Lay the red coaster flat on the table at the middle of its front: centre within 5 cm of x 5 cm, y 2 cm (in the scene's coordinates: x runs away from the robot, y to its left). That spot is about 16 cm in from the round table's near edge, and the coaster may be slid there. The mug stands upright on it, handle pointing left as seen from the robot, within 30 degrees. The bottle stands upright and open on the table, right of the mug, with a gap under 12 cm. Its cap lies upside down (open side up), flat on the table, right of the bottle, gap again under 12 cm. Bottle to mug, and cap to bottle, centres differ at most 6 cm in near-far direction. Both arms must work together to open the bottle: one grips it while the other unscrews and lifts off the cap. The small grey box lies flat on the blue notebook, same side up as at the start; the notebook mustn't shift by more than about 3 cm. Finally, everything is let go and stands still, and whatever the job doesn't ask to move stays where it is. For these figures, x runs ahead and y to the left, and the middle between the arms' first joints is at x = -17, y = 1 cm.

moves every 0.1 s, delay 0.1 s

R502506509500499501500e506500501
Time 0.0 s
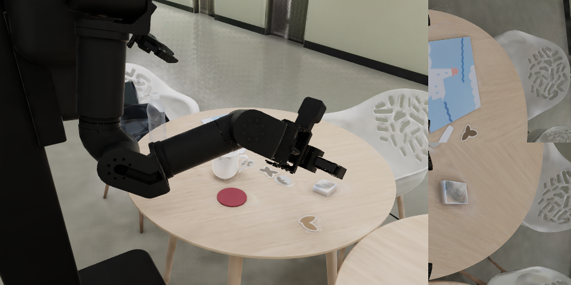C529 R574630452561557555568498427095e455590402 L468597586579558521525501403095e366587521

R507520530500498504500e520500504
R511536551499497507500e537498508
R512546556496496508500e548495511
R512549545492497508500e550492511
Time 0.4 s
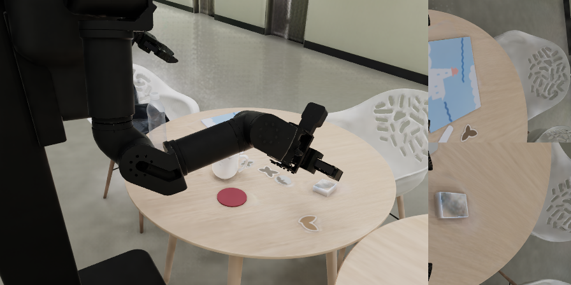C529 R577644469554564555570503429095e464589404 L468597586579558521525501403095e366587521

R511543526490499506500e544490509
R509526510493499503500e529492506
R505509502497499501500e513496502
R503501500
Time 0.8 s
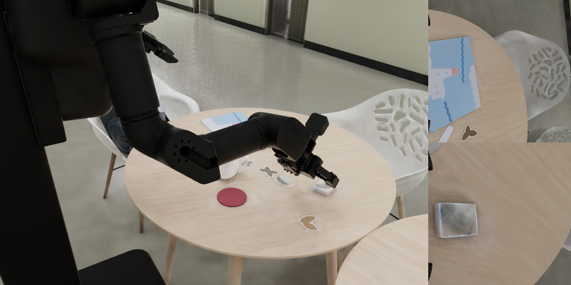C529 R579656476549572550571501430095e476587407 L468597586579558521525501403095e366587521

R502500500
hold
hold
hold
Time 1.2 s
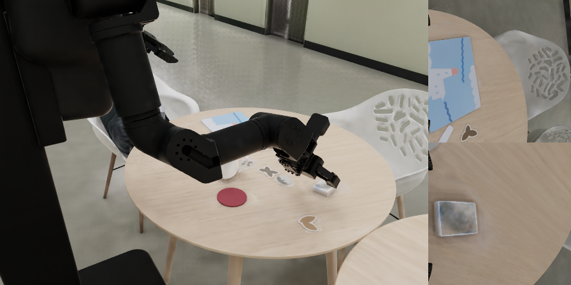C529 R580657476549572550571500430095e477587407 L468597586579558521525501403095e366587521

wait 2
R502504501500500500495
R504508503500500500495
R508517507500500500484
R511523511500500500486
R511524512500500501477e521492513
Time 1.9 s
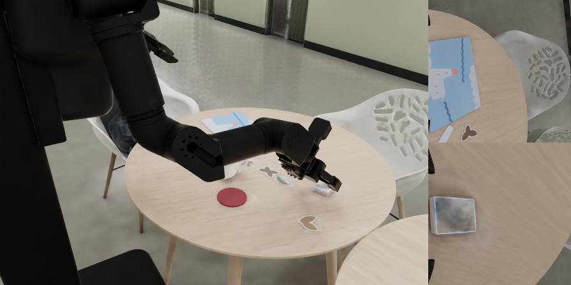C529 R583662477549572550571500430086e480586410 L468597586579558521525501403095e366587521

R511519512500500500483e521491512
R509510504499499499489
R504505503
R503504504
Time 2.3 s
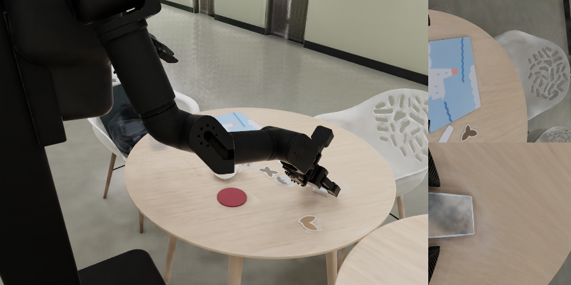C529 R586668480549572550571500430067e486583414 L468597586579558521525501403095e366587521

R501503503500500500460
R500500503500500500460
R499500502500500500460
R499500501500500501460
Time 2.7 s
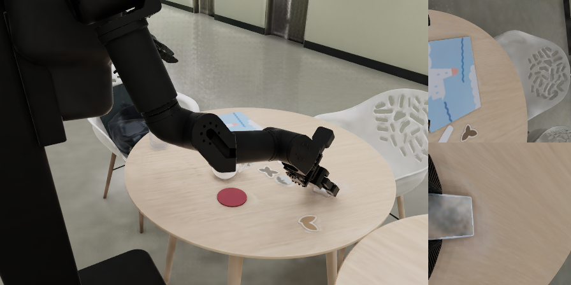C529 R587669481549571550571500430051e487583415 L468597586579558521525501403095e366587521

R499500501500500501460
R499500501500500500460
R499496501
R500492501
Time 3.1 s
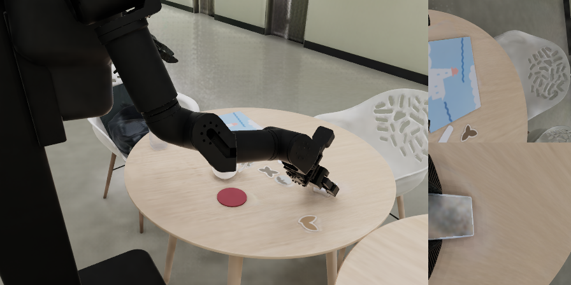C529 R587668482549572550571500430051e487583414 L468597586579558521525501403095e366587521

R501488499e503498488
R501484498e503497485
R501487496
R500490498
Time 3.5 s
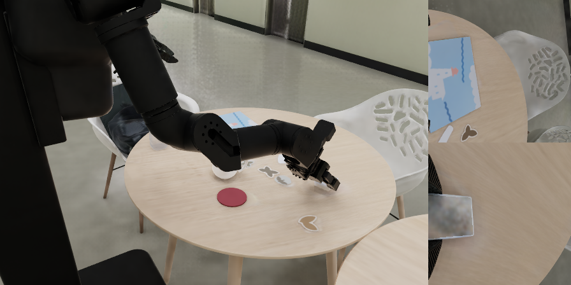C529 R587662482549571550571500430051e487583412 L468597586579558521525501403095e366587521

R499496498
R500498498
R500500498
R500500498
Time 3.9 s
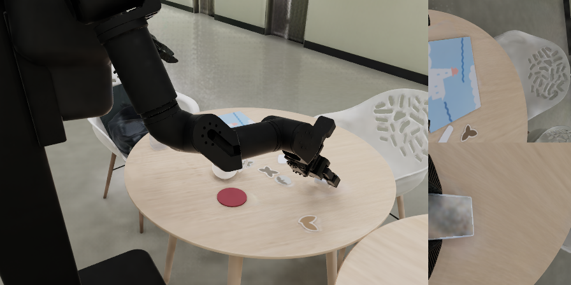C529 R587661482549572550571500430051e487583411 L468597586579558521525501403095e366587521

R500500498
R500501498
R501500498
hold
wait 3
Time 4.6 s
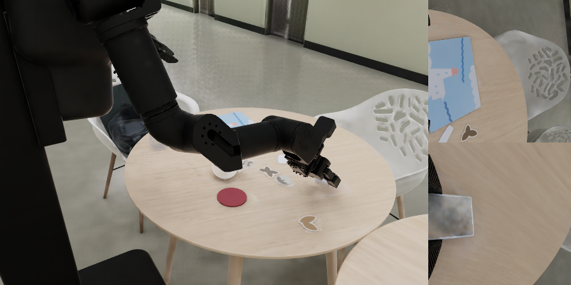C529 R587661481549572550571500430051e487583410 L468597586579558521525501403095e366587521

R497500503500498500490 L505502497500502500494
R494499506500496500490 L509505493500505500494
R490497511500493500490 L518510486501510501495
R488495515500490500490 L524515482501513502500
R492497511499493499490 L518512486500510502500
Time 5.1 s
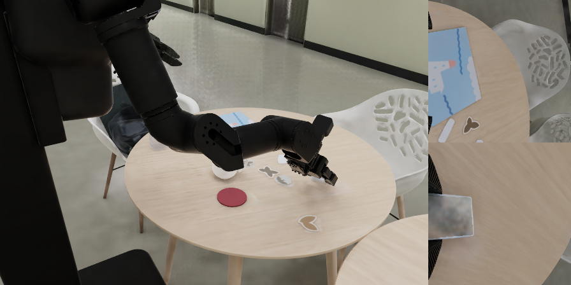C529 R583661485543572554577501437051e488582409 L475601581580558512513502401089e366586525

R493495511500493499490 L519511486501509501500e497495519
R488494516500490499490 L525512482502512501500e498495523
R489494516500490499490 L523515481501513502500
R488493517500489499490 L525514481501514502500
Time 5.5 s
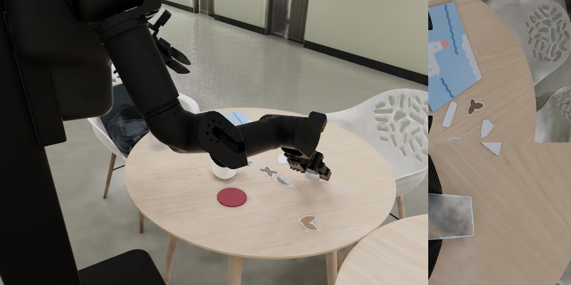C529 R579660489538572558583501444051e489581408 L482605576580559502500504400089e365585532

R487493518500488499490 L527515481501514502500
R488493517500489499490 L525514482501513501500
R487493517500489499490 L525514481501513502500
R485493519500488499490 L526515480501514502500
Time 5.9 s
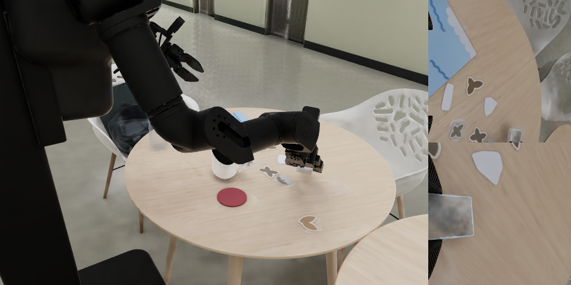C529 R573658496528572563591501458051e491580408 L492611568578561487480505402089e370584541

R487494518500489499490 L524512483501513501500
R486493519500488499490 L521514482502514503493
R482493520499486499490 L523515479502517503493
R488495515499490499490 L516509486502512502494
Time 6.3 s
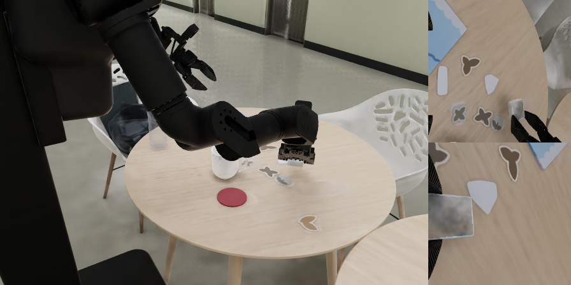C529 R565655504515572568597501477051e494579409 L503617558571564470457506410085e378582550

R485494515500490499490 L514510488502511503500
R476492517500486500490 L516512482502516504500
R483493513500490500490 L512508488502511503500
R483492512500491499490 L512507490503510502500
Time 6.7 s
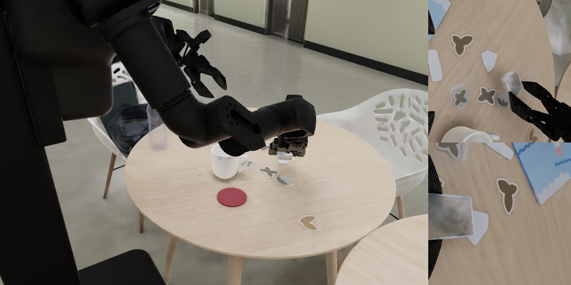C529 R558653510505572569600501491051e495577410 L508621553562568461443506418082e387580557

R474491514500487499490 L513511484502515503500
R478493513501490499490 L511509488502511503500
R479493512500490499490 L513509490503511503500
R471492513500487499490 L514511483502515503500
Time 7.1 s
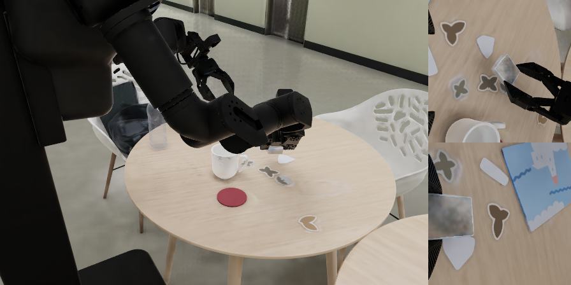C529 R550651514496572570600501504051e496577410 L512625547553571454430505429082e395578561

R476491513500489499490 L513508487501511502500
R478493511500490499490 L513508487502511503500
R478492511500490499490 L513510485502513503500
R478493511500491499490 L514507485502512502500
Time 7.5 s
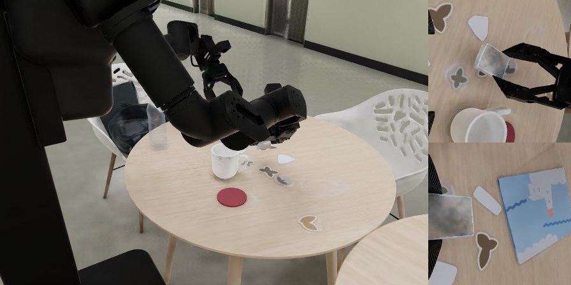C529 R538648519484572568598501521051e497576411 L517630540538575446416503445082e407576562

R482494509500492499490 L511507490502509503500
R485495508500493500490 L510505491501508502500
R488495507501494500490 L508504492501507501500
R490495507501495499490 L506504494501505501500
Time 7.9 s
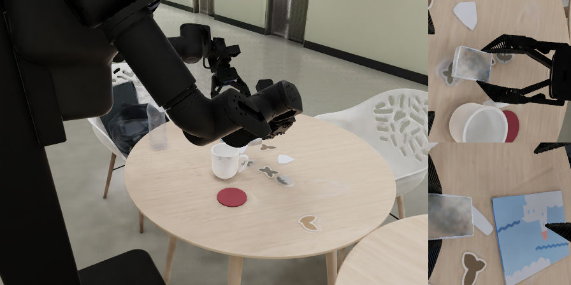C529 R532646521478572566595501530051e498576411 L521632537529577443410502456082e416574561

R492498505500497499490 L505503495500504501500
R494497504 L503502496
R494498504500497500490 L503502497501502501500
R493498504500497500490 L503502496501503501500
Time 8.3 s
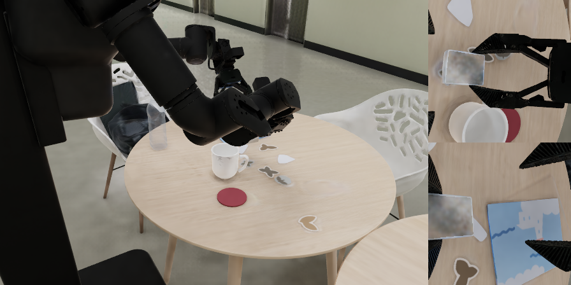C529 R529645522476572565594501533051e498576412 L522634535526578443409501459082e421573561

R494498504500497500490 L503502495500504501500
R493498504500497500490 L503502496500503501500
R496498504 L502501498
R497499503
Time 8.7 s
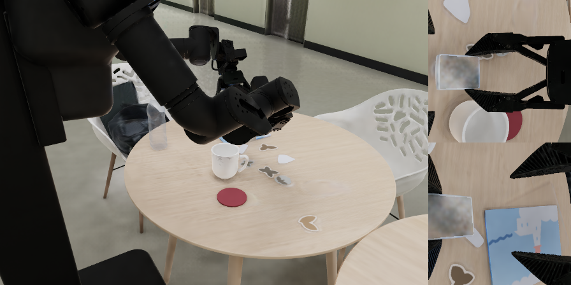C529 R528645523474572565593501536051e498575412 L523634534523578442407500463082e423572560

R498499502
R498499502
R498499502
R498500502
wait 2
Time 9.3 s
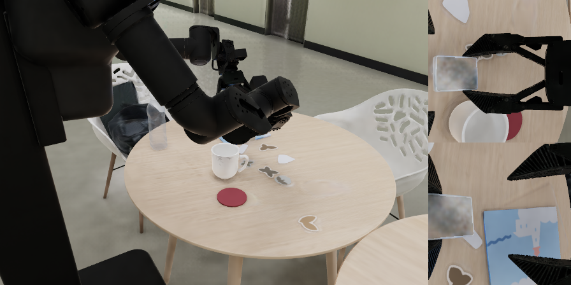C529 R527645524474572565593501536051e498575413 L523634534523578442407500463082e424572560

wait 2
L501504498500500500493
L501508496500500500493
L502515491501499500494
L503520488
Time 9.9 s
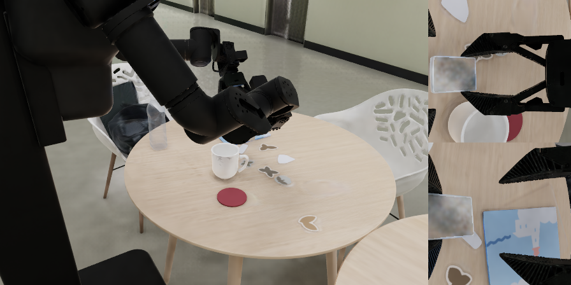C529 R527644524474572565593501536051e498575413 L524637533524578443407501462076e424573558

L502521485500500501491
L502519488500500501491
L502512492500500500493
L501507495
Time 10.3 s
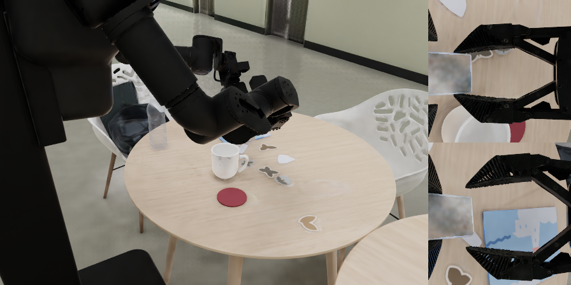C529 R527644524474572565593501536051e498575413 L525644528523579443407500463067e426574555

L500504498500499500460
L499502499500499500460
L499501500500500500460
L500500500500500500460
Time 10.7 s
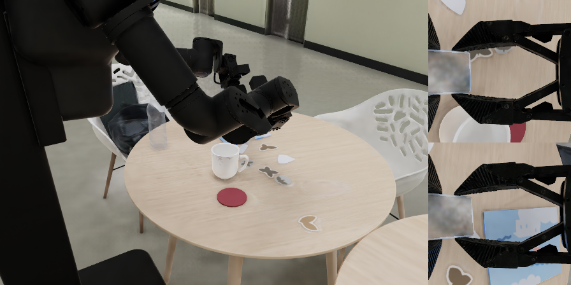C529 R527645524474572564593501537051e498575413 L525645527524579443407500462051e426575555

L500500500500500500460
L500500500500500500460
R500499500500500500525
R500499500500500500525
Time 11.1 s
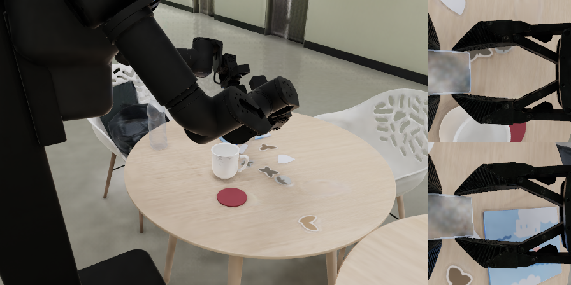C529 R527645524474572564593501537052e498575413 L525645527524579443407500462051e426575554

R501499500500500500522
R501500499500500500511
R501497497
R502494495
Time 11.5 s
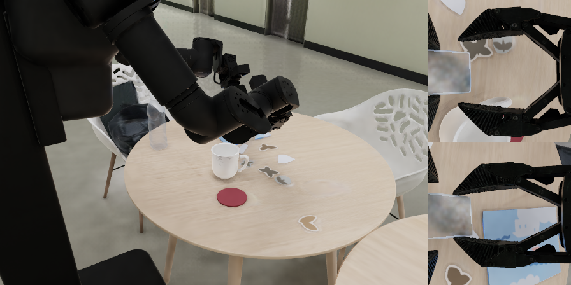C529 R527644524474572565593501537075e499575412 L525645527524579443407500462051e426575555

R503493492 L500502507500498500490
R503493490 L500503513500495500490
R503493487499500500500 L499506526500491500490
R503493485498500499500 L498509534499488500490e490499509
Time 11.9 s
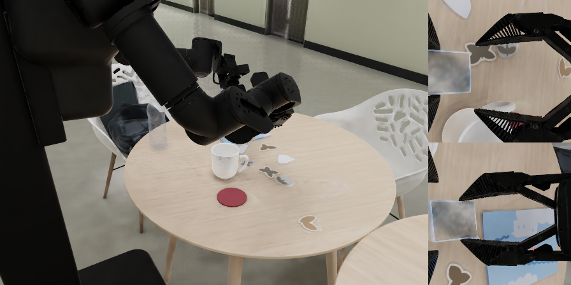C529 R528640521474572564593501537075e499574409 L525646532527579445410501457051e425575555

R503495488 L498508528499490500490
R501498488498500500506 L497509529501491501490
R500501485497500500506 L499509532500489500490
R501501483497500499505 L498510538500487501490
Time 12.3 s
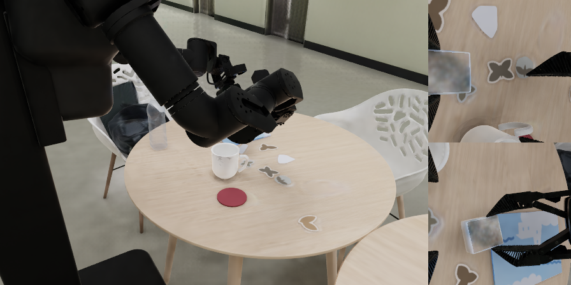C529 R528639516474574562593501537078e500573406 L525649544536578449418501443051e422575558

R501501488 L497507525500492501490
R501502487498500499500 L498505523500492500490
R500503484497499499500 L499508531500489500490
R500503481496499499500 L497511539500487500490
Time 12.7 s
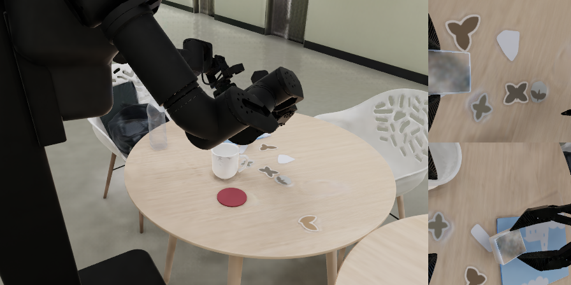C529 R528639511474576560592501538080e500572402 L525652555542579455426500433051e420575559

R500503487 L497507525500492500490
R498507486497500499500 L496506524500492500490
R497511481496500499500 L497507530500489500490
R496513478495500499500 L494510537499487501490
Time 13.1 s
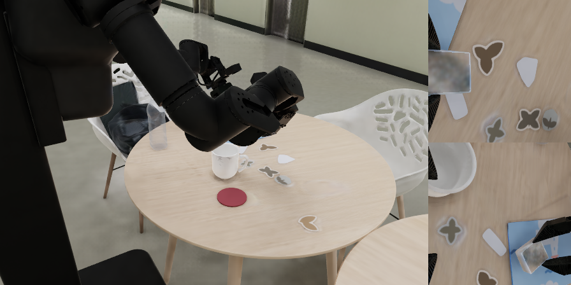C529 R528640505475578557592502538080e500571399 L524655566548579461436501423051e419575559

R498509486496500499500 L495507524499492500490
R497508487496499499508 L495506524500492500490
R496510483496499498508 L494507530500489500490
R496512478495500498506 L490511537500487501490
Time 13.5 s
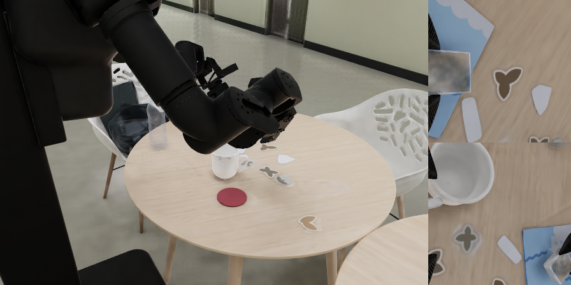C529 R526644500476582552592502539085e499571395 L523658577553578467447500415051e419574560

R493516474494500498500 L489513536500487500490
R492518472493499497500 L490515535500488500490
R490520470492500497500 L493515523500492500490
R490520471493500497500 L498513511500495500490
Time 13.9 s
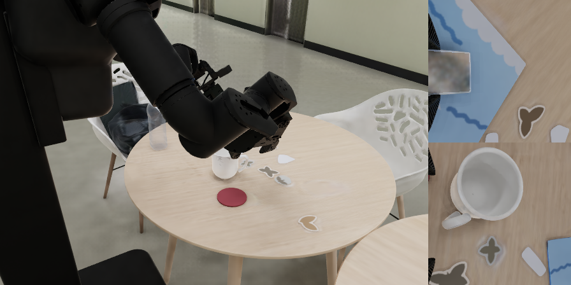C529 R524650490479587545592502539087e497570390 L518665591557579477461501408051e419574560

R489520471493500497507 L501508503
R489521470493500497507 L500505501
R488521473493500497506 L501502501500500500527
R489522473493500497500 L502500500499500500527
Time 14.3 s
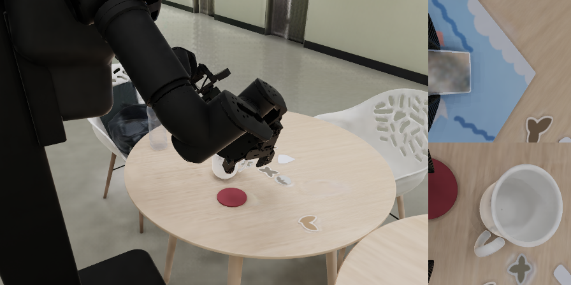C529 R520658479484592536592501538093e495569385 L518667591557579478463500407052e422573560

R490521477495500497500 L501500499499500500523
R491521477495500498500 L501500499500500500511
R492520481495500499500 L499493499
R494520484496500498500 L498485500
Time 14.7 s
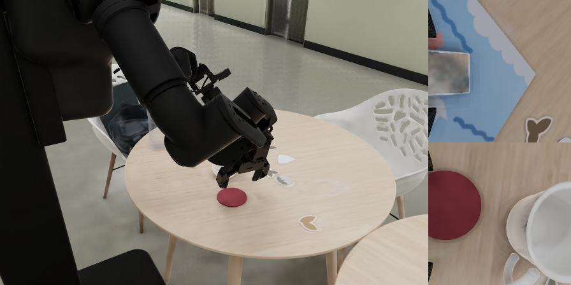C529 R517665471487594530592501539094e493570383 L519666591557579477463500407076e421573560

R496515489 L496480504
R495511494 L495480504
R499507497 L496482503
R499506497 L496486502
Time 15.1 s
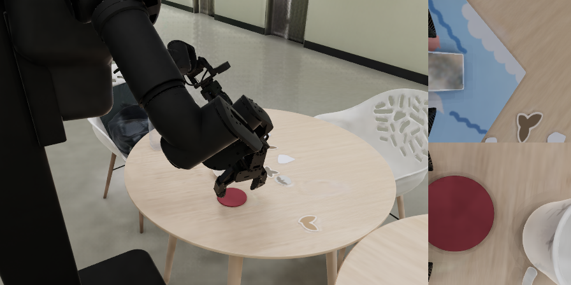C529 R516670468488595529592500538094e492570382 L517659591557579477463500407076e415574562

R499505497499500500500 L497489502
R499504498 L498494502
R499503499 L498495502
R500503498 L497494502
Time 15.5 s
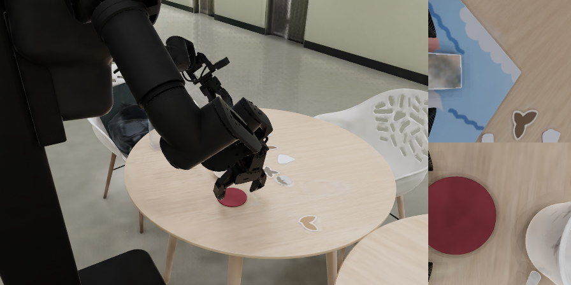C529 R515671468488595528592500538094e491570383 L517656591557579477463500407076e412574563

R500504498 L498493503
R500504499 L498493503e497502498
R499505499 L498493503e497503498
R500504499 L499494501
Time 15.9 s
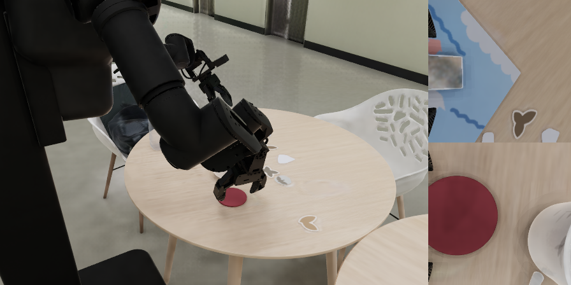C529 R516672468488595528592500538094e491571383 L516653592557579477463500407076e411574563

R500503499 L500497500
R499502499
hold
hold
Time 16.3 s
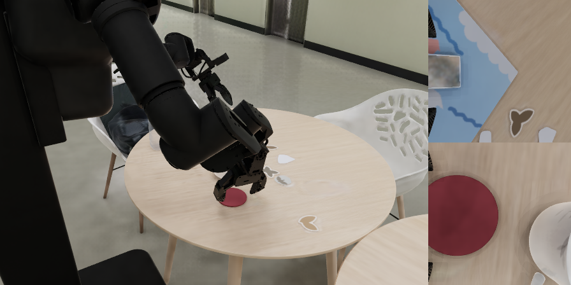C529 R515673468488595528592500538094e491571383 L516652592557579477463500407076e410575563

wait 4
R500501501
R500503501
R499505502
R499507503
R499506504
R500504503
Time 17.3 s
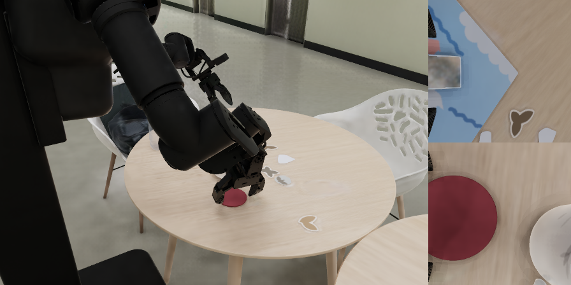C529 R514675468488595528592501538094e491572384 L516652592557579477463500407076e410575563

R501501504
R500500504
R499499507
R498499510
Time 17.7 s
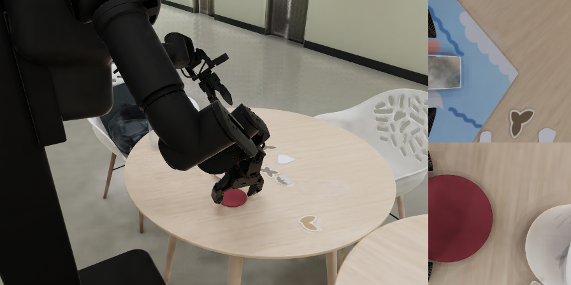C529 R514676470488595528592501538094e490573386 L516652592557579477463500407076e410575563

R497499513
R496499513
R497499509
R499499506
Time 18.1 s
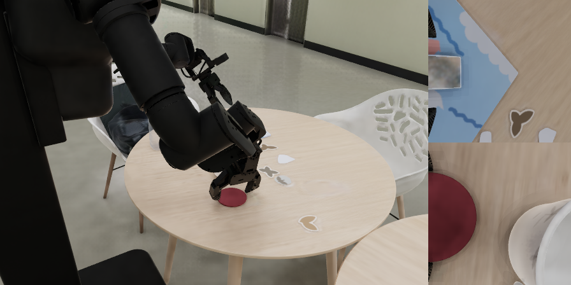C529 R512676474488595528592500538094e490575389 L516652592557579477463500407076e410575563

R501500502499500500495
R501500500499500500495
R501499500500501500495
R501500500500501500492
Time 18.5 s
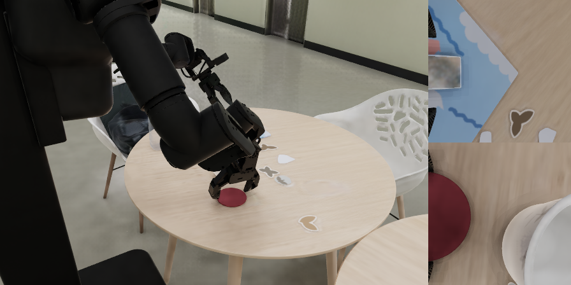C529 R512676475488595527592501539092e490575390 L516652592557579477463500407076e410575563

R501500500500500500495
R501500500500500500495
R501497500500500500506
R501494500
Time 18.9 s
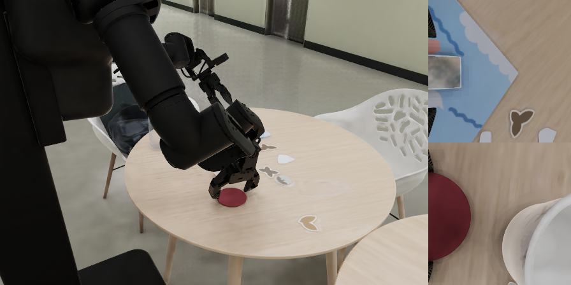C529 R512676475488595527592501538092e490575389 L516652592557579477463500407076e410575563

R501490500
R502488500
R502490500
R502491500
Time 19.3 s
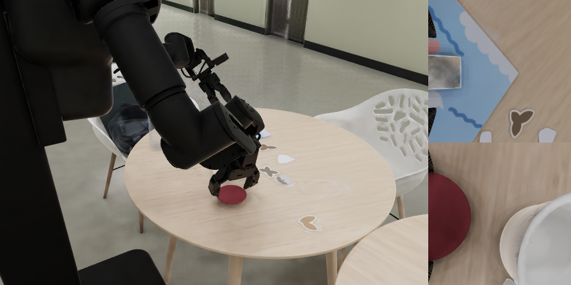C529 R512673475488595527592501539092e491574389 L516652592557579477463500407076e410575563

R501495500
R501497501
hold
hold
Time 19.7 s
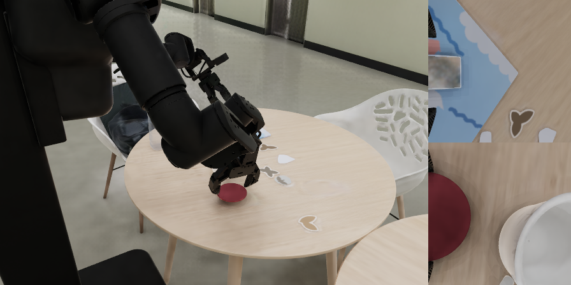C529 R512671475488595528592501539092e491574388 L516652592557579477463500407076e410575563

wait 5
R495500501
R489500503
R476501507
R465501510500501500500
R471501508
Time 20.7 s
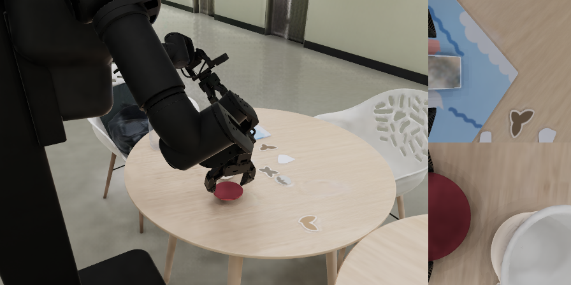C529 R505670477489596527593500537092e489575389 L516652592557579477463500407076e410575563

R471501508
R468501509
R460501512
R461501514
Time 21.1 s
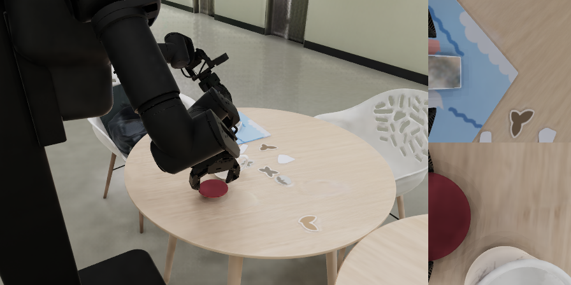C529 R494670480489596527593500537092e485579391 L516652592557579477463500407076e410575563

R462501515500500501500
R463500516
R466501520501500501500
R469502525
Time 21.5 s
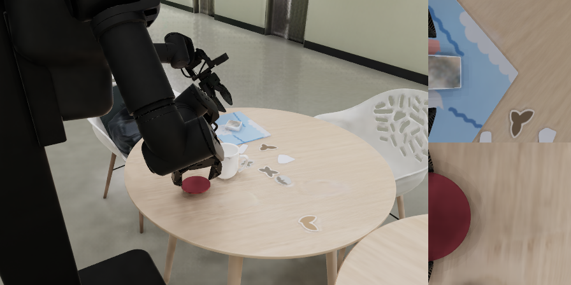C529 R481671486489596527593500536092e480583396 L516652592557579477463500407076e410575563

R475502522
R481504521501500500500
R487506522
R489508517
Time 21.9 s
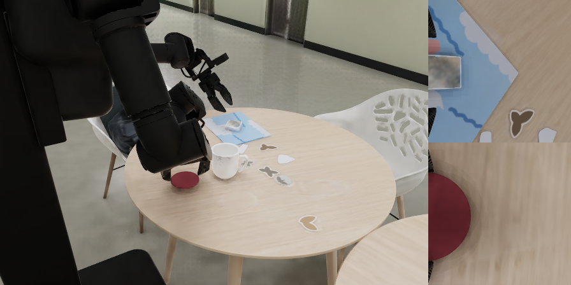C529 R473672495489595528594501535092e476586403 L516652592557579477463500407076e410575563

R495508510
R499507503
R498505501
R498503501500500500514
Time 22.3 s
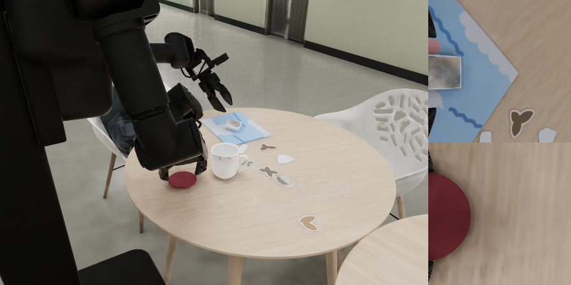C529 R472674497489595528593500535092e475587406 L516652592557579477463500407076e410575563

R497502501
R498501501
hold
R498497500
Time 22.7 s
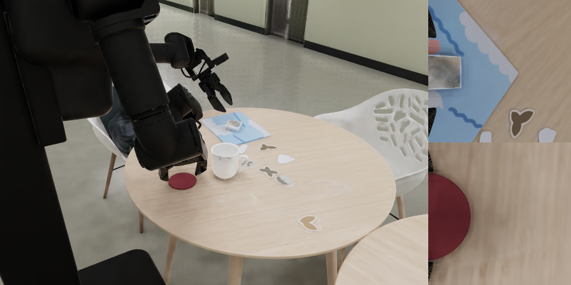C529 R472675497489595528594500535093e475587406 L516652592557579477463500407076e410575563

R498493500
R500482501
R502474500500498500500
R507463499501494501495
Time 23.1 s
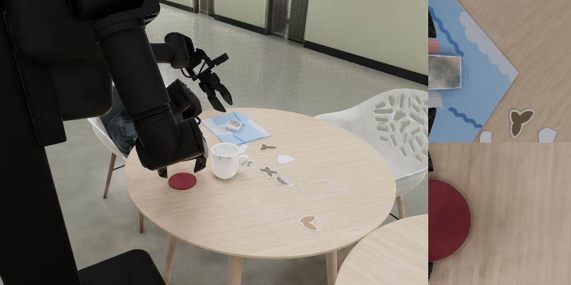C529 R471669497488595527593502536093e478586406 L516652592557579477463500407076e410575563

R511456497501491502495e528487494
R523453497501491501492e535482496
R528454498500491501492
R541459500499494497492
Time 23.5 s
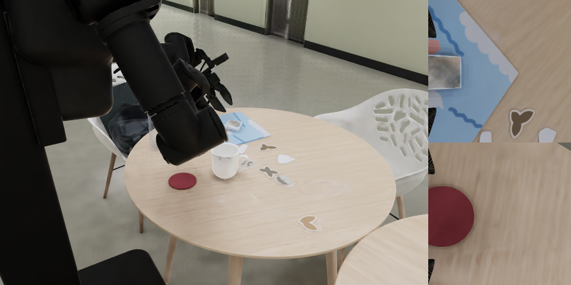C529 R477650495479594525588507548086e490580405 L516652592557579477463500407076e410575563

R549465504499496494492
R540476504498498495492
R530485504499500496492
R520491502499500497492
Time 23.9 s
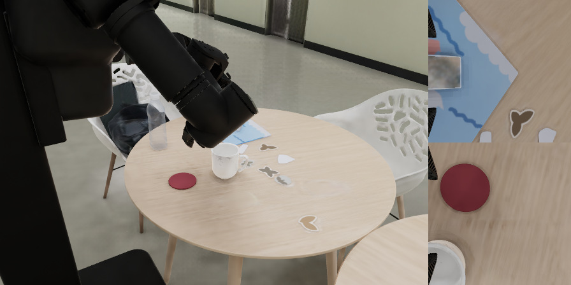C529 R492640496484596523586502550077e501572407 L516652592557579477463500407076e410575563

R515494500499500498492
R513495500499500498492e502499502
R510497500499500499492e500501502
R507498502499500499492
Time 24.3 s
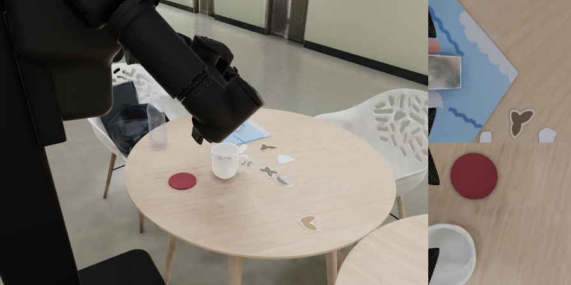C529 R497638496486597522586501550069e503570408 L516652592557579477463500407076e410575563

R506497501499500499492
R507496502500500499492
R507497501500500499492
R507498500500500499492
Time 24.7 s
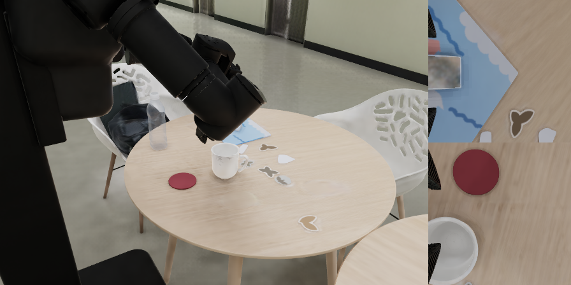C529 R499636497487597521586501550059e504570409 L516652592557579477463500407076e410575563

R505499500500500499492
R502500500500500500492
R501500500499500500492
R501500500499500500494
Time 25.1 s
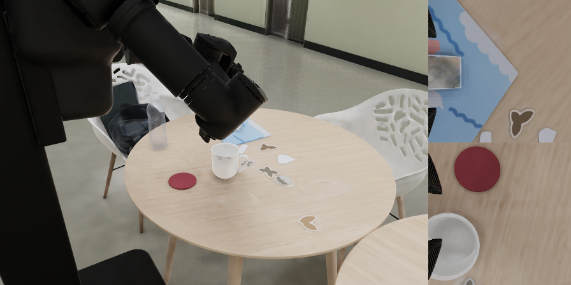C529 R500636497487597521586501550051e505569409 L516652592557579477463500407076e410575563

Re497503500
Re496504499
R498502500
hold
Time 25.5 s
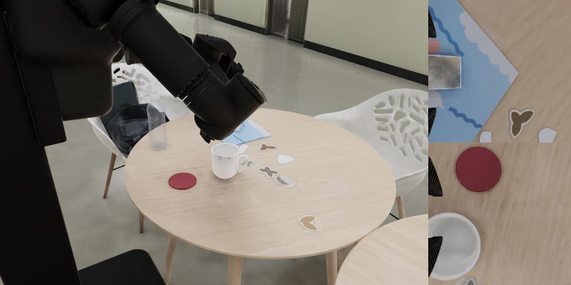C529 R500636497487597520586501550047e504570409 L516652592557579477463500407076e410575563

hold
hold
hold
hold
hold
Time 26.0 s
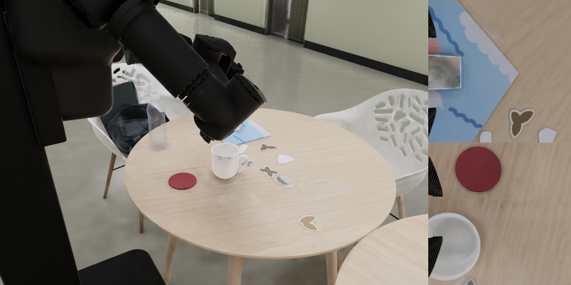C529 R500636497487597520586501550047e504570409 L516652592557579477463500407076e410575563

R500505500500500499493
R500510500499500499493
R498520500498500499495
R497527501
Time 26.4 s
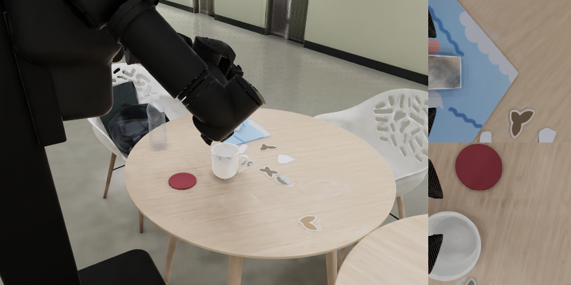C529 R501639497489597520586500550042e503571410 L516652592557579477463500407076e410575563

R494528501498500500489
R494524501498500500489
R496515502499500500491
R497510500e491507500
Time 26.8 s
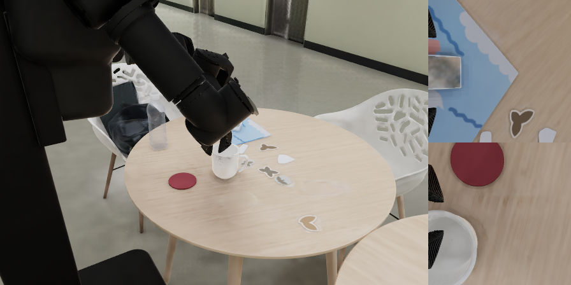C529 R500649498490598518587500550031e499575412 L516652592557579477463500407076e410575563

R498508501e491507499
R497506500500500501469
R499502500500500501470
R500500500500500500479
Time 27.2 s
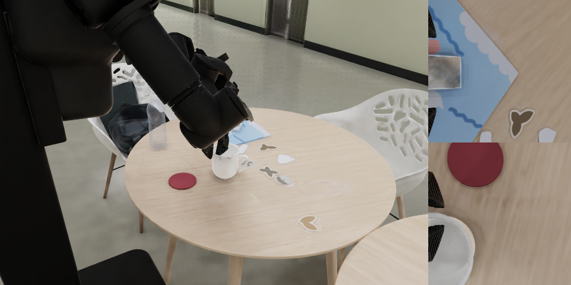C529 R500651499490598518587500550005e497576412 L516652592557579477463500407076e410575563

R499501499500500500495
R498502498500500500495
R498502498500500500495
R498498498
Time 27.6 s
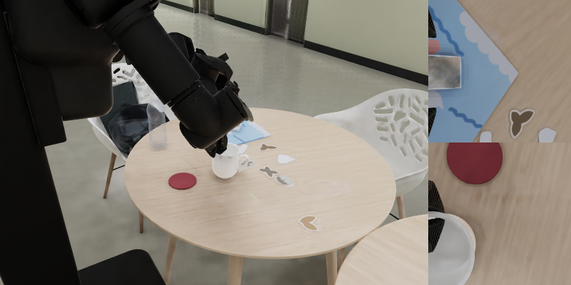C529 R500651499490598519587499550005e497576412 L516652592557579477463500407076e410575563

R498495498
R498490498
R500486500
R503486501
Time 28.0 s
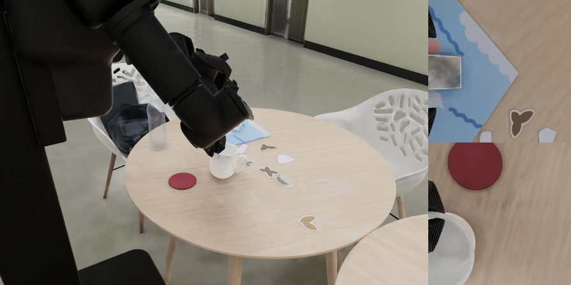C529 R498648498489598518587501550004e498576412 L516652592557579477463500407076e410575563

R503489501
R503493501
R502496501
R502498500
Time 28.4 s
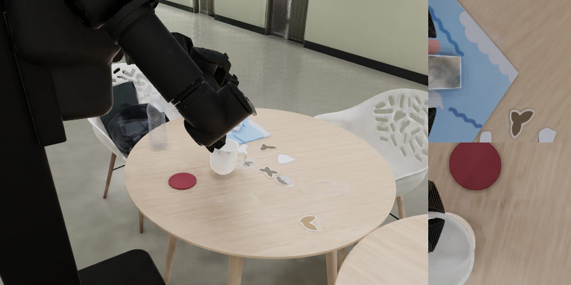C529 R499645498489598518587501550004e499575412 L516652592557579477463500407076e410575563

R502498500
R502498500
R501498501
R501499500
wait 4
R500500500500497500496 L497500499500501500500
R499500500500495500496 L495499499
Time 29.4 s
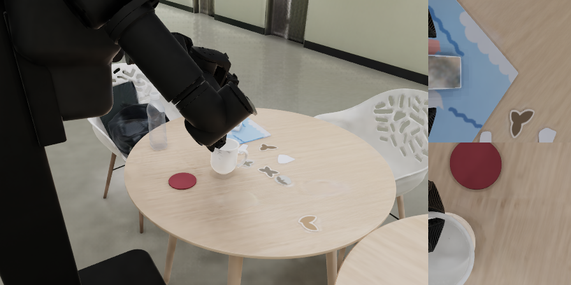C529 R499645498489598518586500552004e500574412 L516652592557579477463500407076e410575563

R498500499499491501496 L495499498500502499500
R496501498499487501496 L495499498
R498501497500484500496 L493499498499502500500
R497501496500482500496 L493498498499503500500
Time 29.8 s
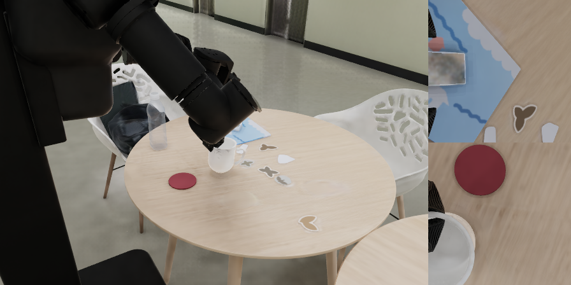C529 R497645498486598516577500564004e502572411 L513652592557578476461500408076e407575563

R497501496499481500496 L491497498500504499506
R497500497499481499496 L487498496500505499506
R498500497500482499496 L485498495499505499505
R498501497500482500496 L485498495499505499500
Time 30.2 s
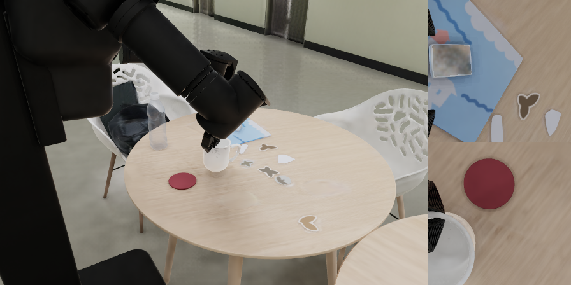C529 R494645498482598511552500585004e506568409 L508651590556578471454499411081e403575565

R498501496499482500496 L484498496500506500500
R498500497499482500496 L483498496500506500500
R497500498500481500496 L483497495499506499500
R498500498500482500496 L481497494499506499500
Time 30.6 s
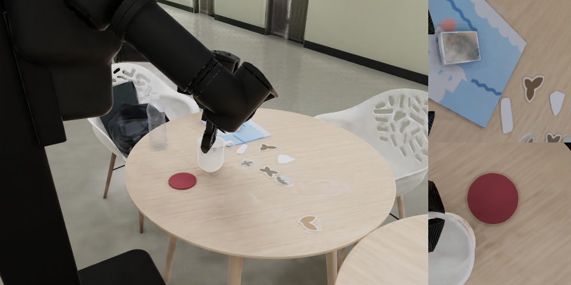C529 R492645497480598506526500596004e509565410 L501650588554577465447499415082e398574566

R498500497499482500496 L480497495499507499500
R498500498499482500496 L480497494499507499500
R496500500500481500496 L480498496499506500500
R496500500500481500496 L480498495499506500500
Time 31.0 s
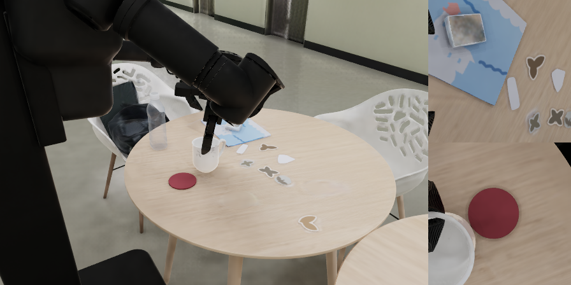C529 R491645495479598499499500600004e512561412 L493649586550576459438498421082e392572567

R496500499500482500496 L481497495500507499500
R496499500500482500496 L481497494500507499500
R496499500500481500496 L481497495499506499500
R495499500500481501496 L480497495499506499500
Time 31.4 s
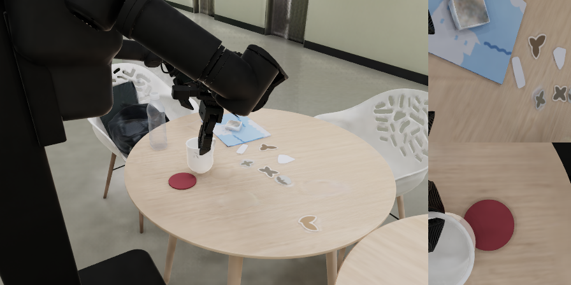C529 R489645494480598494471500596004e514559417 L485647583547575453431498428082e387571569

R495499500500481501496 L480498495499507499500
R496499500500481500496 L480498494499507499500
R496499500500482500496 L480498496499506500506
R496500501500482500496 L480498496499506500506
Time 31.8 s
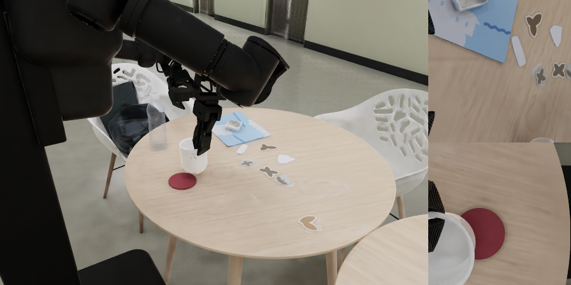C529 R487645493482598488445500584004e515557423 L477646581543574448424498435083e383569569

R496500501500481500496 L481497495499506499505
R495499501500481500496 L480498495499506499500
R495499501500481500496 L480498495499505499500
R495500501500481500496 L480498494498504499500
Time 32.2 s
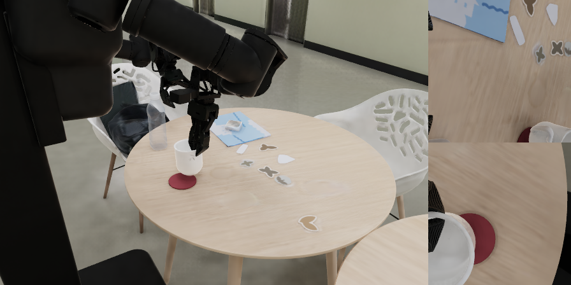C529 R485645493486598484424500565004e515555430 L469645579540572443419499442088e379567570

R495500501500482500496 L480498493497504499500e491501496
R495499501500482500496 L481497493497504498500e492501496
R495499500500481500496 L483497493497504497500
R494500501500481501496e494501517 L481498493497504498500
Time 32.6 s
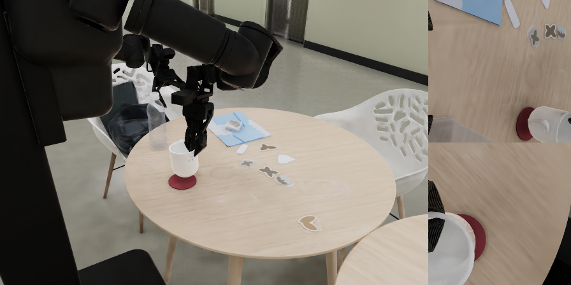C529 R484645492492598480409500541004e514553437 L462643575537568437415499448088e375567569

R495502501500485501496e493503514 L481498493497502498500
R494505502500488501496 L481498492496501498500
R495508501500493501496 L481498491495501498506
R496510500500496501496 L481497492495501497506
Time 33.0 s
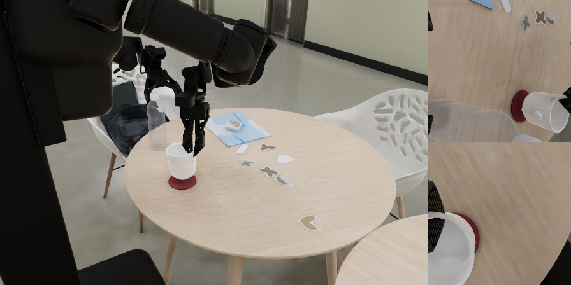C529 R483646492495598480403500524004e513553442 L455642572538564433413499450088e372566568

R497508499 L482498492496501497505
R496505500 L483499493496501498500
R496503500499501501528 L484498493496501498500
R497502500499501500528 L486498493496500498500
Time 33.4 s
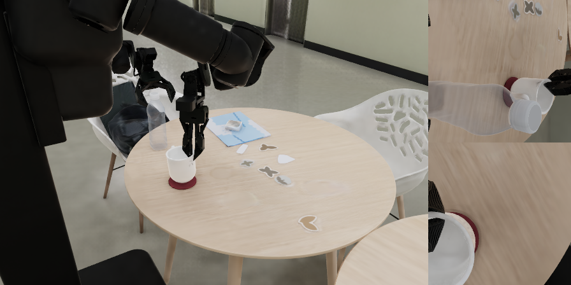C529 R483649492495598479402500522008e511554443 L447640569539557428412500452094e368566566

R497501499500500500523 L486498492496500498500
R497501499500500501510 L486498492496500497500
R498495499 L489499494496500498500
R499489500 L492500495497500499500
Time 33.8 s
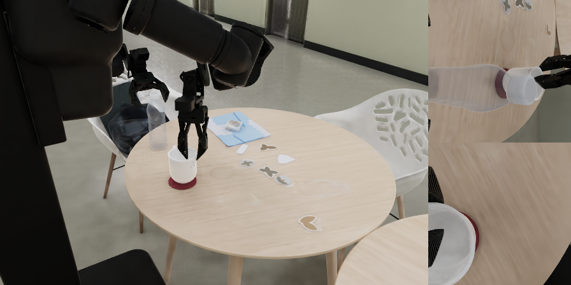C529 R482648492495598479402500522031e512554443 L442639566540552425412499453094e366566565

R500484501 L496499497
R501484502 L497500498
R501486501 L498500498499499499500
R501489501 L499499498e500495505
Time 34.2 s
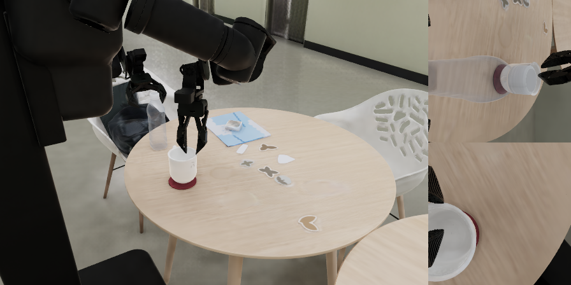C529 R482642493495598479403500522031e513552443 L440639566541551424412500452094e365566565

R501491500 Le500494506
R501495500 L496501499
R501495500e499502498 L498501498499501500500
R500494500e500502498 L498500498
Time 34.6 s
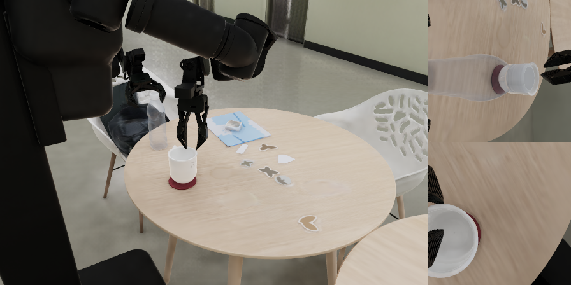C529 R483639493496598479402501522031e514550442 L440639565541550424412500452094e364565566

R497494500 L500500498
R498494500 L499500498499500499500
R500494501 L499499498
R501497501 Le500497503
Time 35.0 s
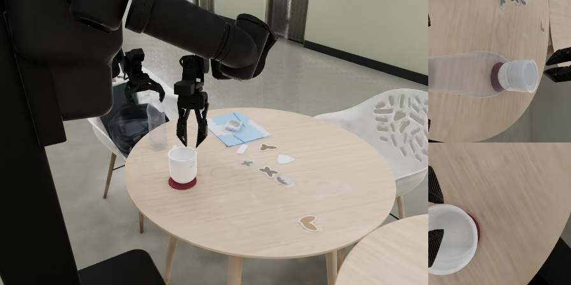C529 R482637493495598479402500522031e514550442 L439639565541549423412500453094e365565566

Le501497503
hold
hold
hold
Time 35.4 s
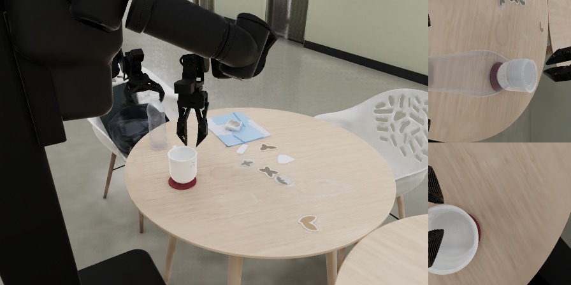C529 R482637493495598479402500522031e515550441 L439639565541549423412500452094e365564566

R502498500502500500507 L502503496
R504496500504500499507 L504505492
R508492500508501499505 L509510483
R511490500511501499500 L512513476499499500500
R515488499513502498500 L514515471
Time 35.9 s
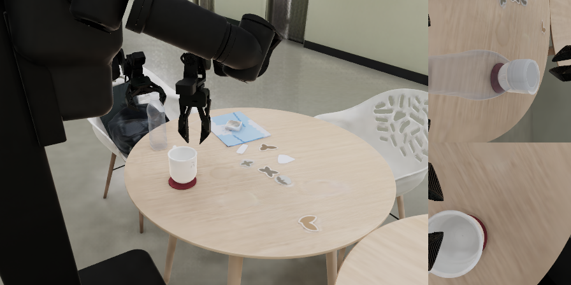C529 R486634494497599490403500522037e517550434 L443642559542549424413500451094e365566564

R516486499515502498500 L514517470
R509492498509501500500 L509510480
R510491498509501499507 L508506485
R513487501514501498507 L509509485
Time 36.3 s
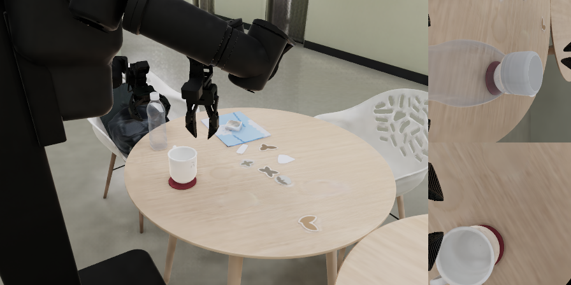C529 R491629495500600507403498523038e519550419 L446647551542549424413500451094e365569562

R516485499516502498506 L508507485
R515487498516502497500 L505504491
R510488498516502497510 L503501496500499499460
R506490498515503497509 L501501497500499500460
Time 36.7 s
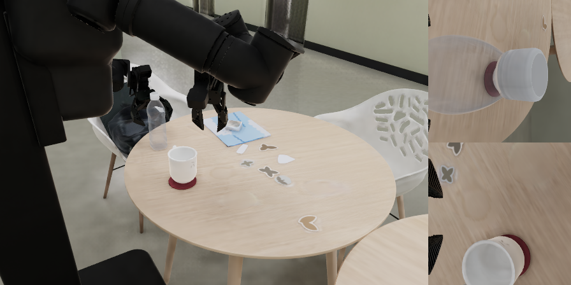C529 R498623496505595532403497525045e517550403 L449649548543549424413500451090e366571560

R502492499515503496507 L500501498500500500460
R499493499515503495500 L500500500500500500460
R496494498514503495500 L500499500500500500460
R494495498514503496500 L500499500500500500460
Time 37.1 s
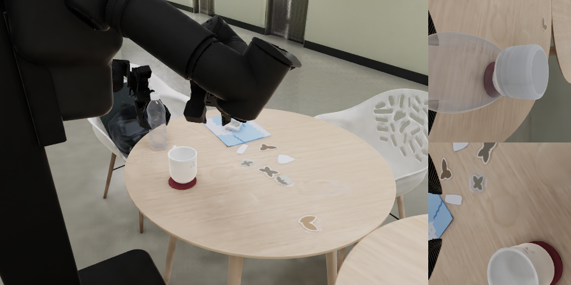C529 R500619498515584552404499529052e512550387 L448650547543549424413500451061e365570560

R493496498514503496500 L501496500500500500460
R494497497514504496500 L501493501
R492498497514503496508 L508487498500498500490
R491499496513503496508 L515482494500497500490
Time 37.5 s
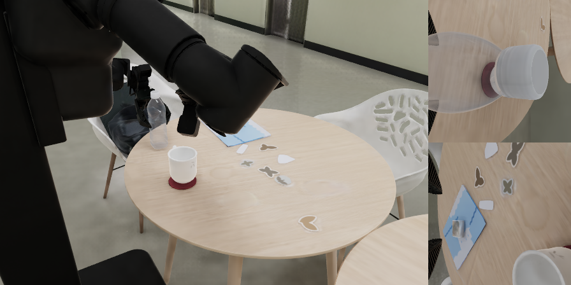C529 R501614499526567570406501534053e505550376 L450647547544549425414500449061e364569561

R491500496511503498506 L522481490500496499490
R491502497509502499500 L528483488500495500490
R494501498508502498500 L527485488500496500490
R495502498508502497500 L528486487500495499490e498504495
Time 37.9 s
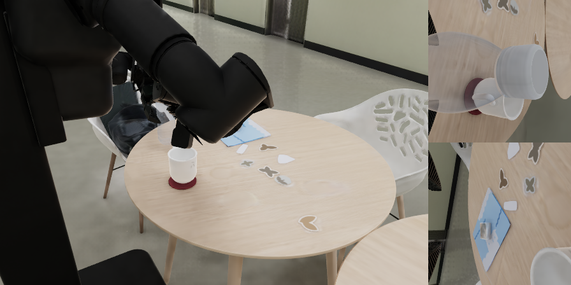C529 R500612500532553579407500538059e499551369 L461640543549549428417500444061e361567561

R495501498508502497500 L530488486500494499490e499506492
R495502498508502498500 L532488483499493499490
R496503498505501499500 L521491489500496500490
R497503498505501499500 L520493486500496499490
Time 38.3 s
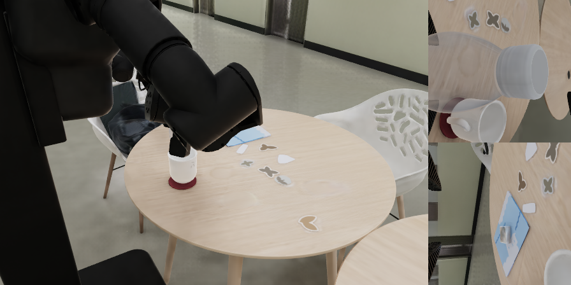C529 R499611500537542583408500540059e495553368 L472636538555549433423500436061e362569559

R500497500508501497500 L527495482500492499490
R499500499509501497500 L530493476499492500490
R498502499505501499500 L519494483499496500490
R499502498505501499500 L520494484499495499490
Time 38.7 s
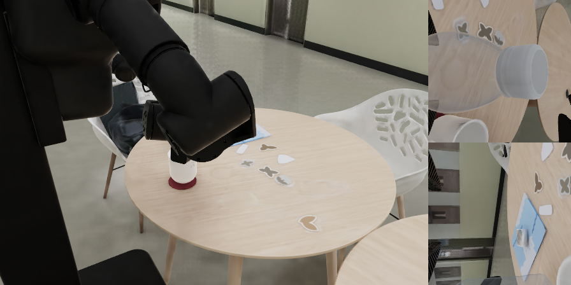C529 R500609500540531586409500542059e493555367 L482635532562549438430500429061e363572556

R503496499508501497500 L527497482500491500490
R504500497508501496500 L530494474499491499490
R501500498505501498500 L520494481499495499490
R502501498505501498500 L520495482500495499490
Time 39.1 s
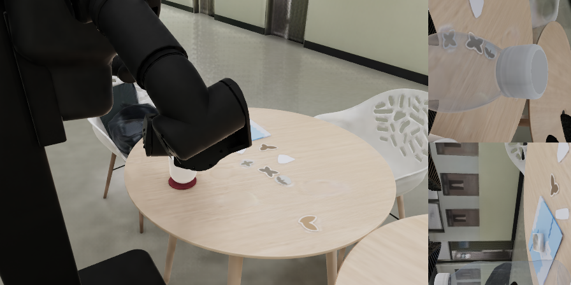C529 R503607499543519588410500543059e491557368 L492634525569549446439499421061e365577551

R505495499509501496500 L527496482500492499490e511517479
R507498497509501496500 L531493474499492499490e515520474
R504500498505501498500 L521494482499494499490
R505499499505501497500 L521492482499494499490
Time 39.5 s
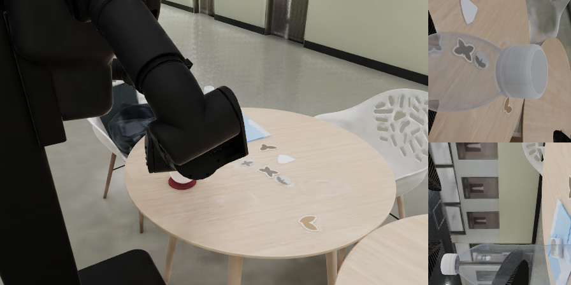C529 R505605498544507589411500545059e490560369 L502633519575549454448500415061e370583543

R506495499508501496500 L526496482500491500490
R508498498508502496500 L530492474499492499490
R505499498505501498500 L521494481499495499490
R503499499504501498500 L518494485499496499490
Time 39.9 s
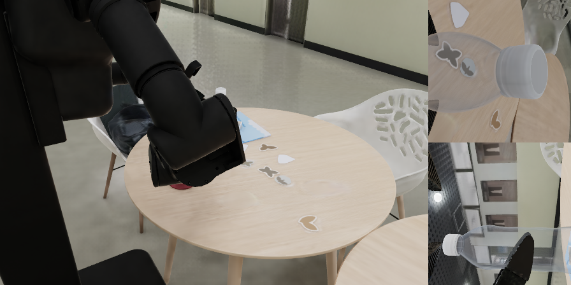C529 R508603498546495589411500546059e488564371 L512632512579549464458500409061e375588536

R503497499505501497500e493509504 L518497488500495500490
R503499500504501498500 L517496485499496500490
R502500499503501499500 L513497488499496500490
R501499500503500499500 L511498491500497499490
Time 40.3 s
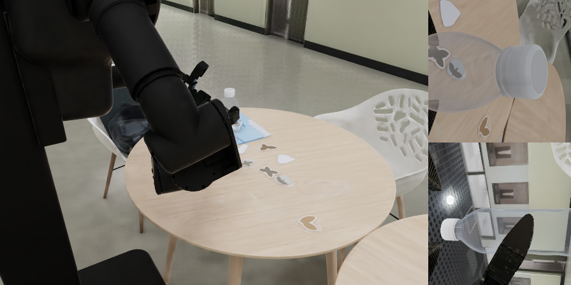C529 R510601497547488588412500547059e487566373 L518631508582549470465500406061e380590531

R501499500 L508498492500498500490
R501500500502500499500 L507499494
R501499500 L507497494500499499490e506500503
R501500500502500499500 L506498495500498499490e505500504
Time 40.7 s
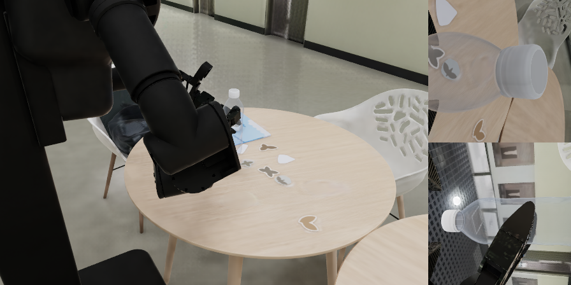C529 R511601497547485587412500547059e486567374 L521630506583549472468500405061e383591529

L504500495
R500500501502500500500 L505500495500499500490
R500499501 L504500496
L502499496
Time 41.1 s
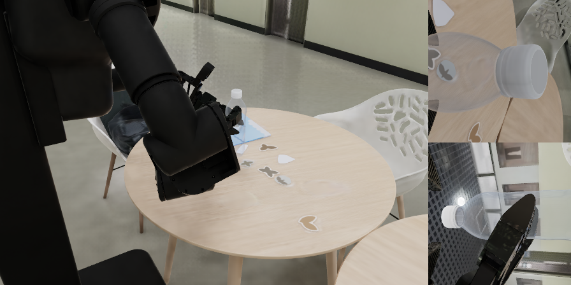C529 R511601497547483587412500547059e486568375 L523630505583548473470500405061e384591529

Le502499505
Le502499505
hold
hold
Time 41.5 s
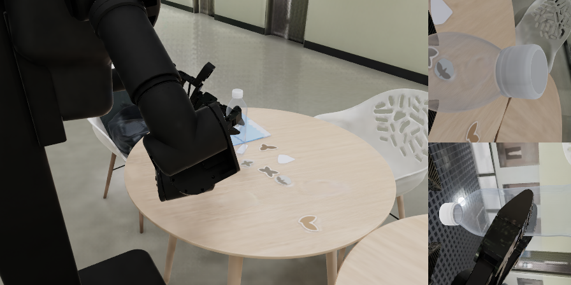C529 R511601497547483587412499547059e486569375 L523630505583548474470500405061e385591530

hold
hold
hold
hold
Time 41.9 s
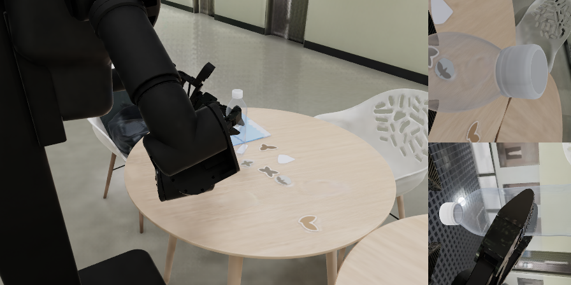C529 R511601497547483587412499547059e486569375 L523630504583548473470500405061e385591530

hold
R503498505
R507497511
R511494516500501499489
R512493517500501499489
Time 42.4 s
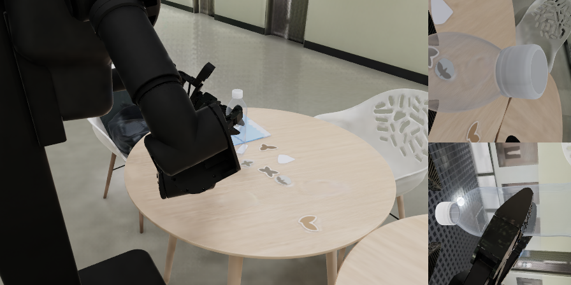C529 R513601500547483587412500548057e487569377 L523630504583548473470500405061e385591530

R510493515501500500491
R508494513
R507497510
R505498506
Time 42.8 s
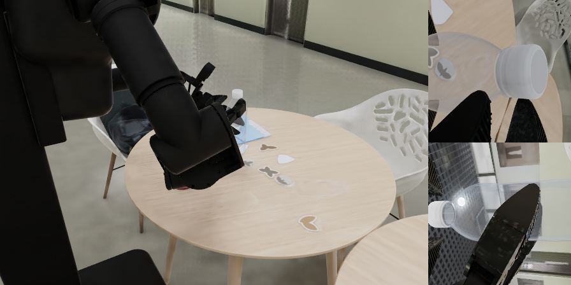C529 R516599506547482587412499547049e488571379 L523630504583548473470500405061e385591530

R505498505
R505498506
R505498507
R505498507
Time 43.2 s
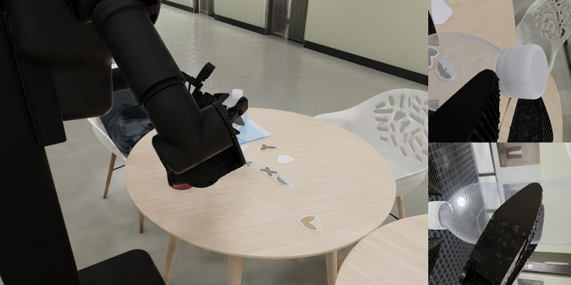C529 R518598508547482587412499547049e489571381 L523630504583548473470500405061e385591530

R505498506
R504499503500501500460
R502499501500501500460
R501500500500500500460
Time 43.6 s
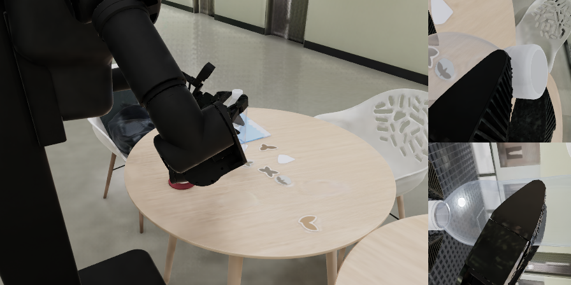C529 R519598509547482586412499548032e489571382 L523630505583548474470500405061e385591530

R501500501500500499469
R501500501500500499469
R501500500500500500469
hold
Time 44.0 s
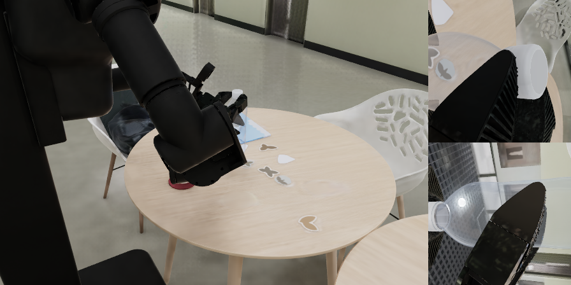C529 R519598509547482586412500548032e489571382 L523630505583549474470500405061e385591531

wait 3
R500500500500497500490 L500500499500503500490
R499500501500493500490 L500500498500506500490
R499500500499487500490 L499500497500512500490
R499500500499482499490 L498500496500516500490
R499499500500481499490 L499499496500517500490
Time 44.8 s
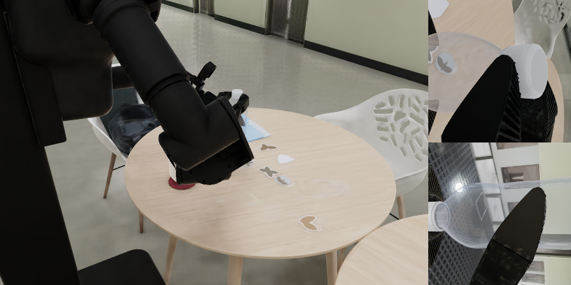C529 R518598509534483592406499534032e492569381 L522630504579548463458500409061e387590536

R500499500500482499490 L500500497501516500490
R499500500500482499490 L500500497501516500490
R499500500500482499490 L499500497500517500490
R499499501500481499490 L499500498500517500490
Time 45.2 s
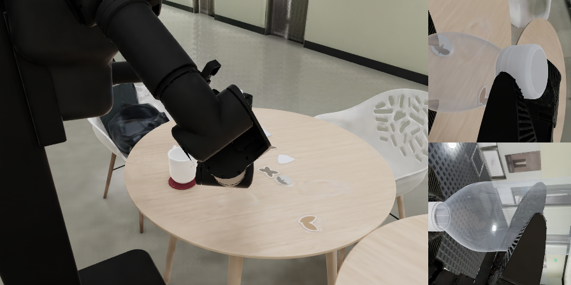C529 R517598509503482598400499503032e498565383 L521630502566549442434499425061e394587546

R499498501500481499490 L500500499501516500490
R500497502500482499490 L500500500501516499490
R499497502500482500490 L499500500501516499490
R499496502500482500490 L499501501501516500490
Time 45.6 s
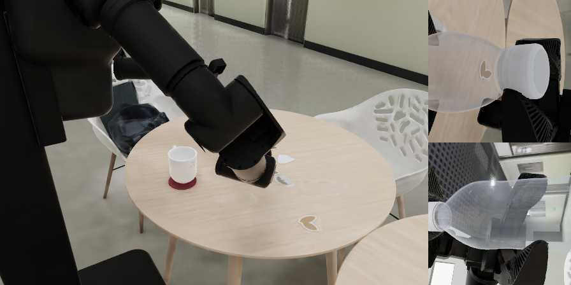C529 R516597509478482596402499478032e502564388 L520630500552548429419500441061e402584552

R500496502500482499490 L500500500501516500490
R501496502501482499490 L502500501501516500490
R502495503501482500490 L502500501500516500490
R501495504500485500490 L502500502500513500490
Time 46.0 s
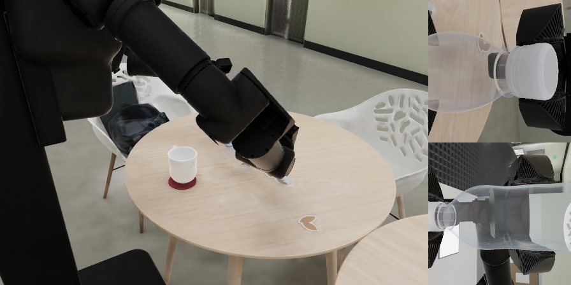C529 R515596508449482584414499448032e506564398 L518630499529548417406499466061e413580554

R501494503500488499490 L502500502501510500490
R501493502500493499490 L503500501501505499490
R502493503 L504500501
R500494501
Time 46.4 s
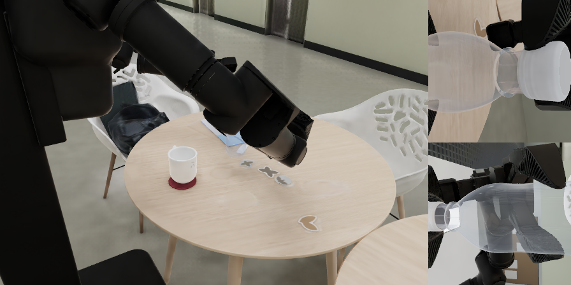C529 R516593509440483578421500439032e509564404 L518630500522549416403500475061e420578554

R499494500
R499495500
R499495500
R499495499
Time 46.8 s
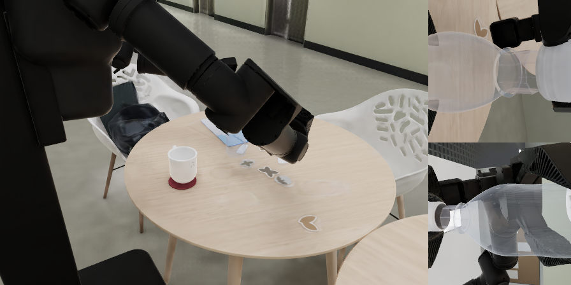C529 R516591509440482578421500439032e509563403 L518630500522549416403500475061e420578554

R499498499
hold
hold
hold
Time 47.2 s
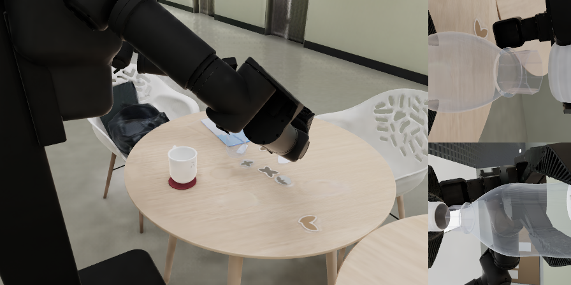C529 R516589509440482578421500439032e510562402 L518630500522549416403500475061e419578554

R501501498500501503490 L497502496
R502501496500501505490 L495504491500498500490
R505502492499502509490 L488508480500496501490
R508502490498503513490 L482512473500495501490
R505502492499502509490 L484509478
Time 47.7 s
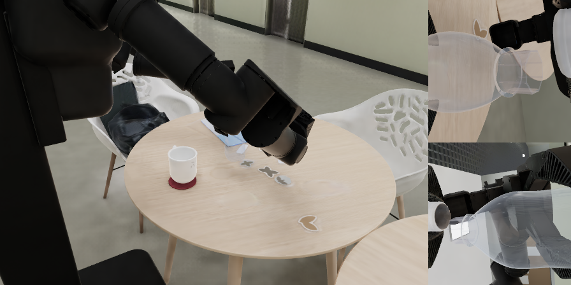C529 R518589508444477580420491441032e509563401 L517632495527549417405501470061e416580553

R504502492499502509490 L484509478499498501490
R508501490499503513490 L485511476500495500490
R507503489499503513490 L481512473500496501490
R506503489499503512490 L480512472499496501490
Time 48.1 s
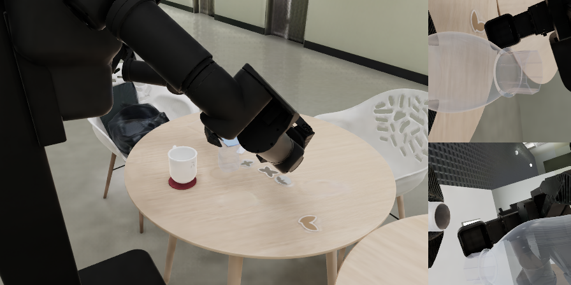C529 R521590504453469582420476445032e507564397 L510636483532549419407501464061e407584549

R507502489499503513490 L481511472500495501490
R507502489499503512490 L479512473500496501490
R507502489499502513490 L479510473499497501490
R508502489499503514490 L478512472499496501490
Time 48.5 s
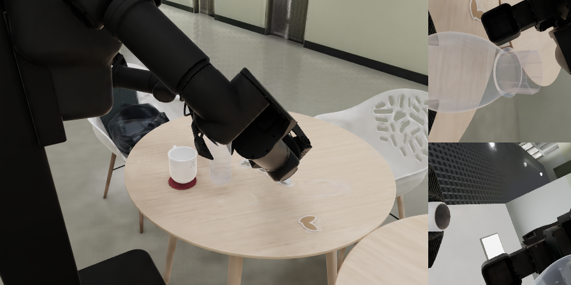C529 R524590500461463584423462448032e505564394 L505640474537549421409501458061e399587546

R507502490499503512490 L480511474500496501490e477507483
R508503488498503515490 L479513474500496501490e478506481
R511502486498504518490 L481512473499495500490
R511503484498504518490 L484513479499497501490
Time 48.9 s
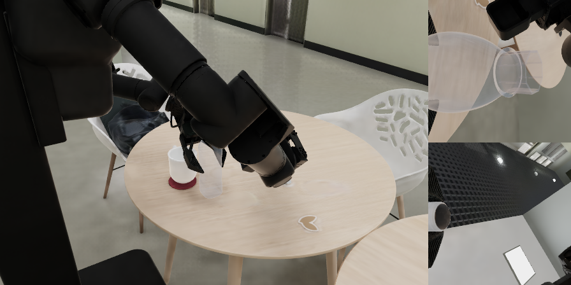C529 R529590495476456587433443453032e503563388 L497646463543549425413501451061e391589539

R511504484499504519490 L489511485
R511504484499505519490 L496509495
R511504484498504519490 L497507499
R511503484498504519490 L499503500500500500534
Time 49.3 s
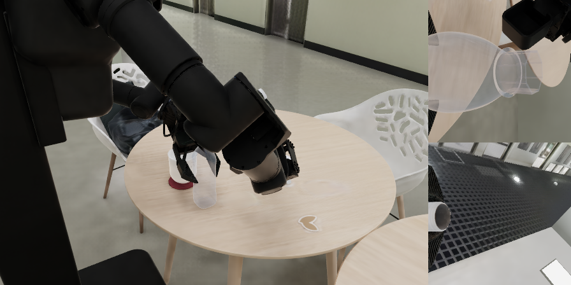C529 R533591490492453588446428457032e501562383 L495649460543549424413500450061e389590537

R512502484498505518490 L499501499500500500534
R510504484498504519490 L499500499500500500531
R510505484498504519490 L499501499500500500516
R507509485499503519490 L497498503500500500505
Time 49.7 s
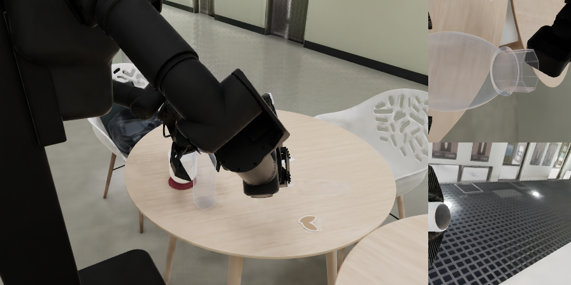C529 R538592484511456589466414462032e499558376 L495649460544549424413501450092e388590537

R503513485500503519490 L495495507
R500520487500503519490 L491489516
R497524488500502519490 L488485524
R496526488501502518490 L486482528
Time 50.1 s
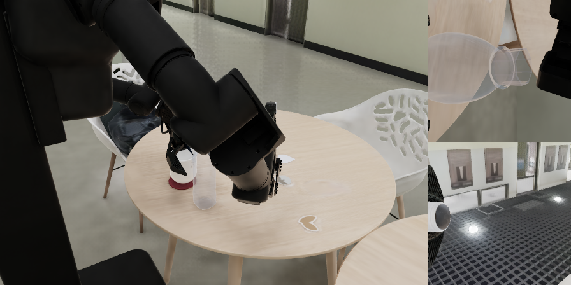C529 R540597479526460588490408462032e497557373 L492646463543548424413500451095e385589539

R495526488501502517490 L485481528
R495520493500501512490 L489487521
R496519493500501512490 L488489522
R497522491501502516490 L485486526
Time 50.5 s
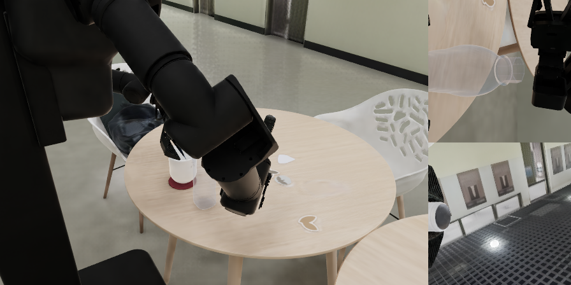C529 R539605475536466587509409460032e495558372 L487639472544548424413500450095e379584546

R495519492500501513490 L488489524
R495519493500501512490 L488491524
R497521491501502514490e491506498 L484491528e481486511
R496520492500501512490 L486494527e483488509
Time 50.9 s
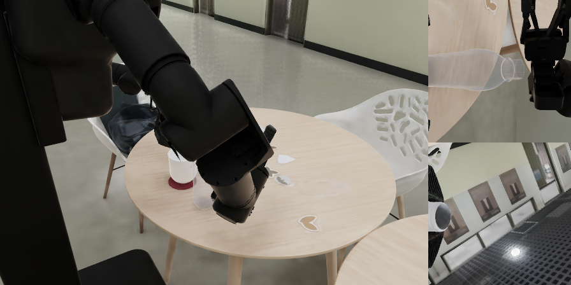C529 R538613472545473586528414458032e493560372 L480634484543548424413500451095e372579553

R497519492500502512490 L486494526
R497520491501502514490 L483494529
R496519492501501513490 L485496528
R493523490501502515490 L484496528
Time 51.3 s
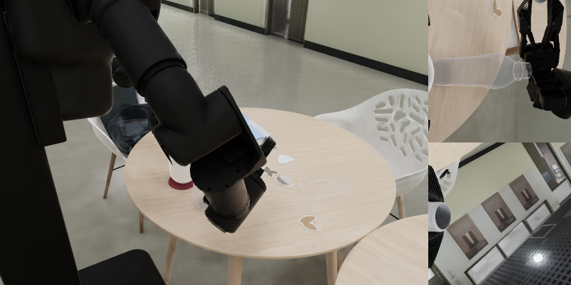C529 R537620469550481584542421456032e491562371 L475632494544548424413500450095e365572558

R491526488502503518490 L483493530
R484530487503504519490 L486496525
R482530486503505518490 L490499517
R477531486504505518490 L495500508
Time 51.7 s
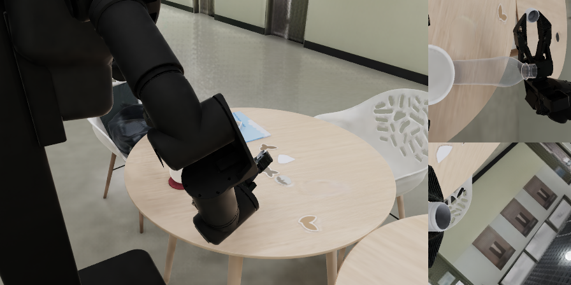C529 R533630464559491580558436450032e487565372 L469629503544548424413501450095e362566562

R475531485505505518490 L498501505
R483520490503503511490 L499500502
R483520490502504510490 L499500502
R482524487504506515490
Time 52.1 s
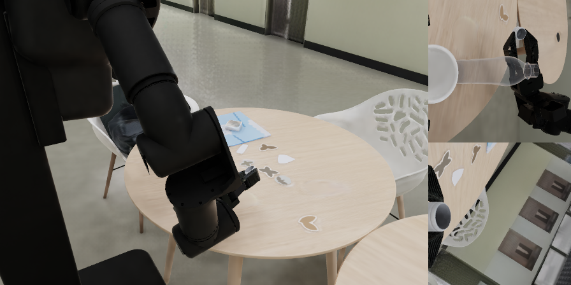C529 R527638459565498576565451442032e483569373 L469629504544549424413500450095e361565563

R482520491503503511490
R482520491503503511490
R481524487505506515490
R482520491502503511490
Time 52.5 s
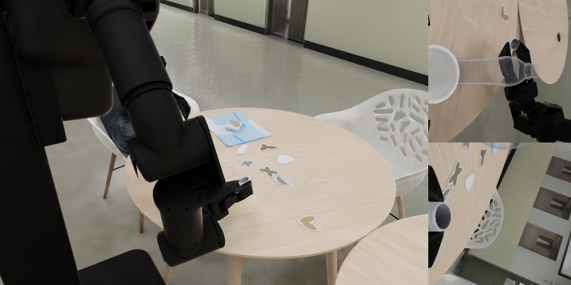C529 R521646454570505571569469434032e478573375 L469629504544549424413500450095e361565563

R481521491502503511490
R481524487505506515490e478511504
R481520492503503511490
R483519490502504510490
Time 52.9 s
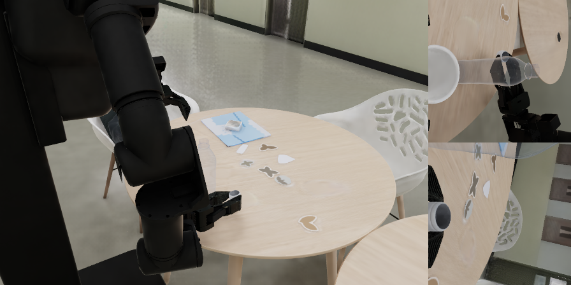C529 R515653452571513569570482431032e472576376 L469629504544549424413500450095e361565563

R484523486504506514490
R479526489504504513490
R481524493502502509490
R489519496501501505490
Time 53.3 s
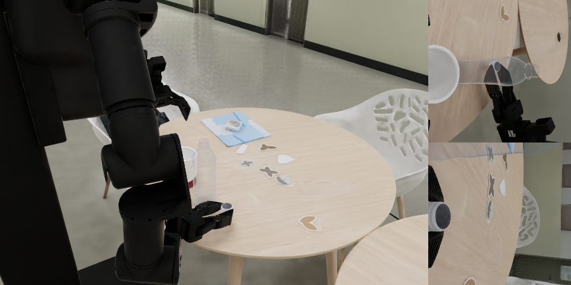C529 R510661447573521565567497426032e466580379 L469629504544549424413500450095e361565563

R493515499
R496511499
R496508500
R497505499499501501525
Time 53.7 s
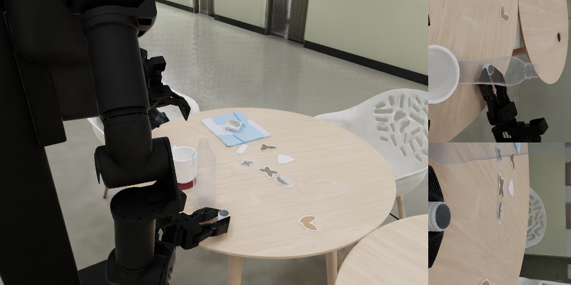C529 R508666447573522565567500425032e461583384 L469629504544549424413500450095e361565563

R498502500499501501525e495499497
R498501500500500500522
R500501496500501500510
R498502498
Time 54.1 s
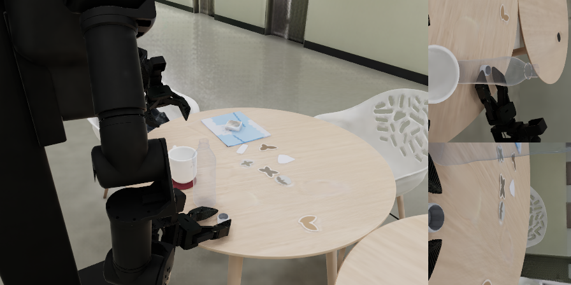C529 R508667447573523564566500425055e460584384 L469629504544549424413500450095e361565563

R499501499
R498496497
R496491495
R492480492
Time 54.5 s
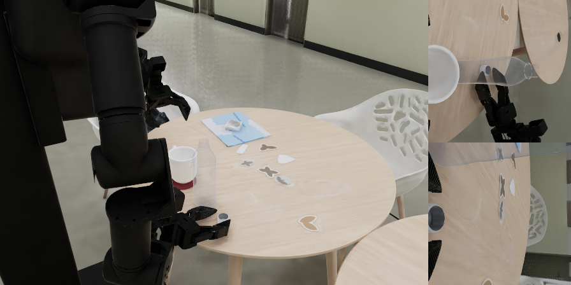C529 R507665446573523564566500425055e461582381 L469629504544549424413500450095e361565563

R489475490
R493480491
R494484493
R494484494
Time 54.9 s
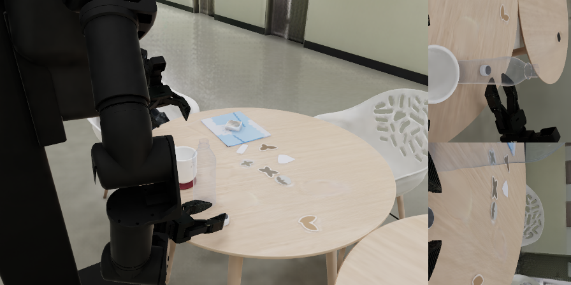C529 R503657443573523564566500425055e465575372 L469629504544549424413500450095e361565563

R495486494
R496489495
R497491497
R497493497
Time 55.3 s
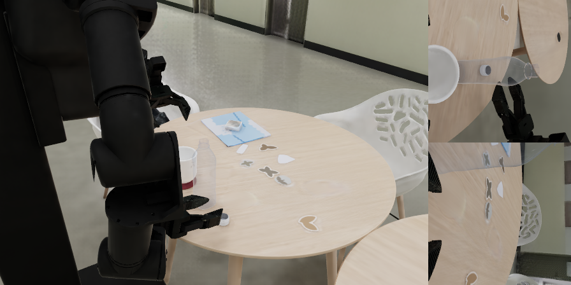C529 R501652442573523564566500425055e466571368 L469629504544549424413500450095e361565563

R498494498
R498494498
R498494498
R498494498
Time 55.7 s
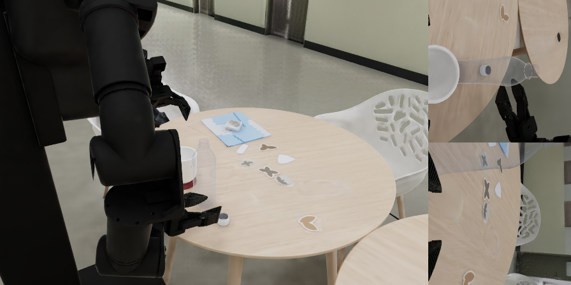C529 R500650441573523564566500425055e467569366 L469629504544549424413500450095e361565563

R499496499
R500498499
hold
hold
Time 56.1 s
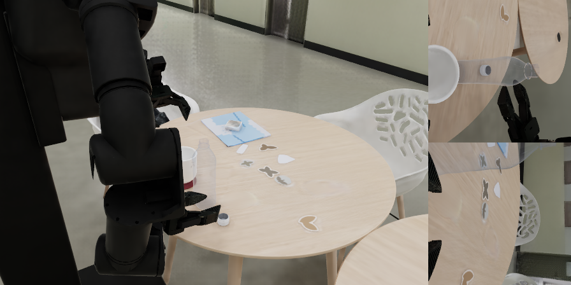C529 R500649440573523564566500425055e467569365 L469629504544549424413500450095e361565563

hold
hold
hold
hold
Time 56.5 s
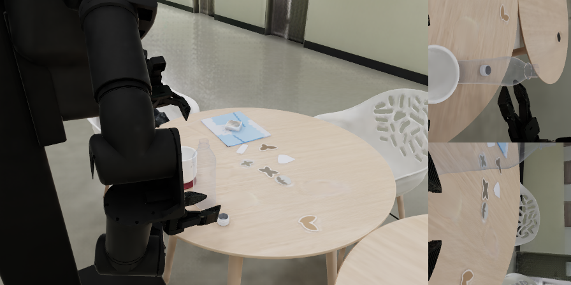C529 R500649440573523564566500425055e467568365 L469629504544549424413500450095e361565563

hold
hold
hold
hold
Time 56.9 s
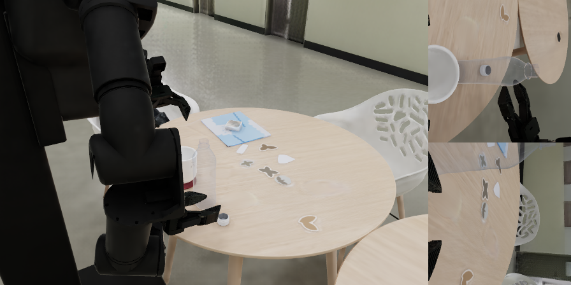C529 R500649440573523564566500425055e467568365 L469629504544549424413500450095e361565563

hold
hold
hold
hold
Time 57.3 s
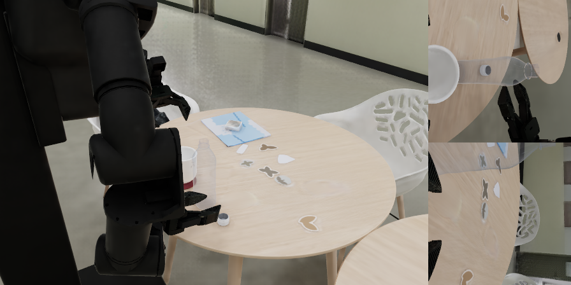C529 R500649440573523564566500425055e467568365 L469629504544549424413500450095e361565563

done
